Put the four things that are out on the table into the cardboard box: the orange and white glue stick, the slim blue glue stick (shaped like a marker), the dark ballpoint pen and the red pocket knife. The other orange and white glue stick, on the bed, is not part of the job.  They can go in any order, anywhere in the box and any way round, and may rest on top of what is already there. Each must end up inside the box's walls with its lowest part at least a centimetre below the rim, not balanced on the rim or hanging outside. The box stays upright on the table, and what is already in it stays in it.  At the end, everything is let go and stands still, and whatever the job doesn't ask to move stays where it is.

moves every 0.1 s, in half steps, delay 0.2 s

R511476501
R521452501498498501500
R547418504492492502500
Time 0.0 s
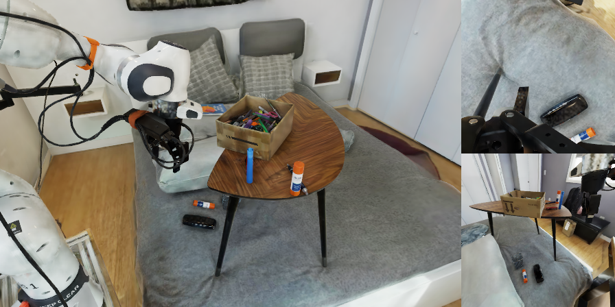C536 R445626412479597490421489560084e385516334

R571392504486488502500
R597386509480484504500
R616392513478482505500
R619416516479484507500
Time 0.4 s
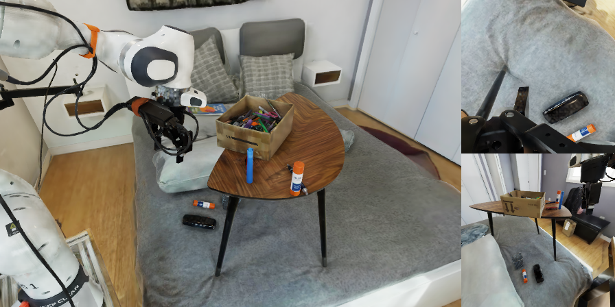C536 R451614412480597486419491558084e388516336

R617436517480484509500
R609448517480486509500
R606454516480486509500
R606456516482486508500
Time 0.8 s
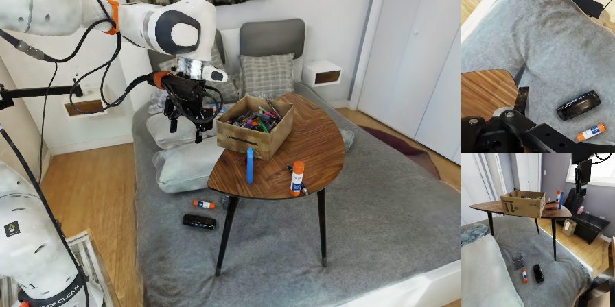C536 R464603414480596478416494553084e396516344

R605456514483486506500
R609460513483486506500
R611462512483486506500
R611466512483486506500
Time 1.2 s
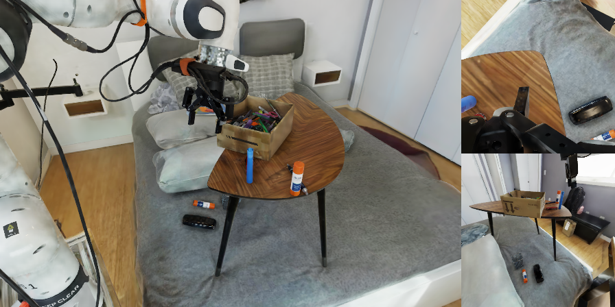C536 R478598416479593470413496549084e407518354

R613472512483486507500
R615478511483486507500
R615482511485486507500
R607492507485488505500
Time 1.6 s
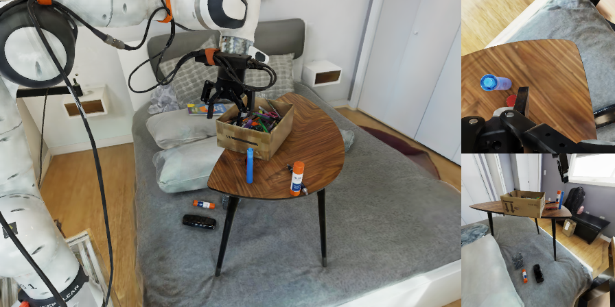C536 R492594417480591462410499544084e418524363

R595500503487490504500
R582504499489490504500
R569502499491492505500
R556500497493492504500
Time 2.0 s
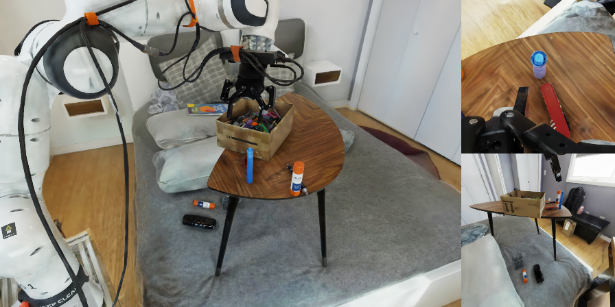C536 R507595417481587455408500539084e430533372

R541494497495494504500
R530498495494496502500
R520500491496496501500
R515504489496496501500
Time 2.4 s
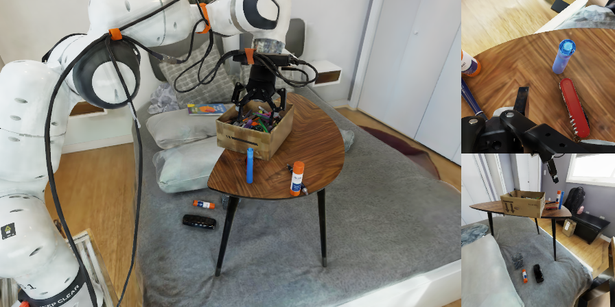C536 R512596417481586453407500537084e435539376

R514506485496496501500
R515508482
R515512482
R514508485
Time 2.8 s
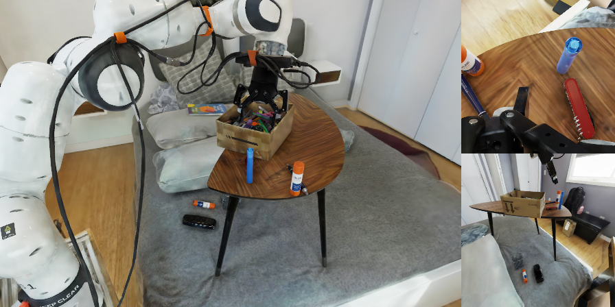C536 R513598417480586452407500537084e436540377

R511506488
R510504491
R510502491
R510502491
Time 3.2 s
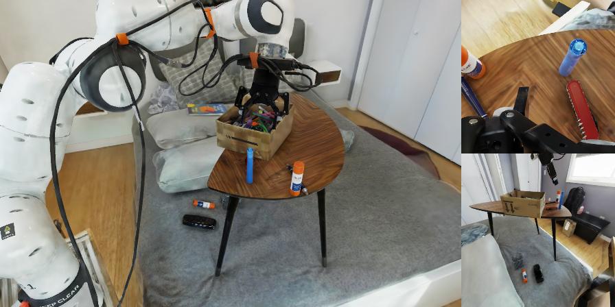C536 R514599416480585452407499537084e437540377

R510502491
R508502491
R504500494
hold
hold
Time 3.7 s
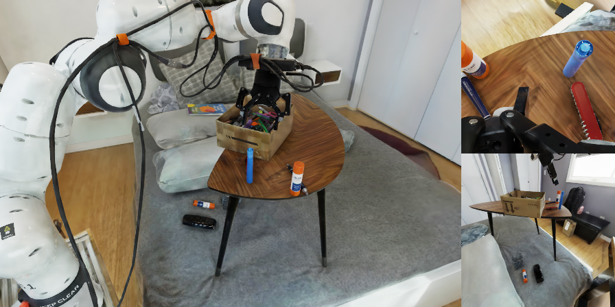C536 R515599415481585451407500536084e437540377

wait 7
R489518493
R481540487
R473564475498500501487
R466578465498500501487
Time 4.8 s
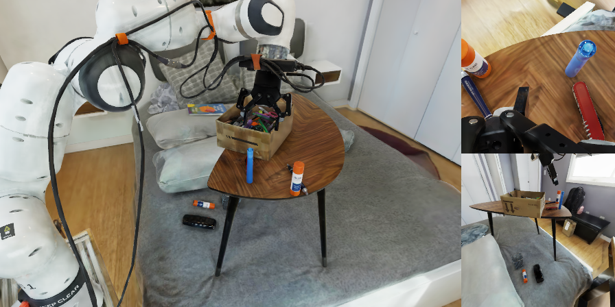C536 R515600415482585451406500535084e436540376

R467574462498502501490
R468568460500504500482
R471556461499506498483
R476546466499508496486
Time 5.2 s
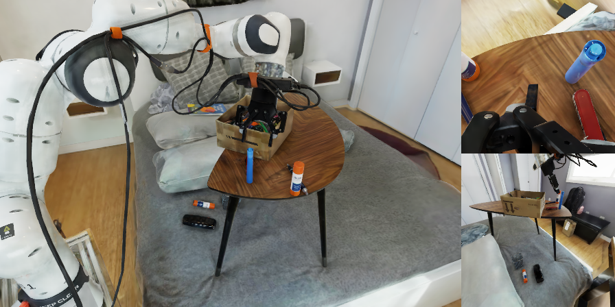C536 R512612410481585450405498532067e433536373

R478536471501508496500
R482528478501506496500
R487516485501506496500
R490512489499506496492
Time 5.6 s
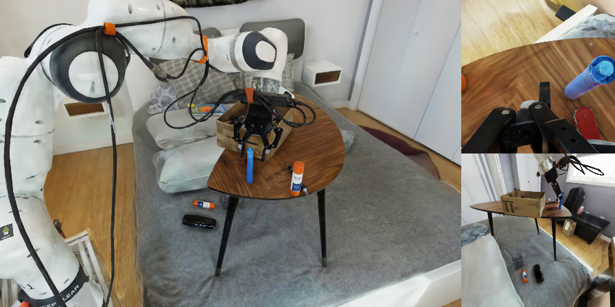C536 R510618406481585450405498533053e431533371

R494512489499508496492
R497514490499508496494
R497514490501508496500
R497514490501508496500
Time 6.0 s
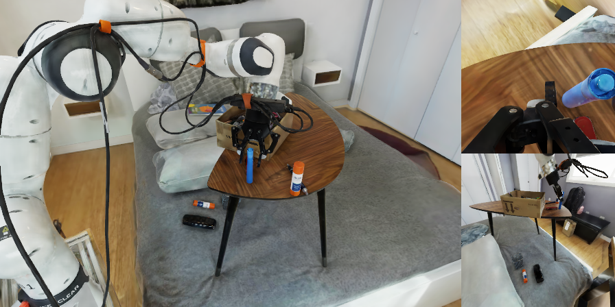C536 R508621404481584450405498532045e430531369

R498510492500508494500
R498506494498508494500
R499500498499508496500
R502498499499506496500
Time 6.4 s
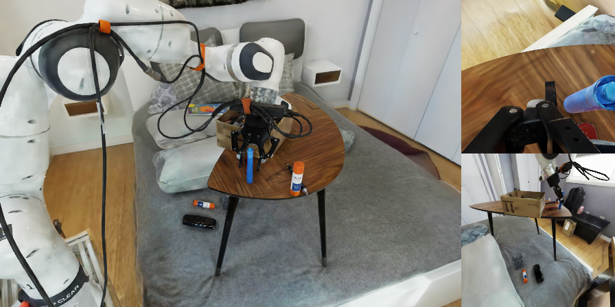C536 R508623403481585450405498532045e429531369

R503498501499506496500
R503498501499506496500
R503498501501506496500
R503498501501506496500
R503496501499506496500
R503496501499508496500
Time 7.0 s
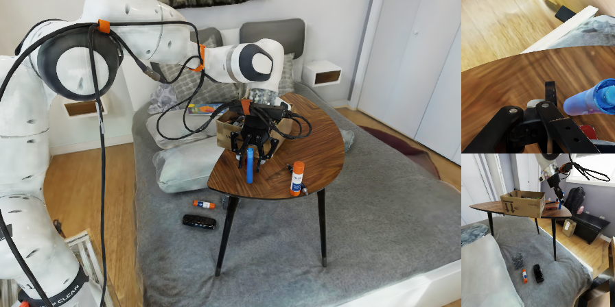C536 R508624403481585450405498532045e429531368

R503496501499508496500
R503496501499508496500
R503496501499508496500
R503496501499508496500
R503496501499506496500
hold
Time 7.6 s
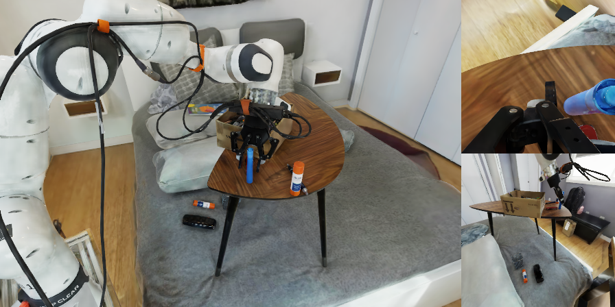C536 R508624403481585450406499534045e429531368

hold
hold
hold
hold
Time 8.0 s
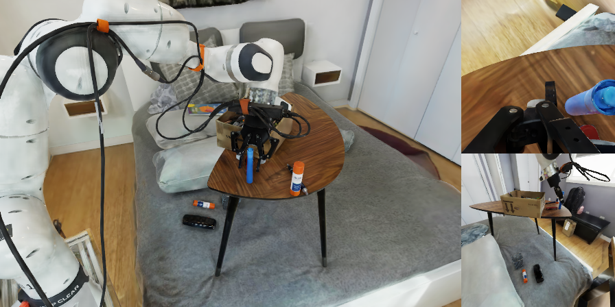C536 R508624403481585450406500535045e429531368

R501500502500500500460
R501500502500500500460
R501500502500500500460
R501500502500500500468
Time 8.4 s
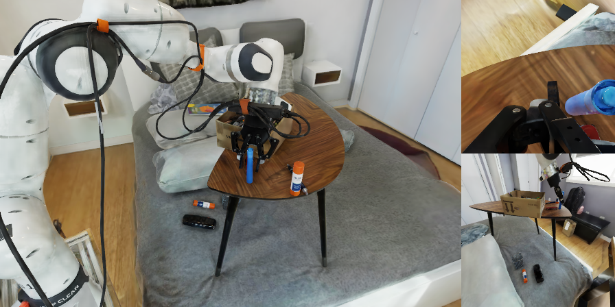C536 R508624403481585450406500535032e429531368

R501500502500500500477
R501500502500500500482
R501500502500500500482
R501500502500500500482
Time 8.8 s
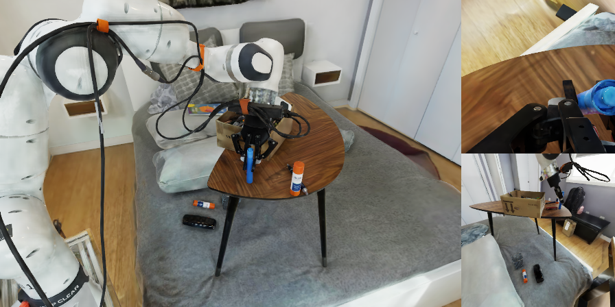C536 R508624403481585450406500535018e429530368

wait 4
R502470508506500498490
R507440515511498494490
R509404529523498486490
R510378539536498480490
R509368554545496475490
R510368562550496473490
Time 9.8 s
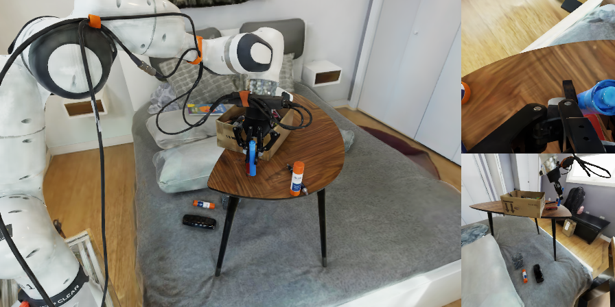C536 R511614406487589456407504535018e425528365

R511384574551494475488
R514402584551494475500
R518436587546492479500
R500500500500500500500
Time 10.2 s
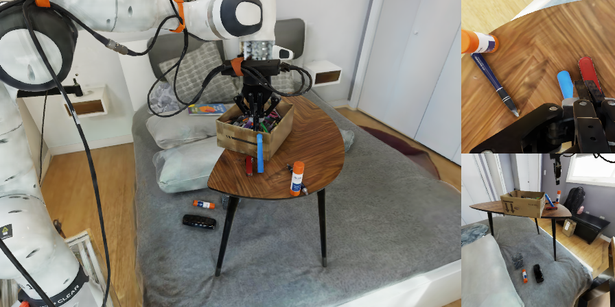C536 R515592418504598479408511537000e418522359

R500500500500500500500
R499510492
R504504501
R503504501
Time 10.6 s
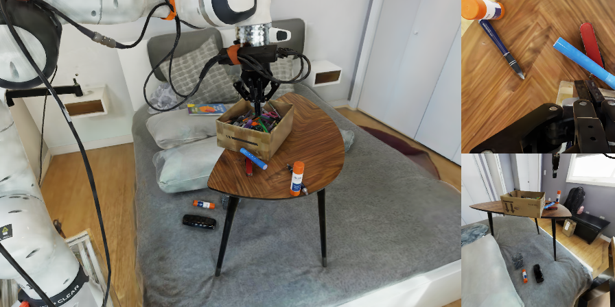C536 R515588421507599485408513537000e415521357

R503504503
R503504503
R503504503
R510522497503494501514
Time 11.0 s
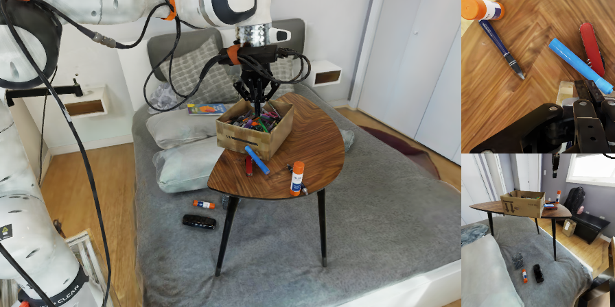C536 R515588421507599485408513537000e415521357

R515540493503488503510
R517550488508472506513
R517556486511458509505
R513556487514448512512
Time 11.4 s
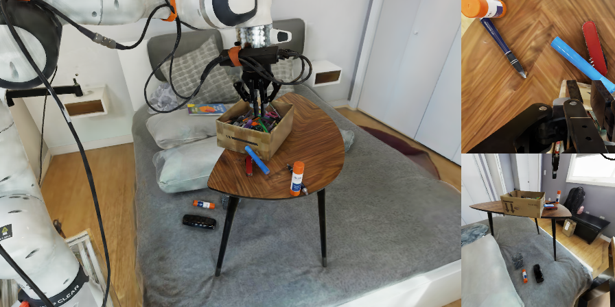C536 R517590420508599486407513534010e415521357

R508552487516444512507
R506548487518442511512
R503544489518442511506
R500542487519442513511
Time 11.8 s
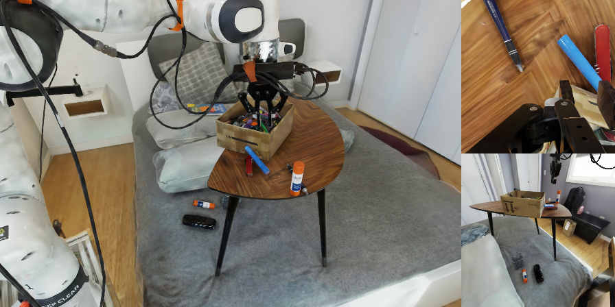C536 R520597419507600493401507511024e416521356

R500542487519440513506
R501542489520440510511
R503544491520440510506
R504546492518442511511
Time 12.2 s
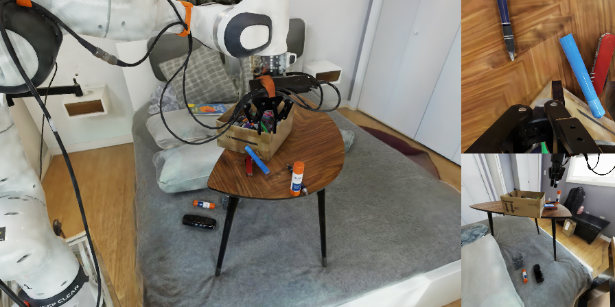C536 R521602417502600501401502483037e417521355

R505544496518448509506
R504540501515456508505
R503536503513468506500
R501532504510476505500
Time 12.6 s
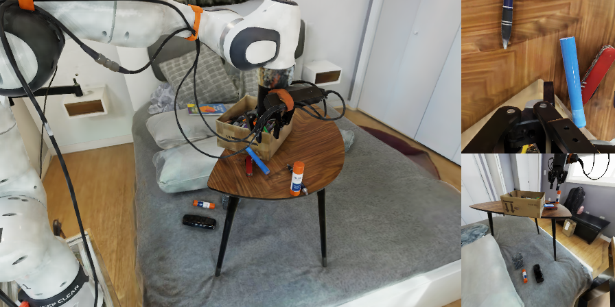C536 R521607415496600508409499460048e419522354

R502530506509482503500
R501528504509484503500
R501530504509486503500
R501524502509490503500
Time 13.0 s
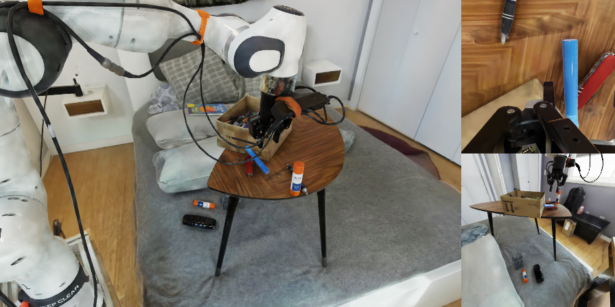C536 R521610415494599509412499452048e421522355

R501518502507492502500
R501514504507494502500
R501512504507494502500
R501510504507494502500
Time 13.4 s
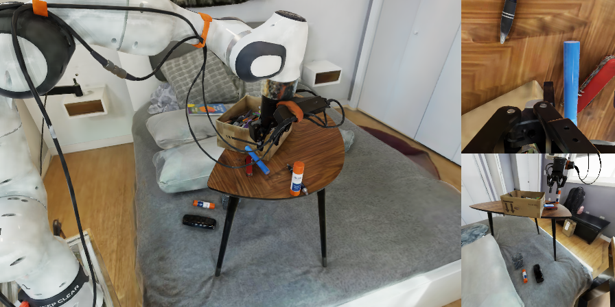C536 R522612415493599510413499450048e421523355

R501510504507494502500
R501510504507496502500
R501510504507496502500
R501510504507496502500
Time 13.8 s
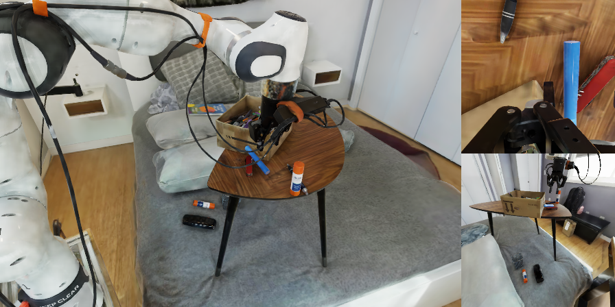C536 R522612415493599510414499450048e421523355

R501510504507496502500
R501510504507496502500
R501510504506496500500
R501510502504496501500
R500508500
R498506501
R498504501
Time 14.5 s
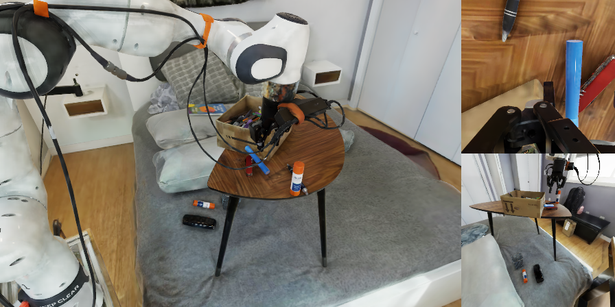C536 R522613415492599512414499449048e422523355

R498504501
R498504501
R498504501
hold
hold
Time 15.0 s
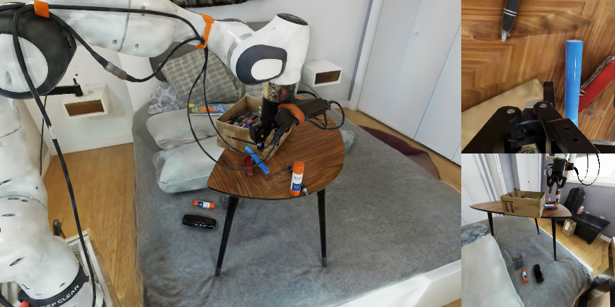C536 R522613415492599512414500448048e422523355

hold
hold
hold
hold
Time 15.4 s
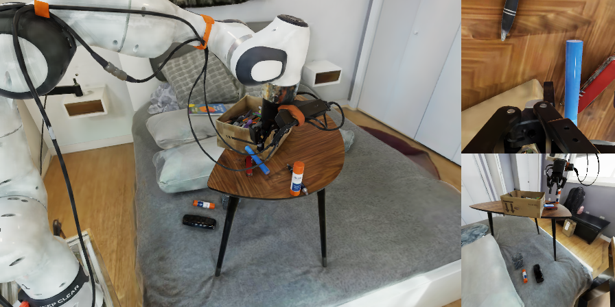C536 R522613415492599512415500448048e422523355

R498518501500500500495
R496538501500500500495
R494564502500500500486
R495576504500498500490
R494570506500498500493
R494562508
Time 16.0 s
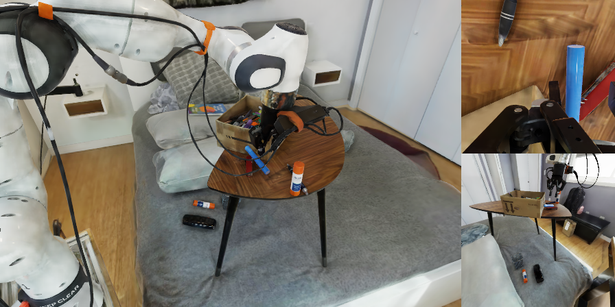C536 R522620415492599513415500448032e422523355

R494548508
R495538510
R497530509
R497524509
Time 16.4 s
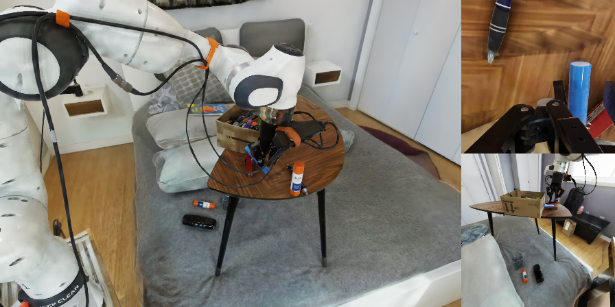C536 R521628415492599513415500448033e424524356

R497522509
R496520508
R496520508
R497520509
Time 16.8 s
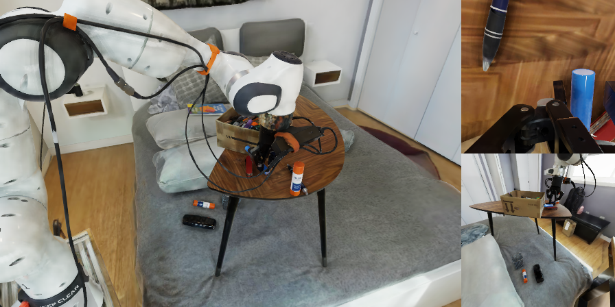C536 R521632415492599513415500448033e425525357

R497516509
R497512509
R499506509
R499502509
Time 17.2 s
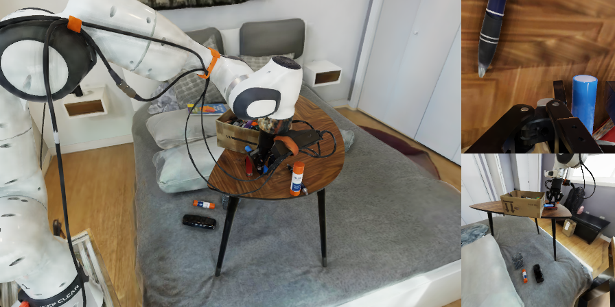C536 R521635415492599513415500448033e426525357

R499500509
R499500509
R499500509
R498500507
R500500506
hold
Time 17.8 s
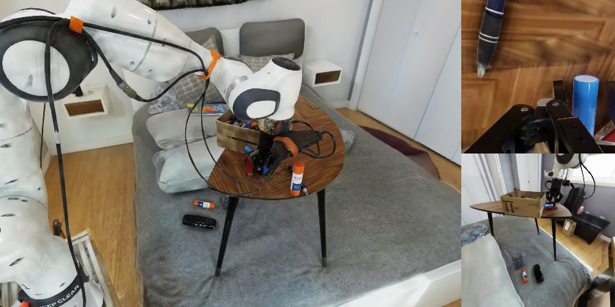C536 R520635416492599513415500447033e426525358

hold
hold
hold
R501500502498500501467
R501500502498500501467
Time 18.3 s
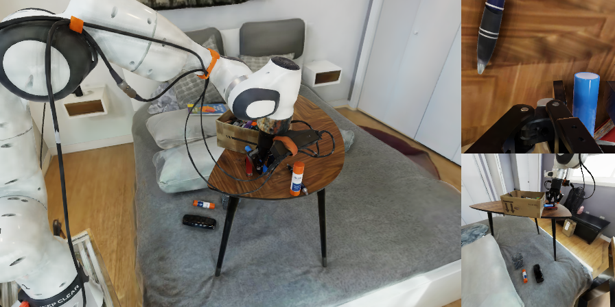C536 R520635416492599513415500447033e426525358

R503500501498500501470
R502500499498500501480
R502500499498500501481
R502500499498500501481
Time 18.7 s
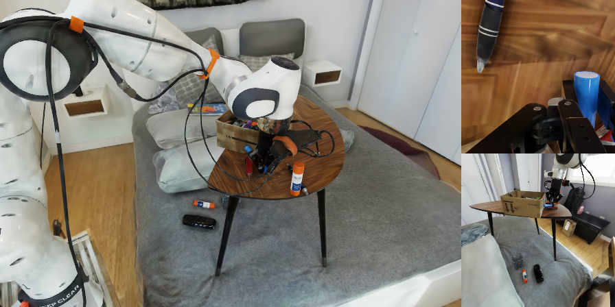C536 R520635417492599513415500447018e426525358

R502500499498500501481
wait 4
R497472490498504501490
R491444480498506501490
R484398469496516501490
R474358460496526499490
R468330458494536500490
R467368464494528500490
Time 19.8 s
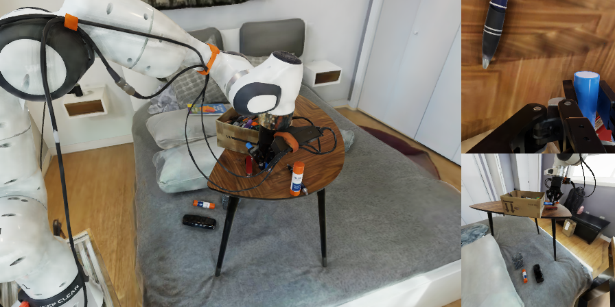C536 R521627415492599513413500451018e423524356

R465370469492532501490
R472376492490538501490
R479366513488546502490
R491390543490546501490
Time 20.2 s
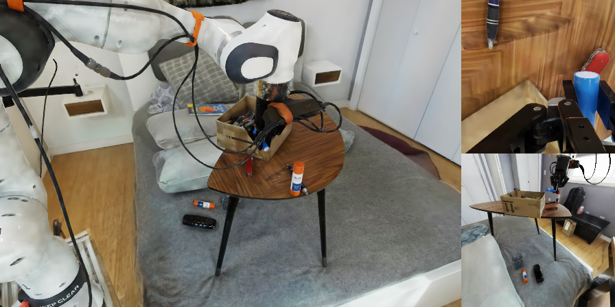C536 R518608413494599513407499462018e416520352

R501420563490544501490
R509452575490542501490
R513480555490530501490
R523504558488530502490
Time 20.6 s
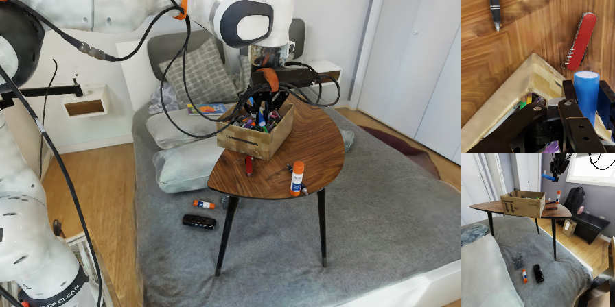C536 R516592420497599511402499482018e415520353

R528518560488534502490
R530522566490538501490
R530530572490540501490
R530534574490544501490
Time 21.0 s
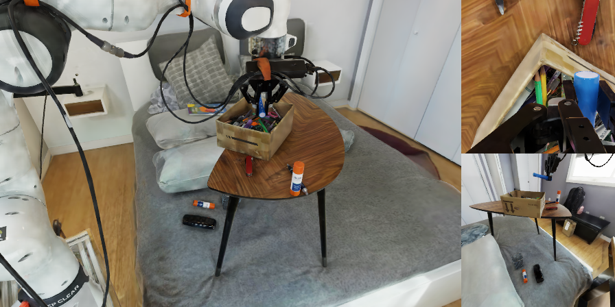C536 R519593432498600508400498499018e421524359

R529532564490540501490
R530538562489542499490
R530544562487544500490
R526538548489540499490
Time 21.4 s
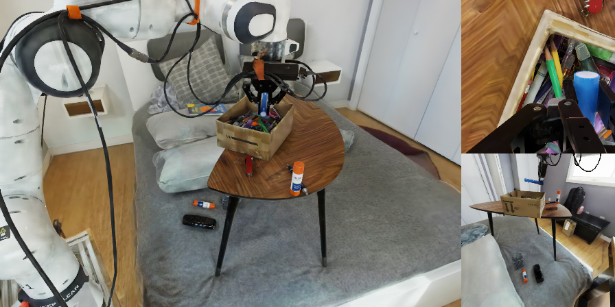C536 R521599444498600506402497518018e427529366

R524540543489538499490
R523538532489536499490
R523532524491534499490
R521526519491530499490
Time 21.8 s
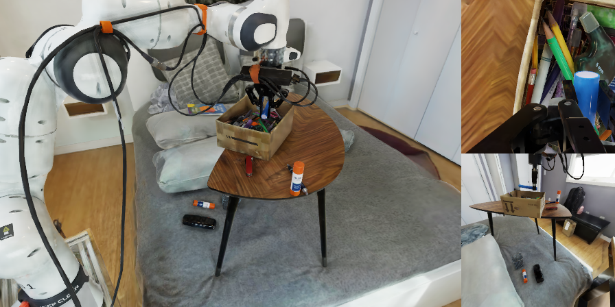C536 R524607452498600503406497535018e432535373

R515514508493522498490
R513512502493518498490
R510510497493514498490
R509510495493514498490
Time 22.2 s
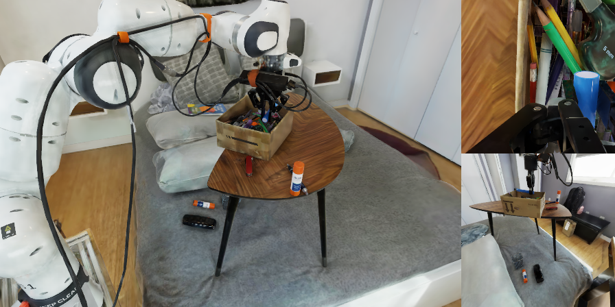C536 R526612456498600502411498545018e435539376

R509510495493512498490
R507512496495512497490
R509512495495510497490
R509510495495510497490
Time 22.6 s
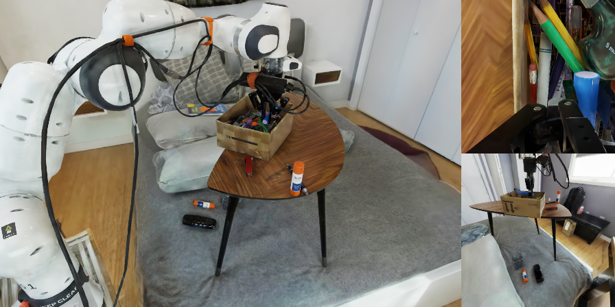C536 R526614457498600501413498548018e436541378

R509504495495508497490
R509500495497508497490
R509496495497506497490
R508494493497506497490
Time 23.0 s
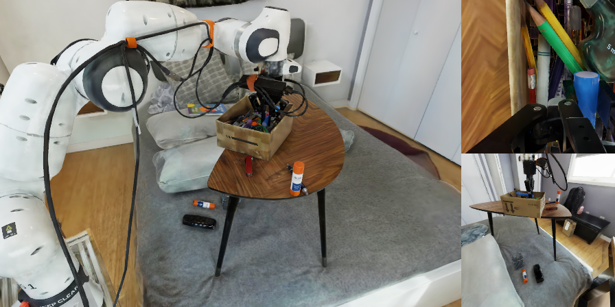C536 R526616457497600500413497550018e436541378

R508494493497506497490
R508494493497506497490
R508494493497506497490
R508494493497504497490
R508494491497504497490
R506496492
R504496492
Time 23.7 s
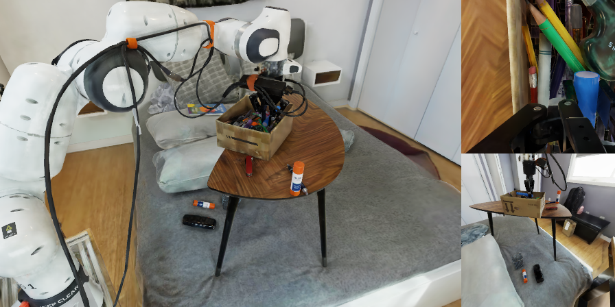C536 R526616457497600500414498551018e436542378

R504496494
R504498494
R504498494
R504498494
R504496494
R504496494
R503496495
R501498496
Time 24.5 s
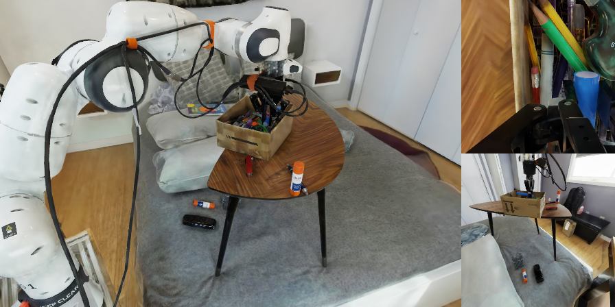C536 R527616457498600500414498551018e436542378

R501498496
R501498496
R501498496
R503498495
R503498495
R501498496
R501498496
R501498496
R501498496497502499514
R499498496497502499512
R499498498500502500512
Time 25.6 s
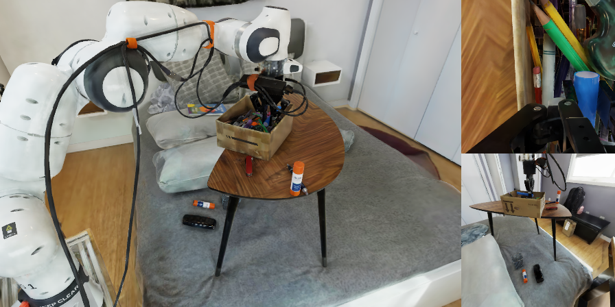C536 R527616456498600499414499552018e436542378

R499498498500500500505
hold
hold
hold
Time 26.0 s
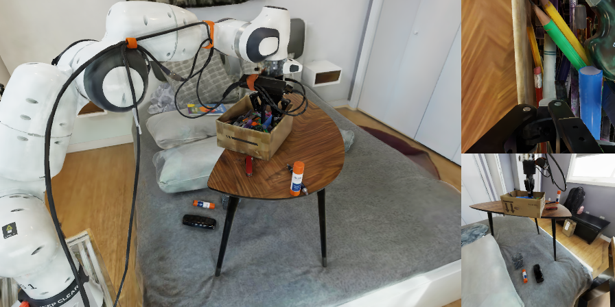C536 R527616456499600499415500552030e436542379

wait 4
R501472491498498501500
R503444482496496501500
R512422446487488504500
R520412414479482507500
R528430398478476509514
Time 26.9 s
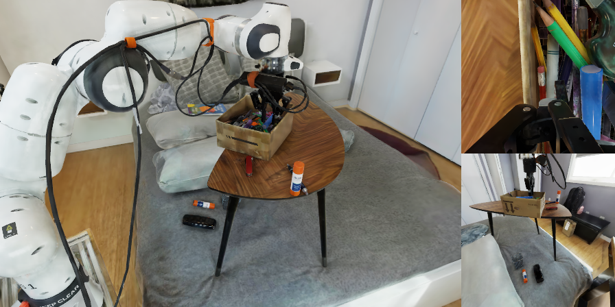C536 R528612455499600497414500552030e437542378

R532454397478474509514
R534476405478474511511
R524496438484478509500
R525504441482476510510
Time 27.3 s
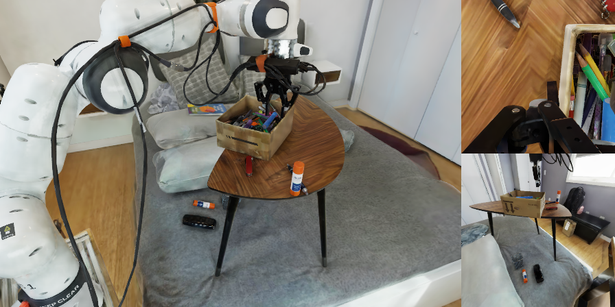C536 R531600437496599484410504543044e439542377

R525506433478474509510
R524504431478474509507
R528506424474472511508
R529506419473468513508
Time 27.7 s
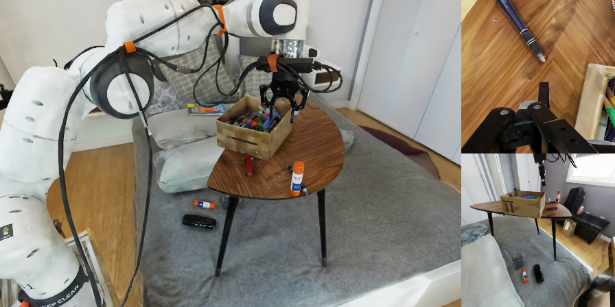C536 R534600427495596473406505534055e441545377

R525506433478472511508
R523510440478474511500
R519510448480476511500
R516508451483476512500
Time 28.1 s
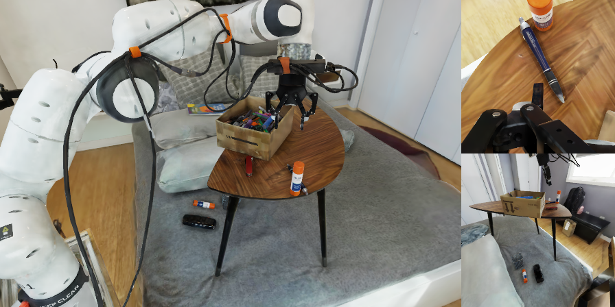C536 R537601416495591460402504522063e443547378

R514508458485478511500
R508506472490484509500
R505508477492488507500
R504508480494490506500
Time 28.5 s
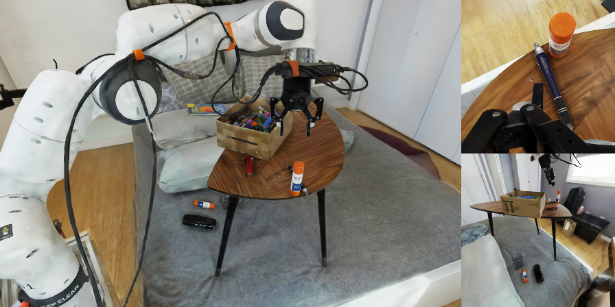C536 R540601409496587452401503513063e444548378

R503510478494490506500
R501512477494490506500
R500514475496490508500
R498514475496490508500
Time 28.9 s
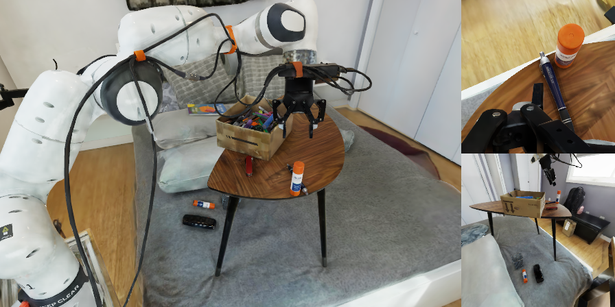C536 R541601407497586449401503511063e444549378

R500512479497492505500
R500510485499492504500
R499506492501492504500
R498506494501492504500
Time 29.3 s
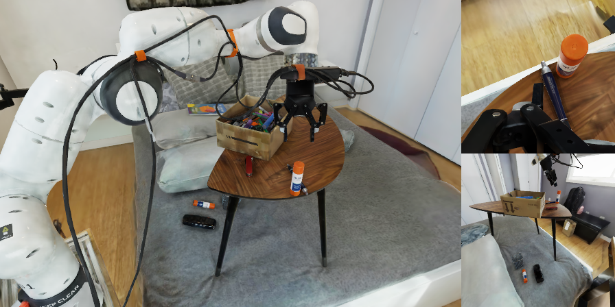C536 R541603404496584446400501509063e444549378

R498504494501492504500
R498504494501494504500
R499504496503494503500
R499506496503494503500
R499506496503494503500
R499506496503494503500
R499506496503494503500
R499506496503494503500
R499504496503494503500
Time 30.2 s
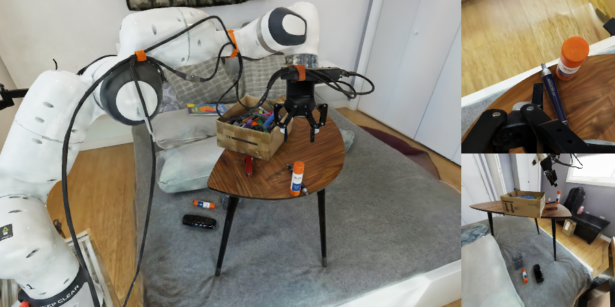C536 R541603404496584446400501509063e444548378

R497502497
R496498499
R494498502
R494498502
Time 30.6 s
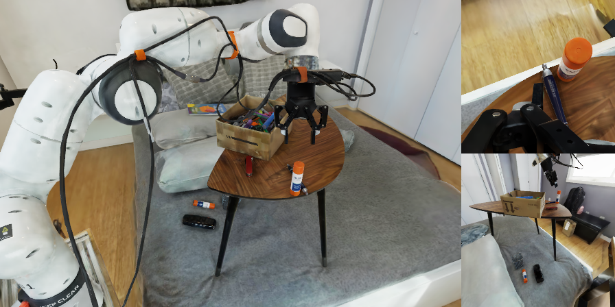C536 R541603403496584446400500507063e444548377

R495500504
R497500503
R497500503
R497500503
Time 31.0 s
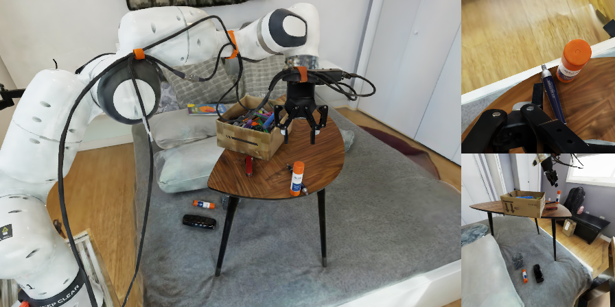C536 R541603403496584446400500507063e444547377

R497500503
R497500503
R497500503
R497500503
R497500503
R497500503
hold
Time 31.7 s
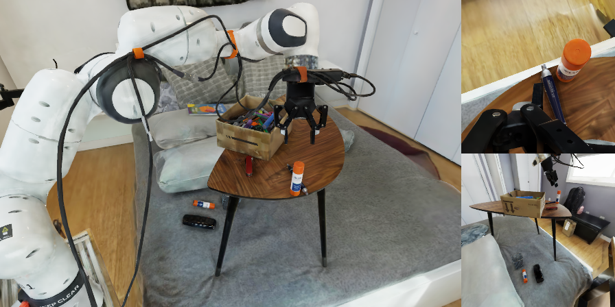C536 R541603403496585447400500506063e444547377

hold
hold
hold
hold
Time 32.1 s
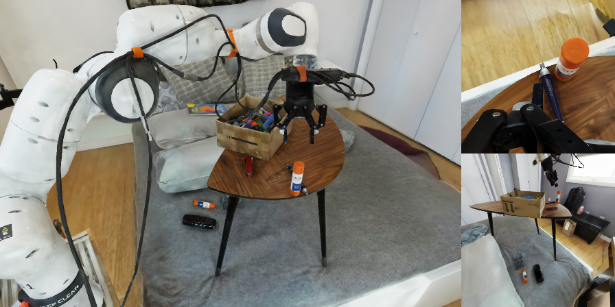C536 R541603403496585447400499506063e443546376

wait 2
R500526485
R496552470
R496550470
R492558461498502501496
R487554460
R487552460
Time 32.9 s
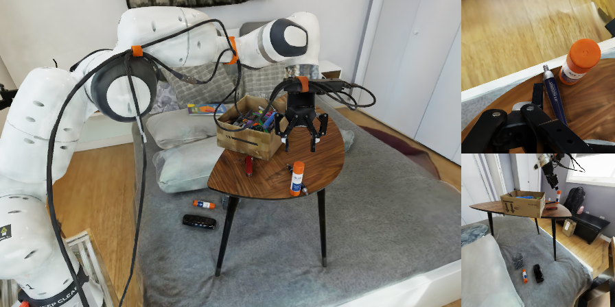C536 R542610400496585447400498505063e443544375

R488546462499504496500
R489536466499504496500
R491528471498504494500
R494520475496504495500
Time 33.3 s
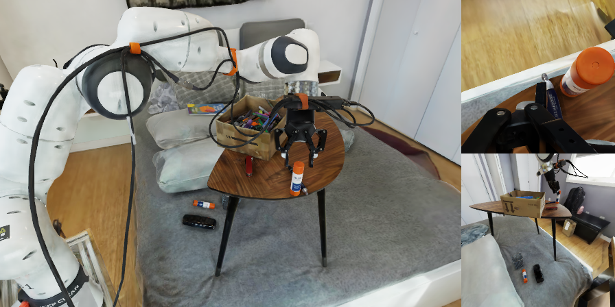C536 R541619395496585448400497504058e441542373

R495514478496504495500
R500512479496504495500
R502510480496504495500
R504510480496504495500
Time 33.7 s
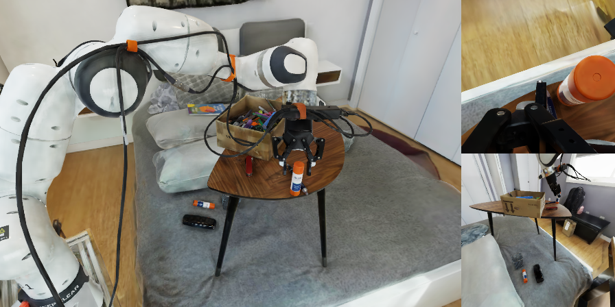C536 R539623393495585448400497504058e440540371

R504510480496504495500
R505504482496504493500
R504498486496504493500
R505494488496504493500
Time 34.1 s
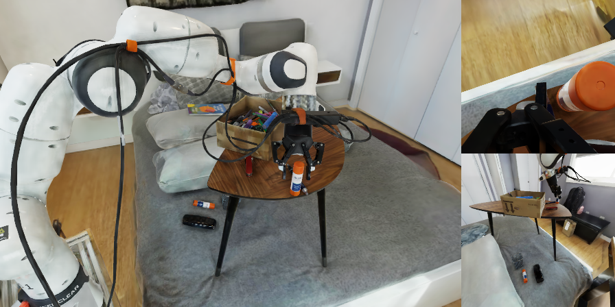C536 R539625392495586449400497504058e440540371

R505492490496504493500
R507492489496504495500
R507492489494504496500
R508492491494504496500
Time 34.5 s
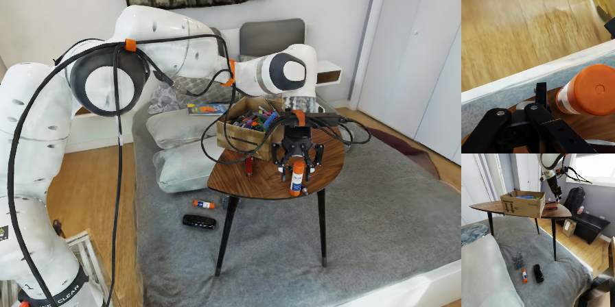C536 R539625391495586449400497504058e440539370

R508492491494504496500
R508492491494504496500
R508492491494504496500
R508492491494504496500
R506494492496504495500
R504494494
R503496497
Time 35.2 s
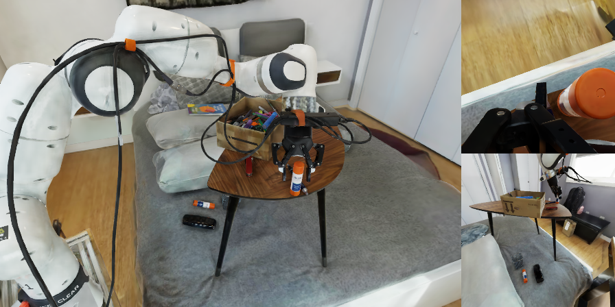C536 R539625390496585448400499506058e440539370

R502496499
hold
hold
hold
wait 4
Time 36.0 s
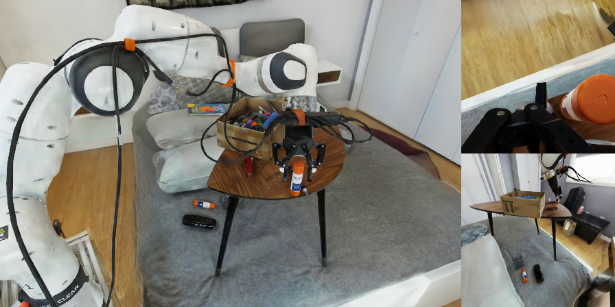C536 R540625390496585447400500507058e440539370

hold
hold
hold
R500500500498500501460
R500500500498500501460
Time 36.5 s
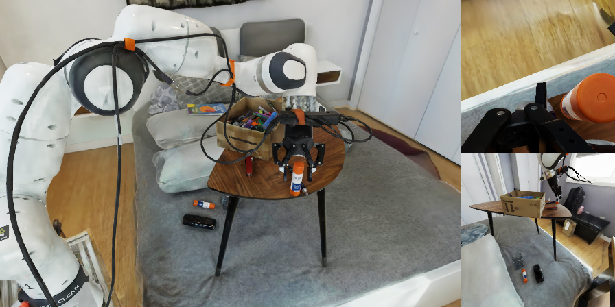C536 R540624390496585447400500506058e440539370

R500500500500500500460
R500502500500500500460
R500502500500500500464
R500502500500500500470
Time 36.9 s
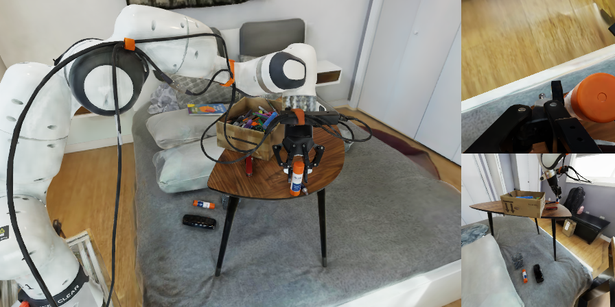C536 R540624390497585447400500506030e439539370

R500502500500500500471
R500502500500500500471
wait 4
R499476509504502501490
R500450519508504499490
R495414537522512497490
R488388554535518497490
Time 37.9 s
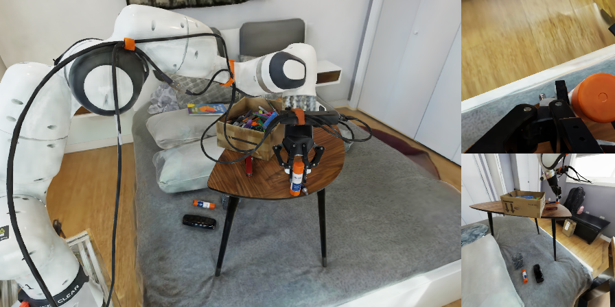C536 R540623390497585447400501506029e439538370

R479376572545522496490
R473376580549524497490
R464392591549526497490
R457408602550526499490
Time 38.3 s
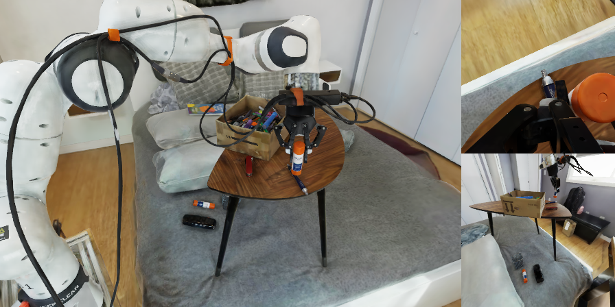C536 R540607399498593463401504515029e436535368

R454432605546522500490
R455450603542520499490
R464464591537518498490
R464478589537516498490
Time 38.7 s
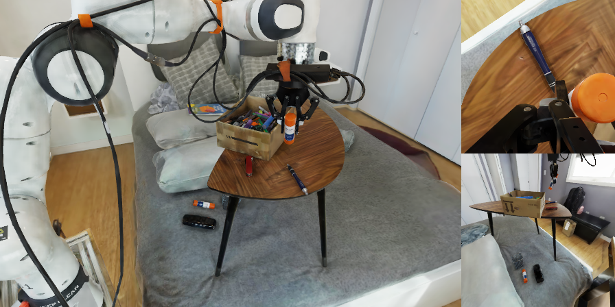C536 R534595414498599485404502527029e432531365

R460488591537516498490
R458492585535516497490
R452496585535516497490
R449500588537516497490
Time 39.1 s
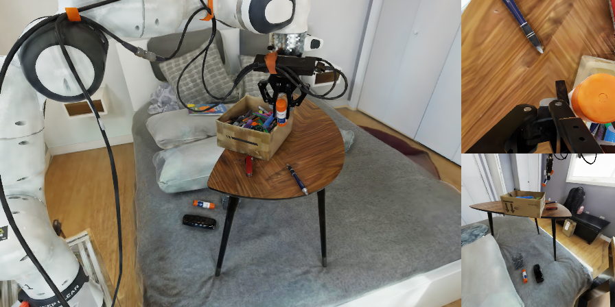C536 R530592427500600501406500535029e428528363

R447502582535516497490
R444508581535516497490
R444514581537516497490
R447516576535516497490
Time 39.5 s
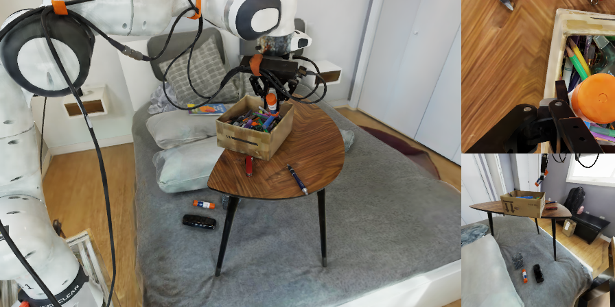C536 R525592440504599516409496542029e423525361

R446522574535516497490
R447524576537518497490
R449524571535516497490
R451530568535516497490
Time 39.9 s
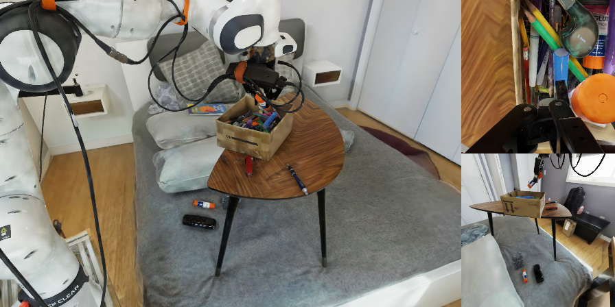C536 R520595453508594532413491548029e418523360

R452536566534518495490
R457536562532518496490
R461540555530516496490
R466538545528514497490
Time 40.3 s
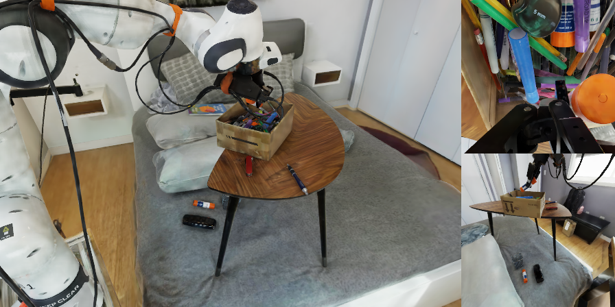C536 R514600464513589545416486552029e415522360

R474532536524512496490
R482528529522508495490
R488522523517506494490
R495520518513502496490
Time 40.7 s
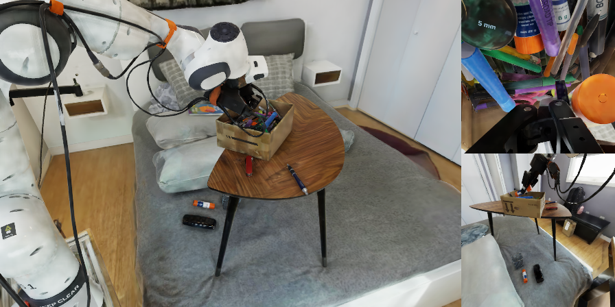C536 R509607472519581555421479558029e414522361

R500518515510500497490
R504518513507500496490
R507518515507500496490
R505520515505498496490
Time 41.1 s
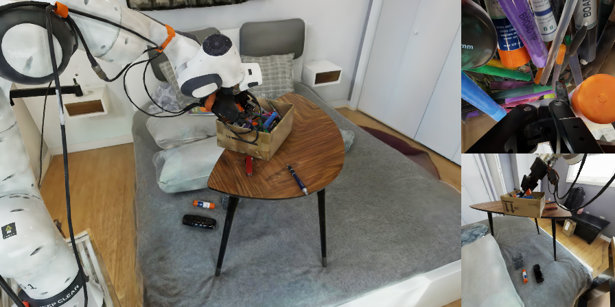C536 R507610474521579558422477559029e413522362

R505520515505498496490
R506516513505498496490
R507510510505498496490
R507504508
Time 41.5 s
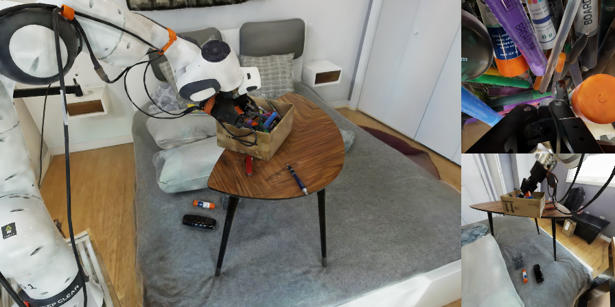C536 R507613475522577559423476559029e414522363

R507502508
R506500506
R506500506
R506500506
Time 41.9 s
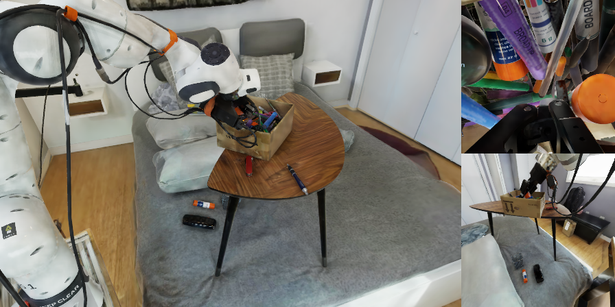C536 R507613475522577560423476559029e414523363

R506500506
R506500506
R506502506
R508502504
R508500504
R507498502
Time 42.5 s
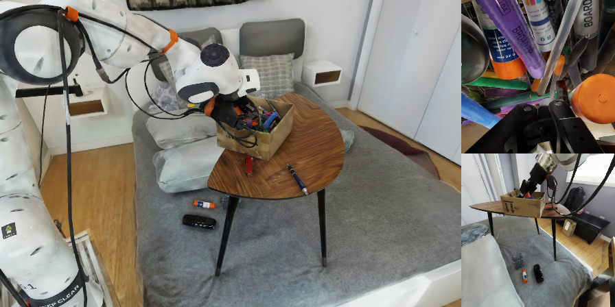C536 R507614476522576561422476558029e415523363

R507498502
R507498502
R507498502
R507498502
R505498503
R506498504
R504498505
R504498505
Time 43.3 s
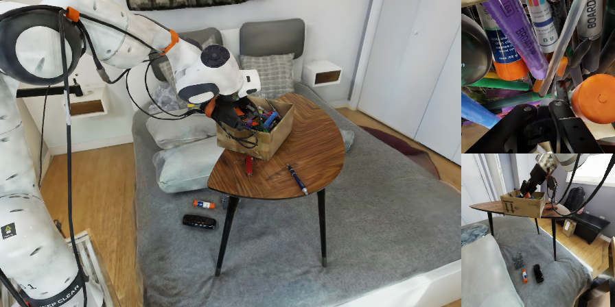C536 R507614475522576561422477558029e415523364

R504498505
R506496504
R506496504
R504496505
R504498505
R504498505
R504498505500500500514
R504498505500500500512
R504498505500500500512
R504498505500500500505
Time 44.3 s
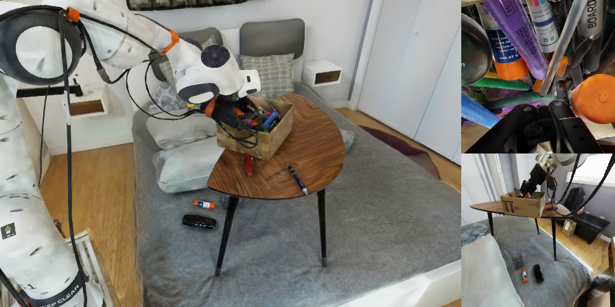C536 R507614475522576561422477558036e415523364

R503498503
R503500503
hold
hold
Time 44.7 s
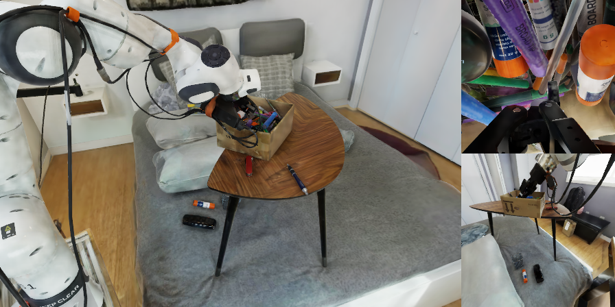C536 R508613476522576561422477558041e415523364

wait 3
R498474488496496501500
R495446477494492500500
R492414442485480499500
R485390408477470499500
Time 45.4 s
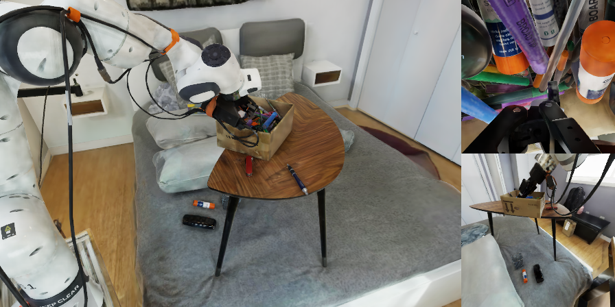C536 R509612476523576561420478557041e414522362

R482400384475468500508
R481420376477472501507
R480448378477472501505
R478474406481478500500
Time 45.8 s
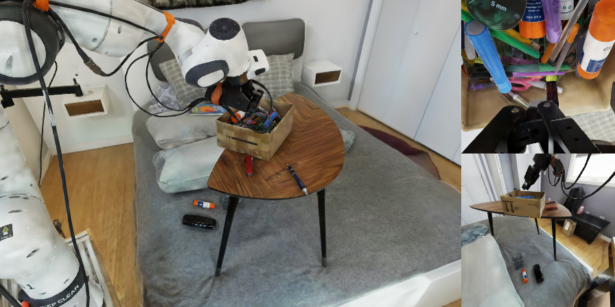C536 R510598464516582556413485547049e410520356

R479492408481476500507
R479502404480474498507
R481506390479472499505
R481502403483478499500
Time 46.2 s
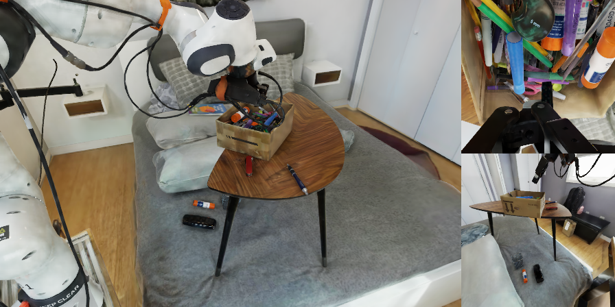C536 R510595453511586550408490537056e407518351

R481508401483478499506
R478518398480476498506
R477526390479472499505
R476524407483478499500
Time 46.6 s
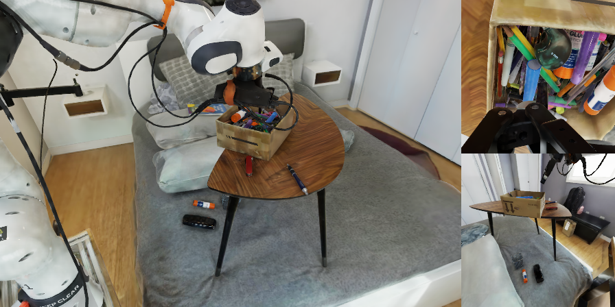C536 R511596440507590544404494528062e406517349

R478532413483478499500
R477538421483478499500
R474542426483478499500
R477538434485482500500
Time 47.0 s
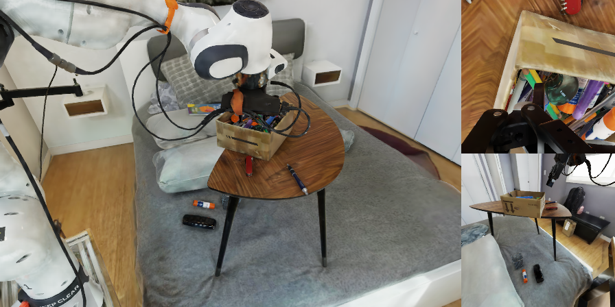C536 R512601429504593537402498518062e406517347

R477532442487484500500
R477520455492488501500
R478520465492492502500
R478520471494494502500
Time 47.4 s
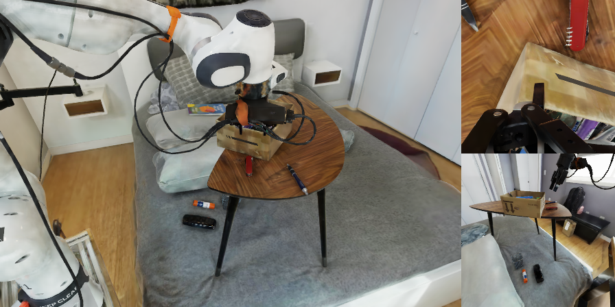C536 R512606424503594533401500511062e406517347

R481522475494494502500
R482522476494494502500
R486524477494494500500
R488524476494494500500
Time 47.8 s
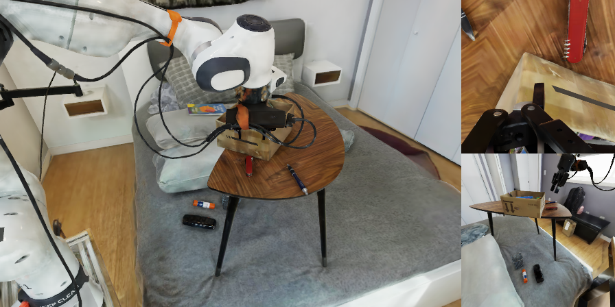C536 R511608422502595531400499508062e406517347

R489524478496496499500
R492518482
R493512483
R494506483
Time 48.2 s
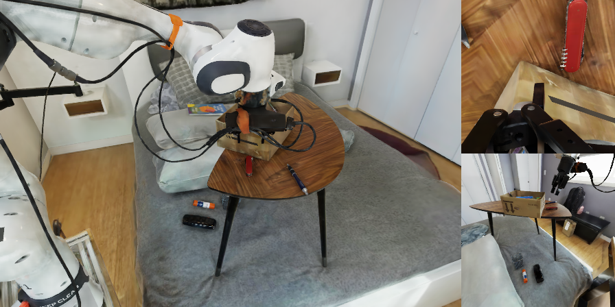C536 R510611421501596529400499506062e407517347

R493504483
R493504483
R493504483
R493504483
R493504483
R493504485
R493500490
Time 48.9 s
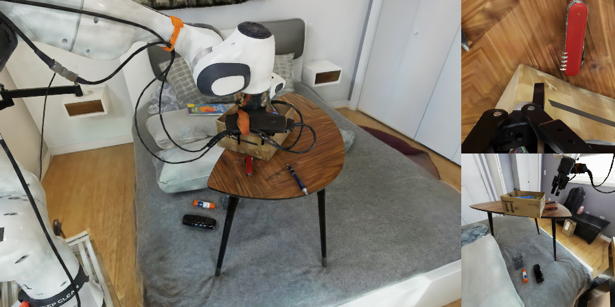C536 R510612420501596529400499506062e407517347

R492496494
R491494497
R491492499
R493494498
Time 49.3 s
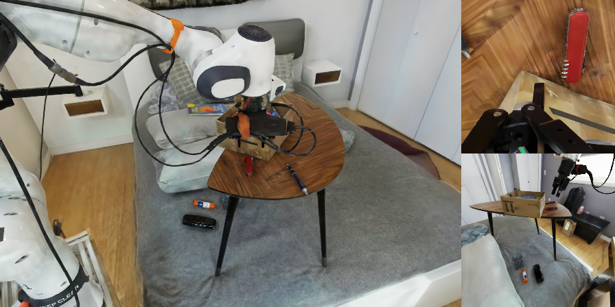C536 R510613419501596529400499506062e407517347

R494494500
R494496500
R496498499
R496498499
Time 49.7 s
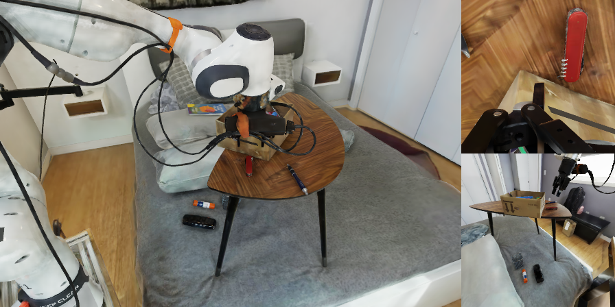C536 R509612419501596529400500506062e406517347

R496498499
R496496499
R496496499
R496496499
R496498501
R496498501
R496498501
R496498501
R497526505
R496552508
R497574511500500500494
R500582515501500502494
R504578518
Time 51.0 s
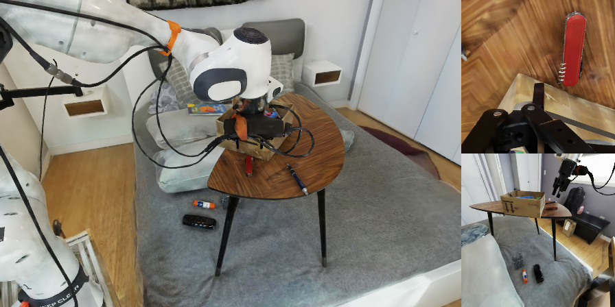C536 R509615419502596528400501505061e406517347

R507566521
R509552520
R509534520
R508528518
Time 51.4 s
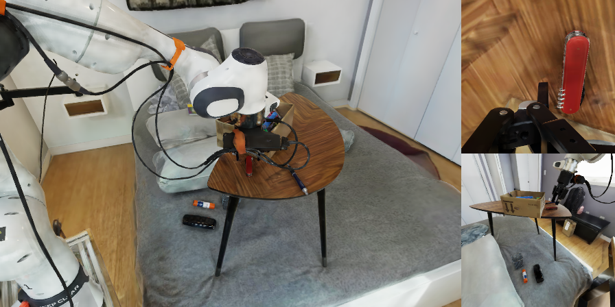C536 R508627419502596527400501505056e409518349

R506524519
R506526519
R504528520
R504528520
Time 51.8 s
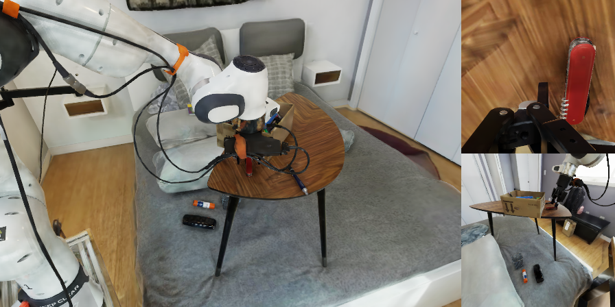C536 R508630419502596527400501505056e411518350

R504530520
R504524520
R506518519
R506512517
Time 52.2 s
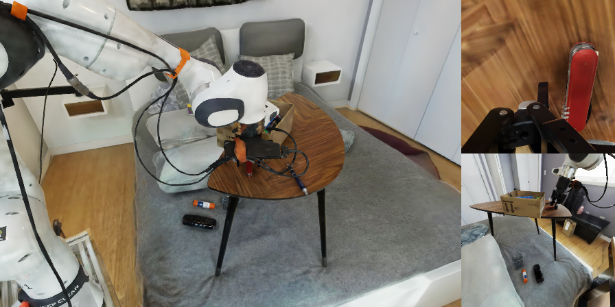C536 R508632420502596527400501505056e412519351

R506510517
R506508517
R506508517
R506508517
R506508517
R505508515
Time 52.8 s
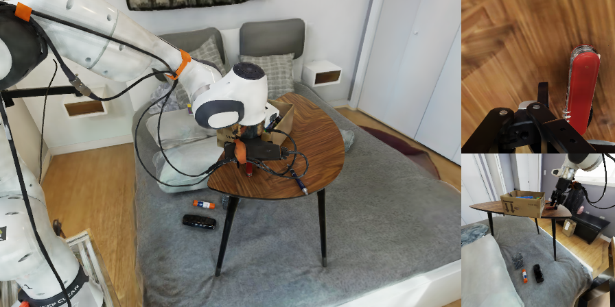C536 R508633420502596527400501505056e412519352

R506506511
R507502508
R508498506
R508496506
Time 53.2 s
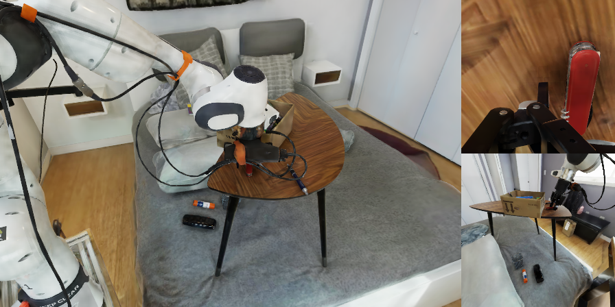C536 R508635421501596528400500505056e413519352

R508496506
R508496504
R505498503
hold
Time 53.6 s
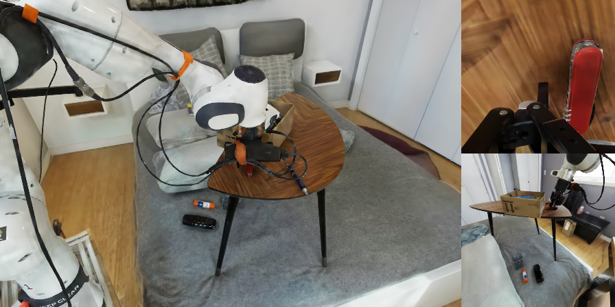C536 R509634422502596529400500506056e413519353

hold
hold
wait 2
R497500497500498500460
R497500497500498500460
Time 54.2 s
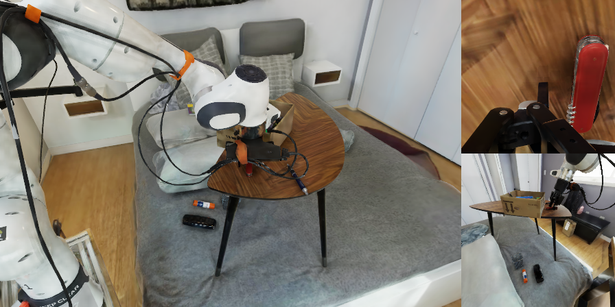C536 R509634422502596529400500506056e414520353

R497500499498498501460
R497500499499500503460
R497500499499500503467
R497500497499500503476
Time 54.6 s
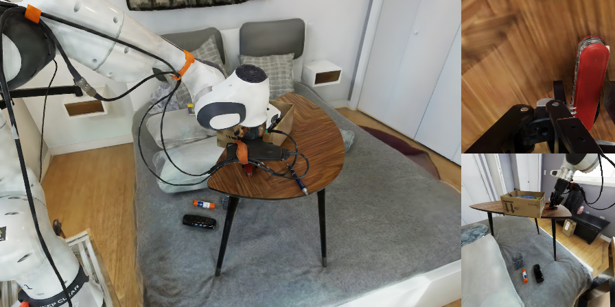C536 R509634422502596529400500505024e414520353

R497500497499500503478
R497500497499500503478
R497500497499500503478
R497500497
R497500497
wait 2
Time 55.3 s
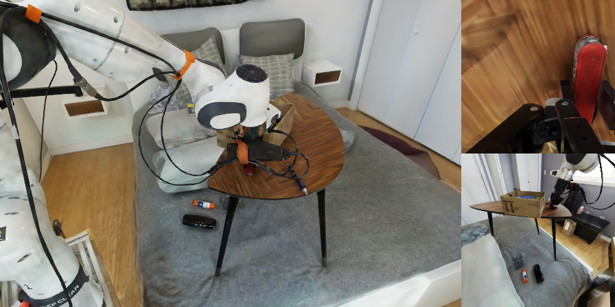C536 R509634422501596529400500505022e414520353

R495472491500502500490
R495444485500504500490
R493400477499510498490
R488360470499518498490
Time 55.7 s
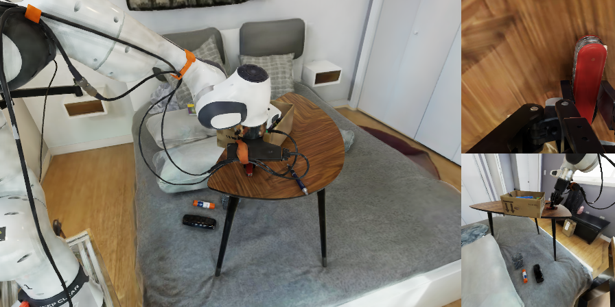C536 R509633422500596529400499505022e413519352

R487334473499524496490
R486324477499526496490
R492330501497528497490
R500342521497528499490
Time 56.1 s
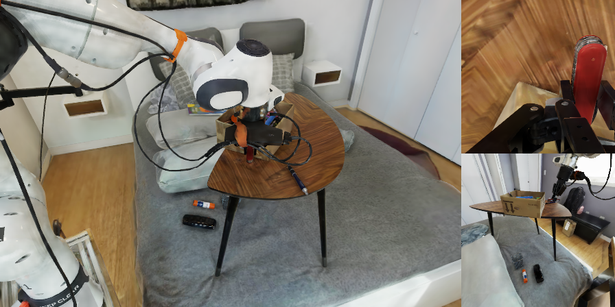C536 R509613420502595530401499512022e407517348

R512386549496526499490
R520424569496524499490
R528456581496522499490
R527480565496516499490
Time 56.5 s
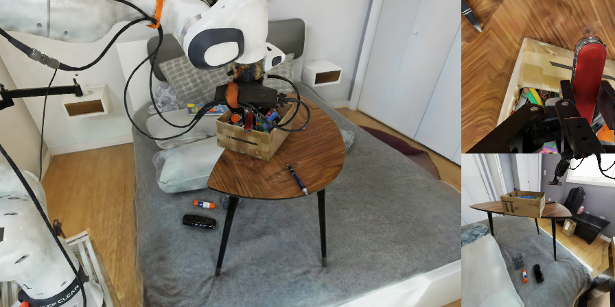C536 R509592425506595530403499523022e402516345

R533500569496516499490
R537510574496516499490
R538514586496518499490
R532510574495516497490
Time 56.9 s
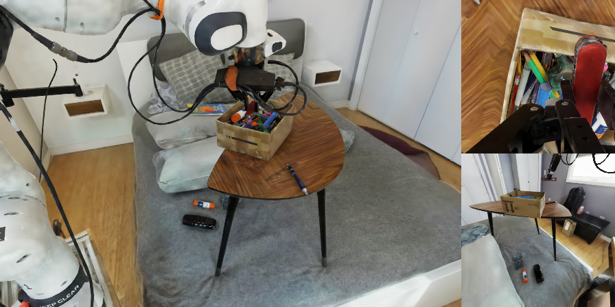C536 R512590435507595529404498529022e407518350

R535518577497516497490
R538524578498518494490
R543530587498520494490
R536526572498516494490
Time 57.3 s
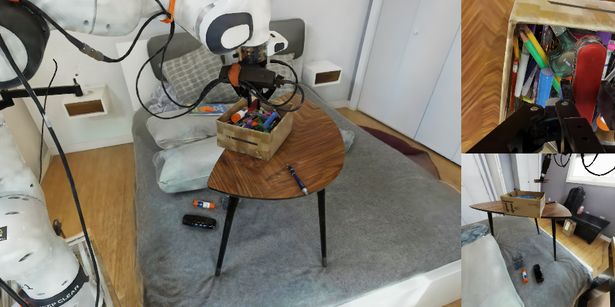C536 R515593445507596527406497534022e414520356

R537532574498516494490
R538538578499516492490
R540544584499518492490
R533534571499516492490
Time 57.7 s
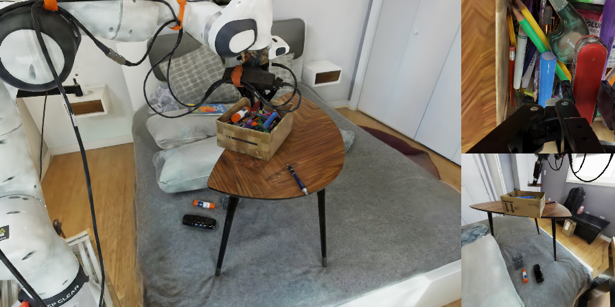C536 R518598454508596526408497539022e419523361

R532540567500516494490
R530538560500516494490
R529538556499516492490
R527534552499514492490
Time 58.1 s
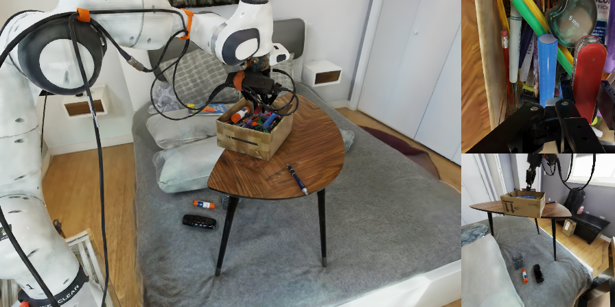C536 R521606463509596525411497545022e425528367

R524528547501512491490
R520516536501510491490
R517512528501508491490
R514510523499508492490
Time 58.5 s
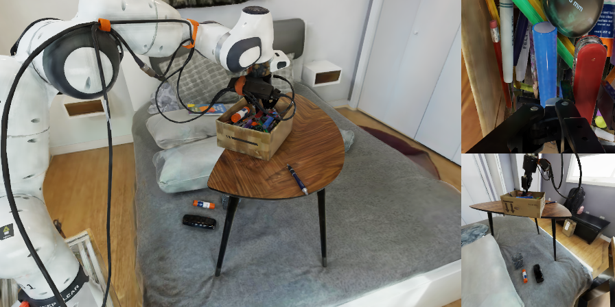C536 R523612468510596525413497549022e428531371

R513510521499506492490
R511512522499506492490
R511512522501506491490
R511514522501506491490
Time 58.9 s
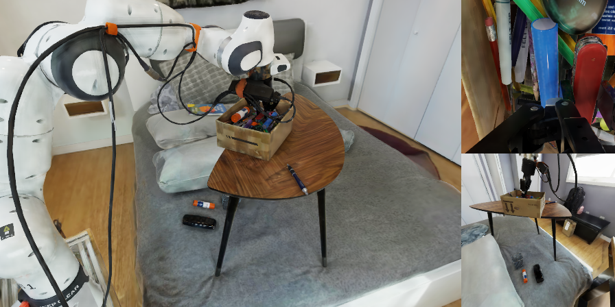C536 R524615469510596525413497550022e429533372

R511510520499506492490
R510506518499506492490
R509500516499506492490
R509496514499506492490
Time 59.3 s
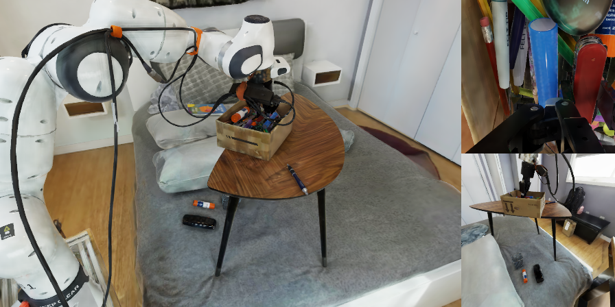C536 R524617470510596525414496550022e430534373

R509494514501506491490
R509494514501504491490
R508494512499504492490
R508496512499504492490
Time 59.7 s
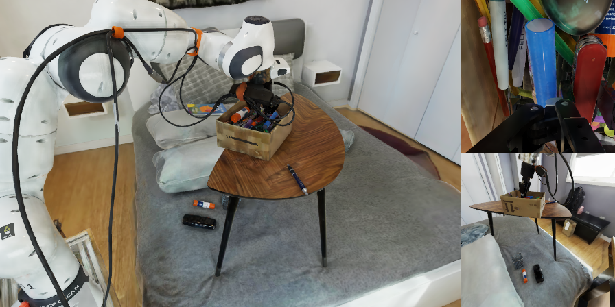C536 R524617471511596525414496551022e430534373

R508496512499504492490
R508496512499504492490
R508496512499504492490
R508496512499504492490
R506496511499504492490
R502498508501504496490
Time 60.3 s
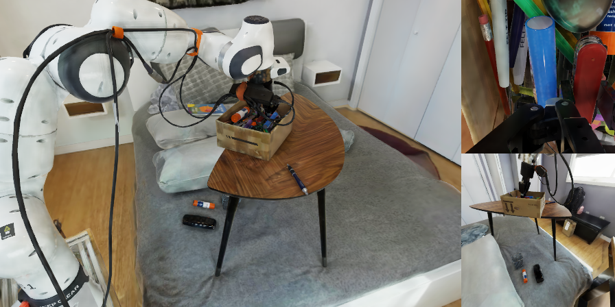C536 R525617471512596525414497551022e430534373

R501498504
hold
R503500497
hold
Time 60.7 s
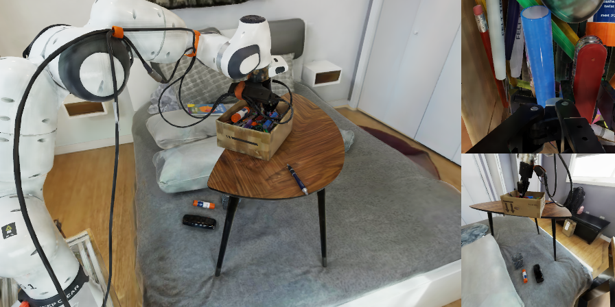C536 R525617473514596525415499552022e430534374

hold
hold
hold
R502500499499500498514
R499500498499500498512
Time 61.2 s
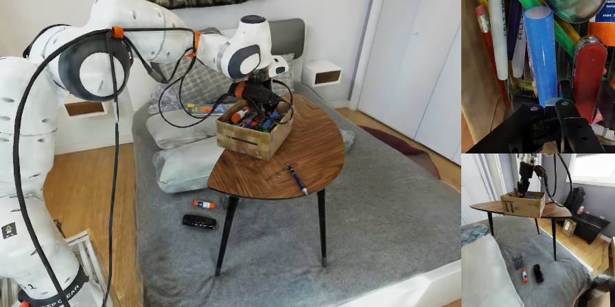C536 R525617472514596525415499552022e430534374

R499500498500500500512
R497500499500500500505
R499502496
hold
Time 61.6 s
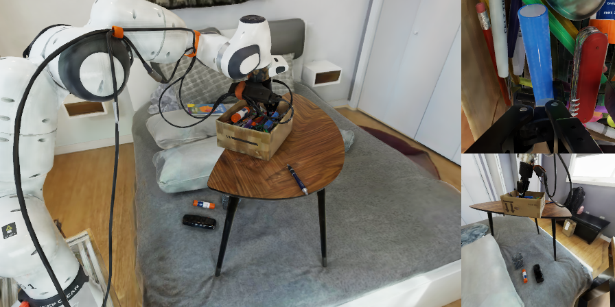C536 R526617473515596525415500552034e430534374

R497502497
R497502497
R497502497
R497502497
R497502497
R497476490498496501500
R497450484498492501500
R502418455498480501500
R506394427498468501500
R509400405499464503500
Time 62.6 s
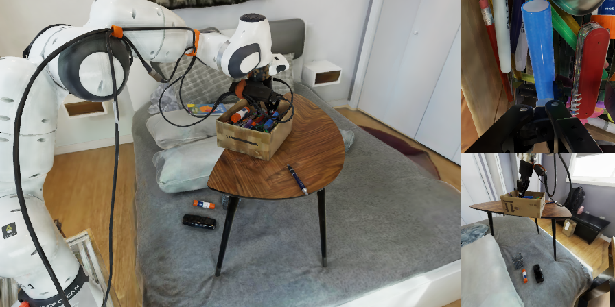C536 R526613472516595525414501551034e429533373

R509418398500464506500
R505440404500464506500
R502462409502464506511
R501474411502464508510
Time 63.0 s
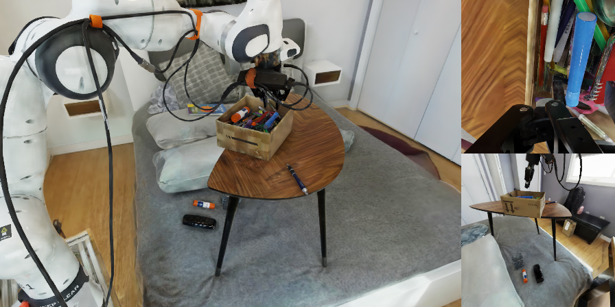C536 R531600458513596525408503539034e428530367

R498480410502464508508
R499488406502464508506
R499490406504464505507
R499494406504464505506
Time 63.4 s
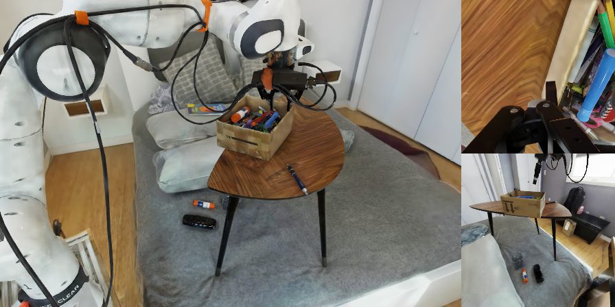C536 R536597444509596526403502525045e428528362

R499500406504464505507
R497504406504464505506
R498506408506464504505
R498512410506464504505
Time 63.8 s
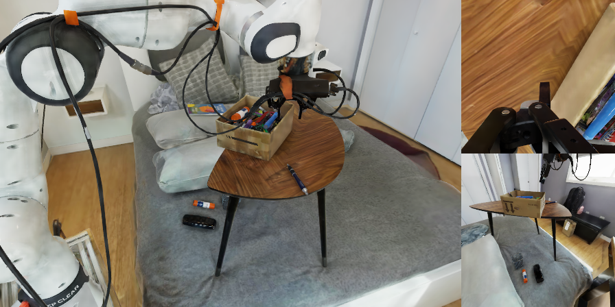C536 R540598430505596526401502511058e429527358

R499518412506464506505
R500520416506464506500
R502528428506466504500
R502534442508468504500
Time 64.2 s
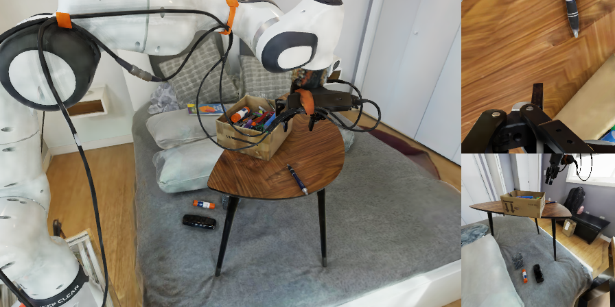C536 R543601415500597526400501497063e431527355

R499536458508472504500
R497534472508476506500
R495526478508480506500
R493514490508484504500
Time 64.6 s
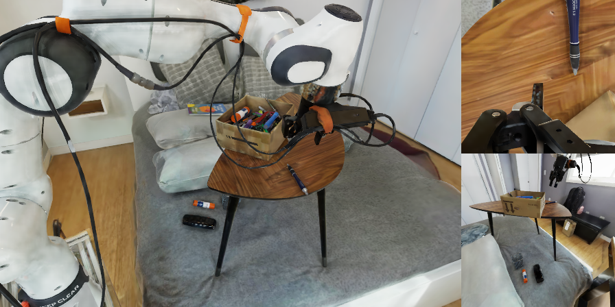C536 R545606405497597525401501486063e433528353

R492510496508486504500
R490510501508488504500
R490512501508488504500
R490516501508490504500
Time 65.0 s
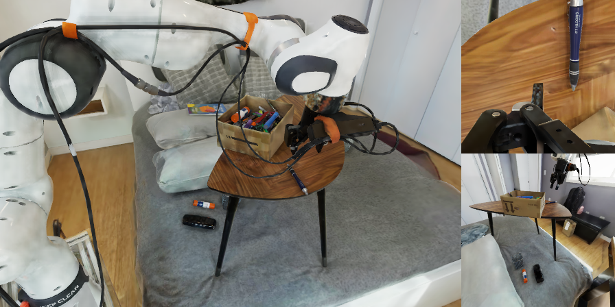C536 R546609403496597525402500482063e435529353

R491516499508490504500
R492518501509490503500
R492512502509492501500
R493506504509492501500
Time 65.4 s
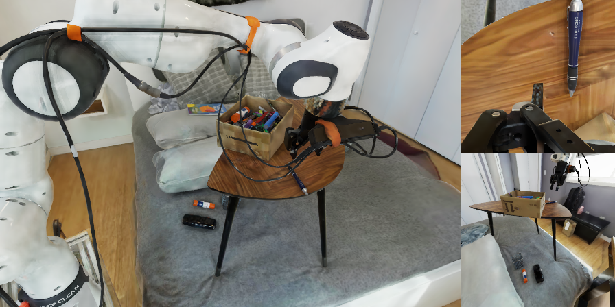C536 R546612403494597524402499480063e435529353

R496500506509494501500
R496498506508494499500
R496498506508494499500
R496498506508494499500
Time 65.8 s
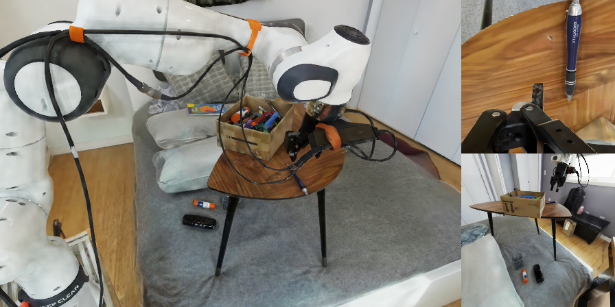C536 R545613402494597524402499479063e436530353

R496498506508494499500
R496498506508494499500
R496498506508496499500
R497498503506496500500
R497496503
R497496503
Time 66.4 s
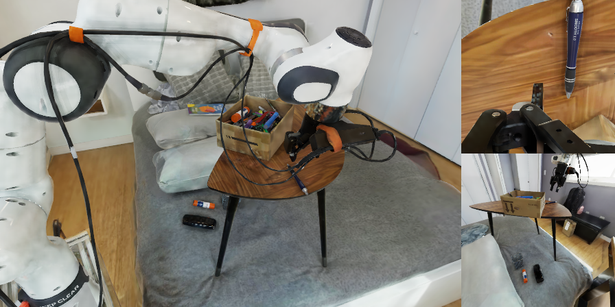C536 R545613403493596527403499477063e436530352

R495496504
R496496506
R495496504
R495496504
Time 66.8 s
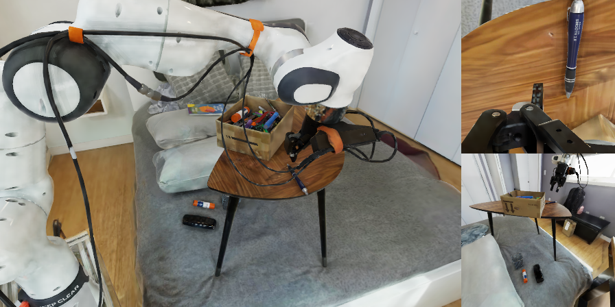C536 R545613403493596528403500477063e436530352

R495496504
R495496504
R495496504
R495496504
R496496501
R496498501
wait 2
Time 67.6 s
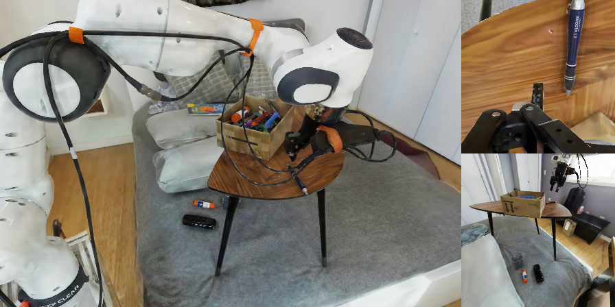C536 R545613403493596528403500476063e436530352

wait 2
R496524501
R494550506
R495572510500500500485
R495578512500500500485
R500574513500500500489
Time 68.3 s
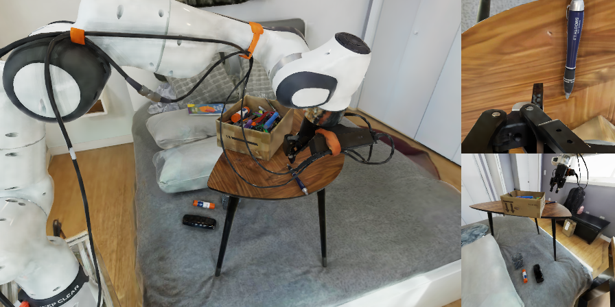C536 R544618404493596528403499476060e436530352

R504564511
R507552510
R509534510
R509528510499500498493
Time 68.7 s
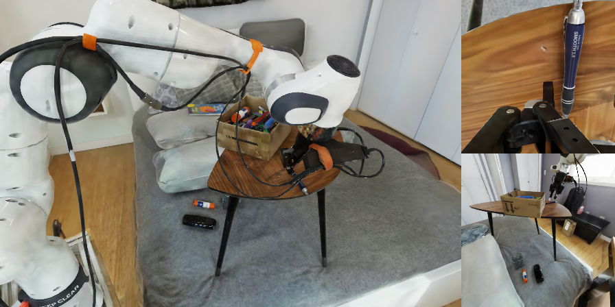C536 R543627404492596528403499477048e437530353

R509526510499498498493
R509526510499498498494
R510528511
R510530511
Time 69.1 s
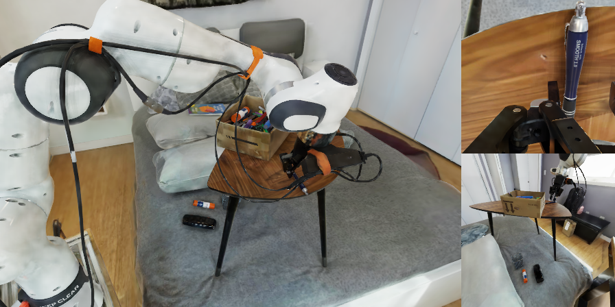C536 R543630405492596528403499476041e438531353

R510530511
R510526511
R509520510
R511514509
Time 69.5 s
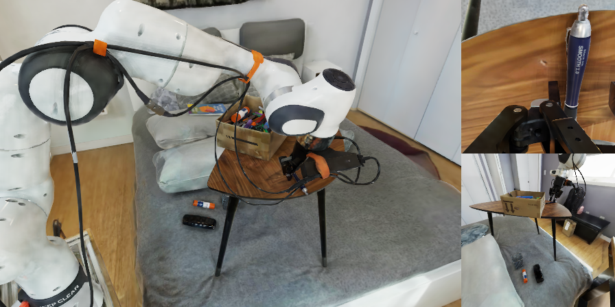C536 R542633405492596528403499476041e438532353

R511510509
R511508509
R511508509
R511508509
R511508507
R510506505
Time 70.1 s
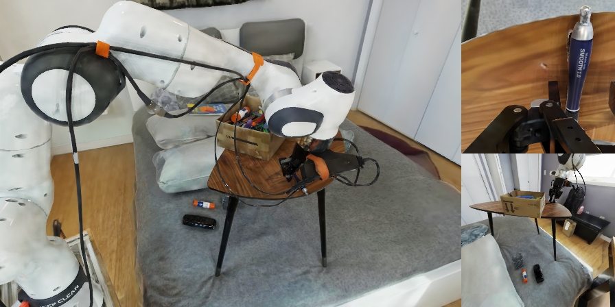C536 R543634406493596528403500476041e439532354

R509504503
R511500501
R510498499
R510498499
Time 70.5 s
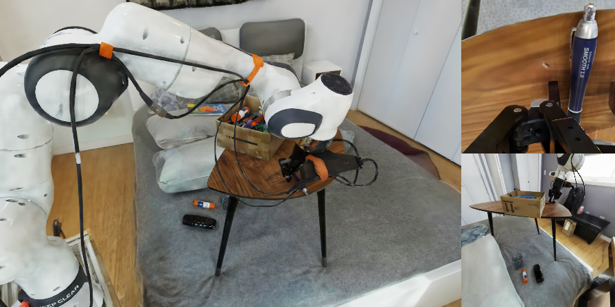C536 R543635406493596528403500476041e439532354

R510498499
R509498501
R509498501
R509498501
R506498500
R506498500
R506498500
R506498500
R506498500
R504500501
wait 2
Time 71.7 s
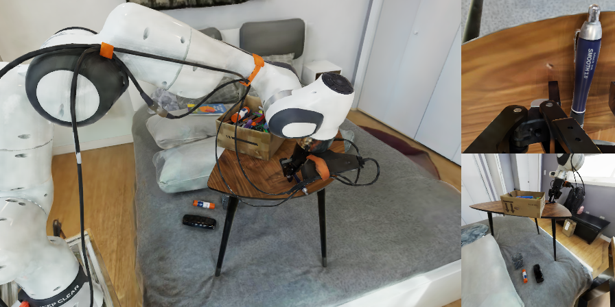C536 R544634406493596528403500476041e439532354

hold
hold
hold
R498498501499500503460
R498498501499500503460
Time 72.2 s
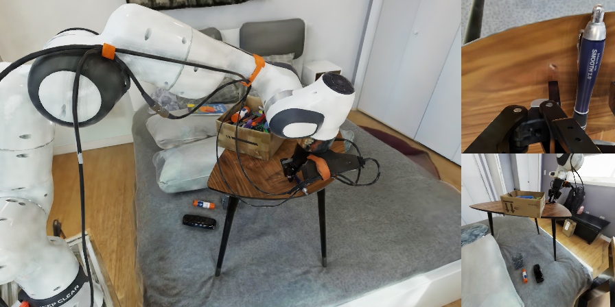C536 R544635406493596528403500476041e440533355

R497500499499500503463
R497500499499500503473
R495500497499500503482
R495500497499500503490
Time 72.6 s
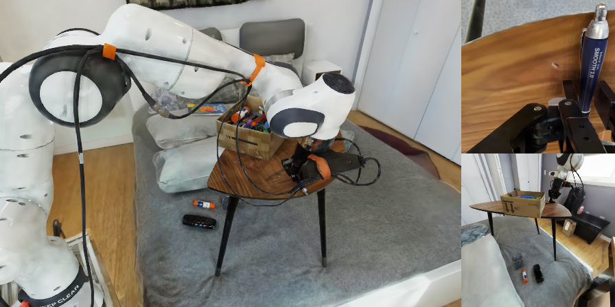C536 R544635407494596528403501476014e440533355

R495500497499500503490
R495500497499500503490
R495500497
R495500497
hold
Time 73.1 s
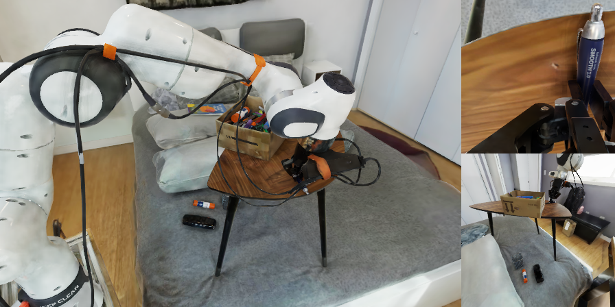C536 R544635406493596528403500476010e440533355

hold
R496472506500504500490
R493444511500508500490
R485402526500518500490
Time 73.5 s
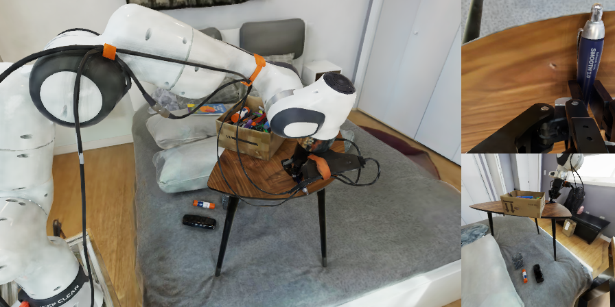C536 R544634406493596528403500476010e439533355

R476368537498528501490
R463348550498536501490
R455346556498538501490
R446360566496540499490
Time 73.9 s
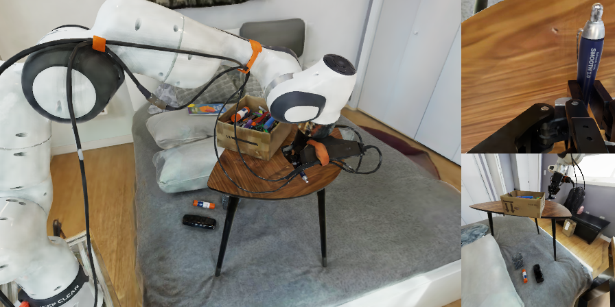C536 R544623411494595530402500483010e437531355

R442376573494540500490
R443408571494538500490
R447432570494534500490
R451450564494530500490
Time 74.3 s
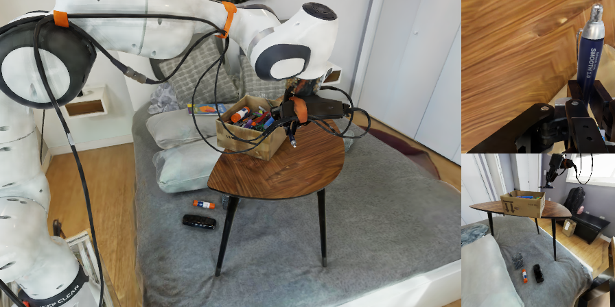C536 R536600426500595531400499502010e428526356

R467470540494524500490
R468478544496524499490
R468484550495526497490
R462484565497528497490
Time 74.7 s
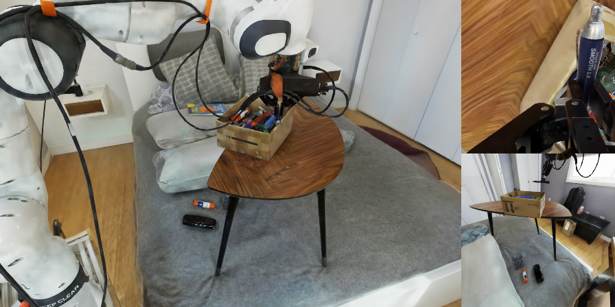C536 R530594436502595530401498513010e423524357

R471486553496522495490
R470494558498522494490
R470502558498524492490
R467510567498528492490
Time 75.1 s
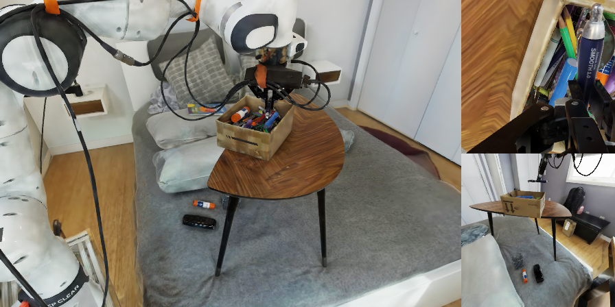C536 R524593446503596529403496522010e422524359

R475514552498522492490
R475532552498522494490
R479546551498524494490
R477558558498528494490
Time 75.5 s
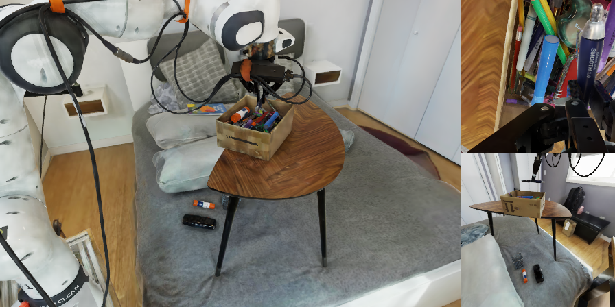C536 R519594456506596528405497531010e421524362

R481548546498522494490
R484554541498522494490
R490554528498522494490
R493556523500522494490
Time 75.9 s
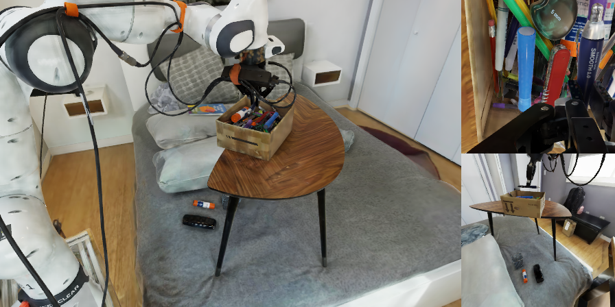C536 R515601464508596527408497540010e421526365

R494552521500518494490
R493546517500516494490
R495528510499512492490
R497524505499510492490
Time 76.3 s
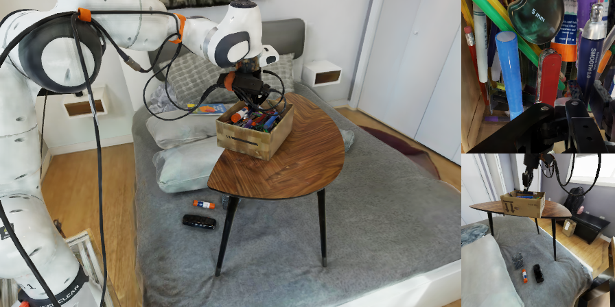C536 R514609468510596526412497547010e422527367

R498520501500508494490
R499520498500508494490
R501522497500508494490
R500524500500508494490
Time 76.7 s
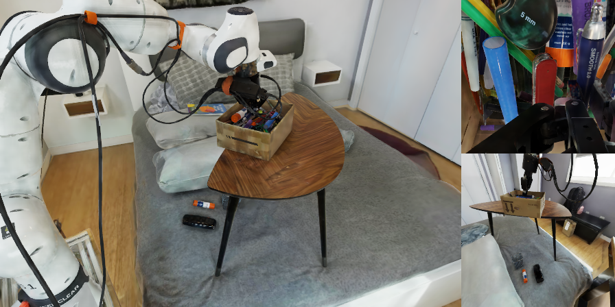C536 R514612469511596525413497549010e423528369

R500524500500508494490
R498520501500506494490
R500514500500506494490
R499508498500504494490
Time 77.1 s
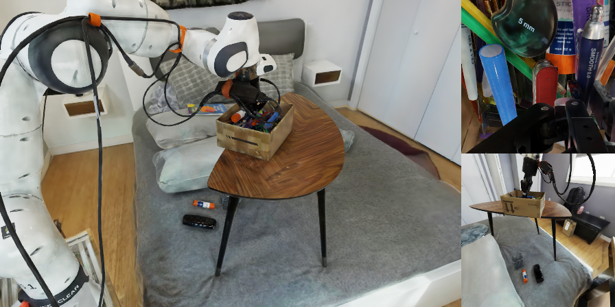C536 R514615469511596525414497550010e423528369

R499504498499504492490
R499502498499504492490
R499502498500504494490
R499502496500504494490
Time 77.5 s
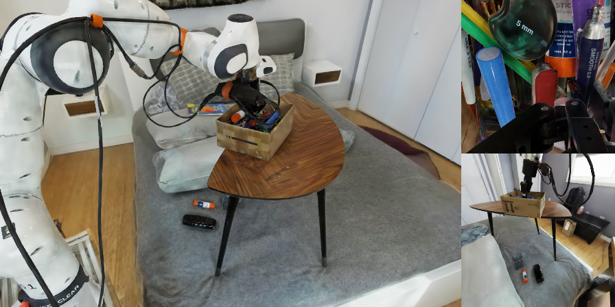C536 R514616470512596524414497551010e424529370

R501502496500504494490
R501502496500504494490
R501502496500504494490
R501502496500504494490
R501502496500504494490
R497502497501504496490
R494502496
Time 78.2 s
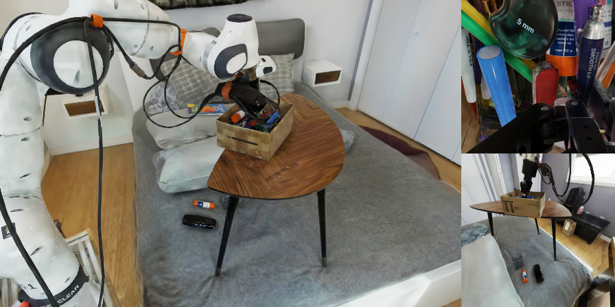C536 R515616470513596524414499551010e424529370

R492498496
R492496496
R492496496
R492496496
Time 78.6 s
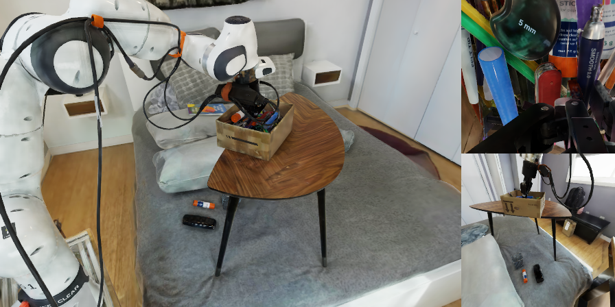C536 R515617470514596525415499552010e423528369

R492496494
R492496494
R494496494
R494496494
R494496494
R494496494
R494496494
R494496496
R497496497
R499496498
hold
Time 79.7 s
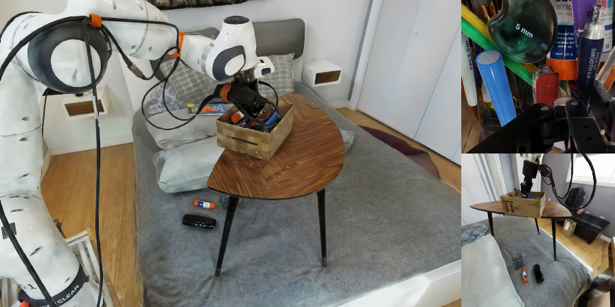C536 R514617469514596524415499552010e423528369

hold
R502498499500500500514
R502500499500500500512
R502500499500500500512
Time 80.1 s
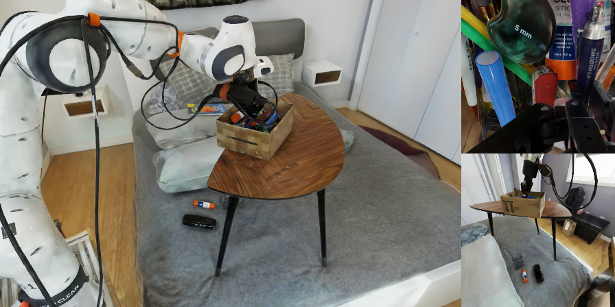C536 R514616469514596524415500552010e423528369

hold
hold
hold
hold
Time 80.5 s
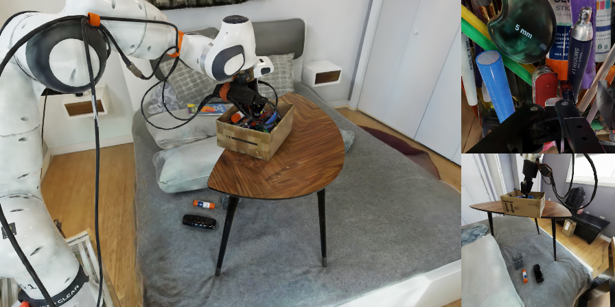C536 R514616469514596524415500552022e423528369

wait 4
R497472497
R495444491
R489404472501500497514
R481374454502502499514
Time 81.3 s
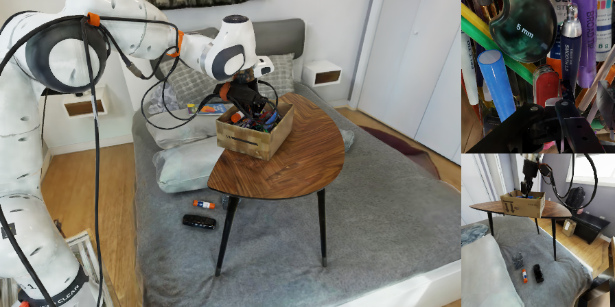C536 R514615469515596525415500552022e422527368

R474362433502502499540
R468362420501502502534
R466390427501500504540
R468418439499498504540
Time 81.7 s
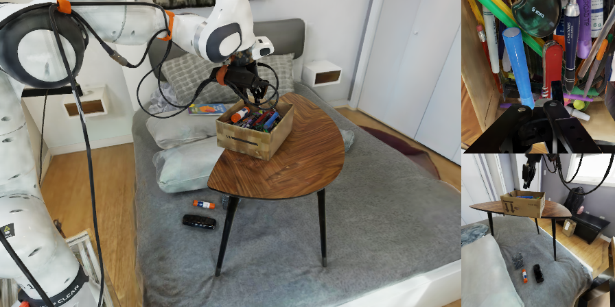C536 R514598464518595527415501553040e417523363

R473458462500496506531
R479486481500496506522
R487504492500494506513
R491510497500494506500
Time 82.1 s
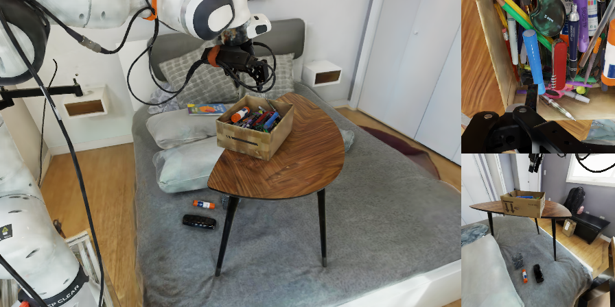C536 R511584456520594526417502555075e410519356

R491506499500494506500
R494502500502494506500
R494500500502494506500
R494500500502494506500
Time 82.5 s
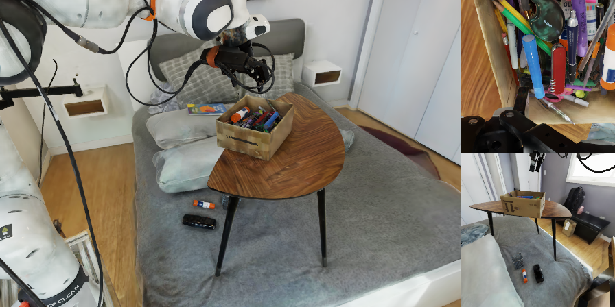C536 R510585455519595526417502555084e409519355

R494500500502494506500
R494500500502494506500
R494500500502494506500
R494500500502496506500
R494500502
R497498503
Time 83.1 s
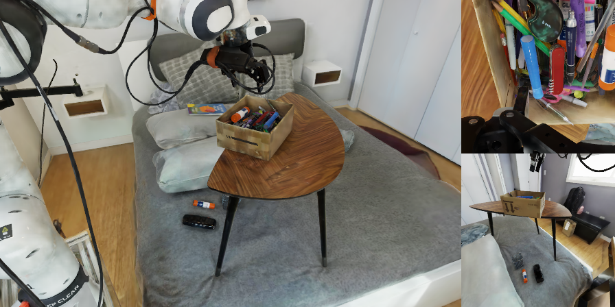C536 R510585455518595527416500554084e409519355

R495498504
R497498503
R497498503
R497498503
R497498503
R497498503
R497498503
R499498503
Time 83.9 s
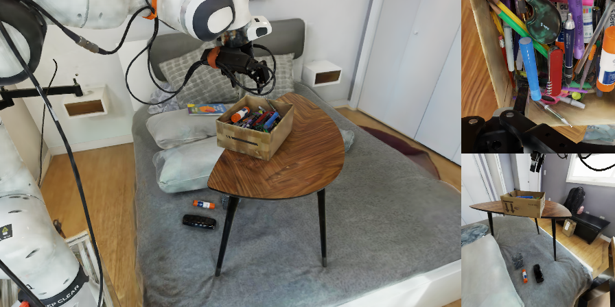C536 R510585455517595527416500554084e409519355

R499496504
R499496504
R499496504
R499496503
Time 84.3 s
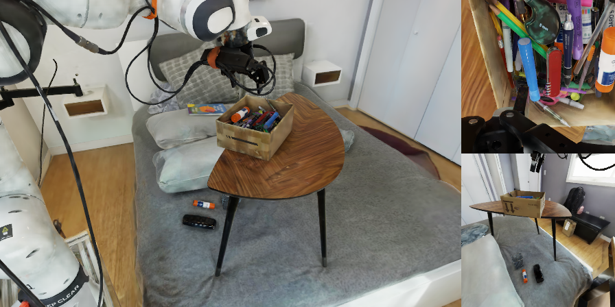C536 R509585455516595527416499554084e409519355

R501496502
R501496502
R501496502
R501496502
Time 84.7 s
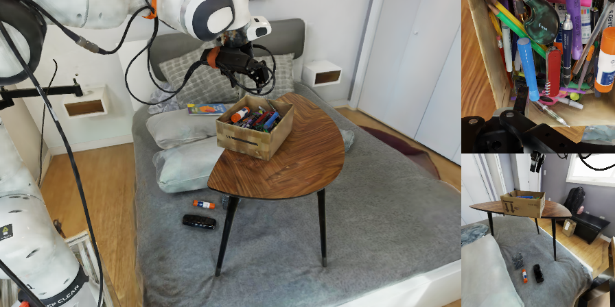C536 R509585455516595527416499553084e409519355

R501496502
R501498502
hold
hold
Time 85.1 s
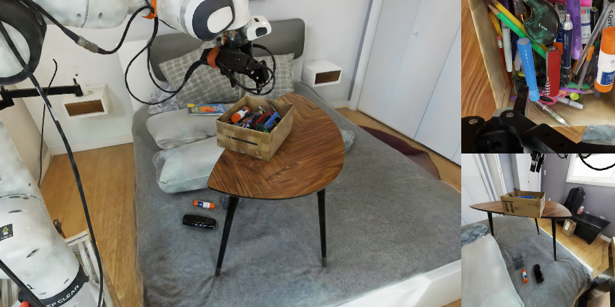C536 R509585455516595527415499553084e409519355

done
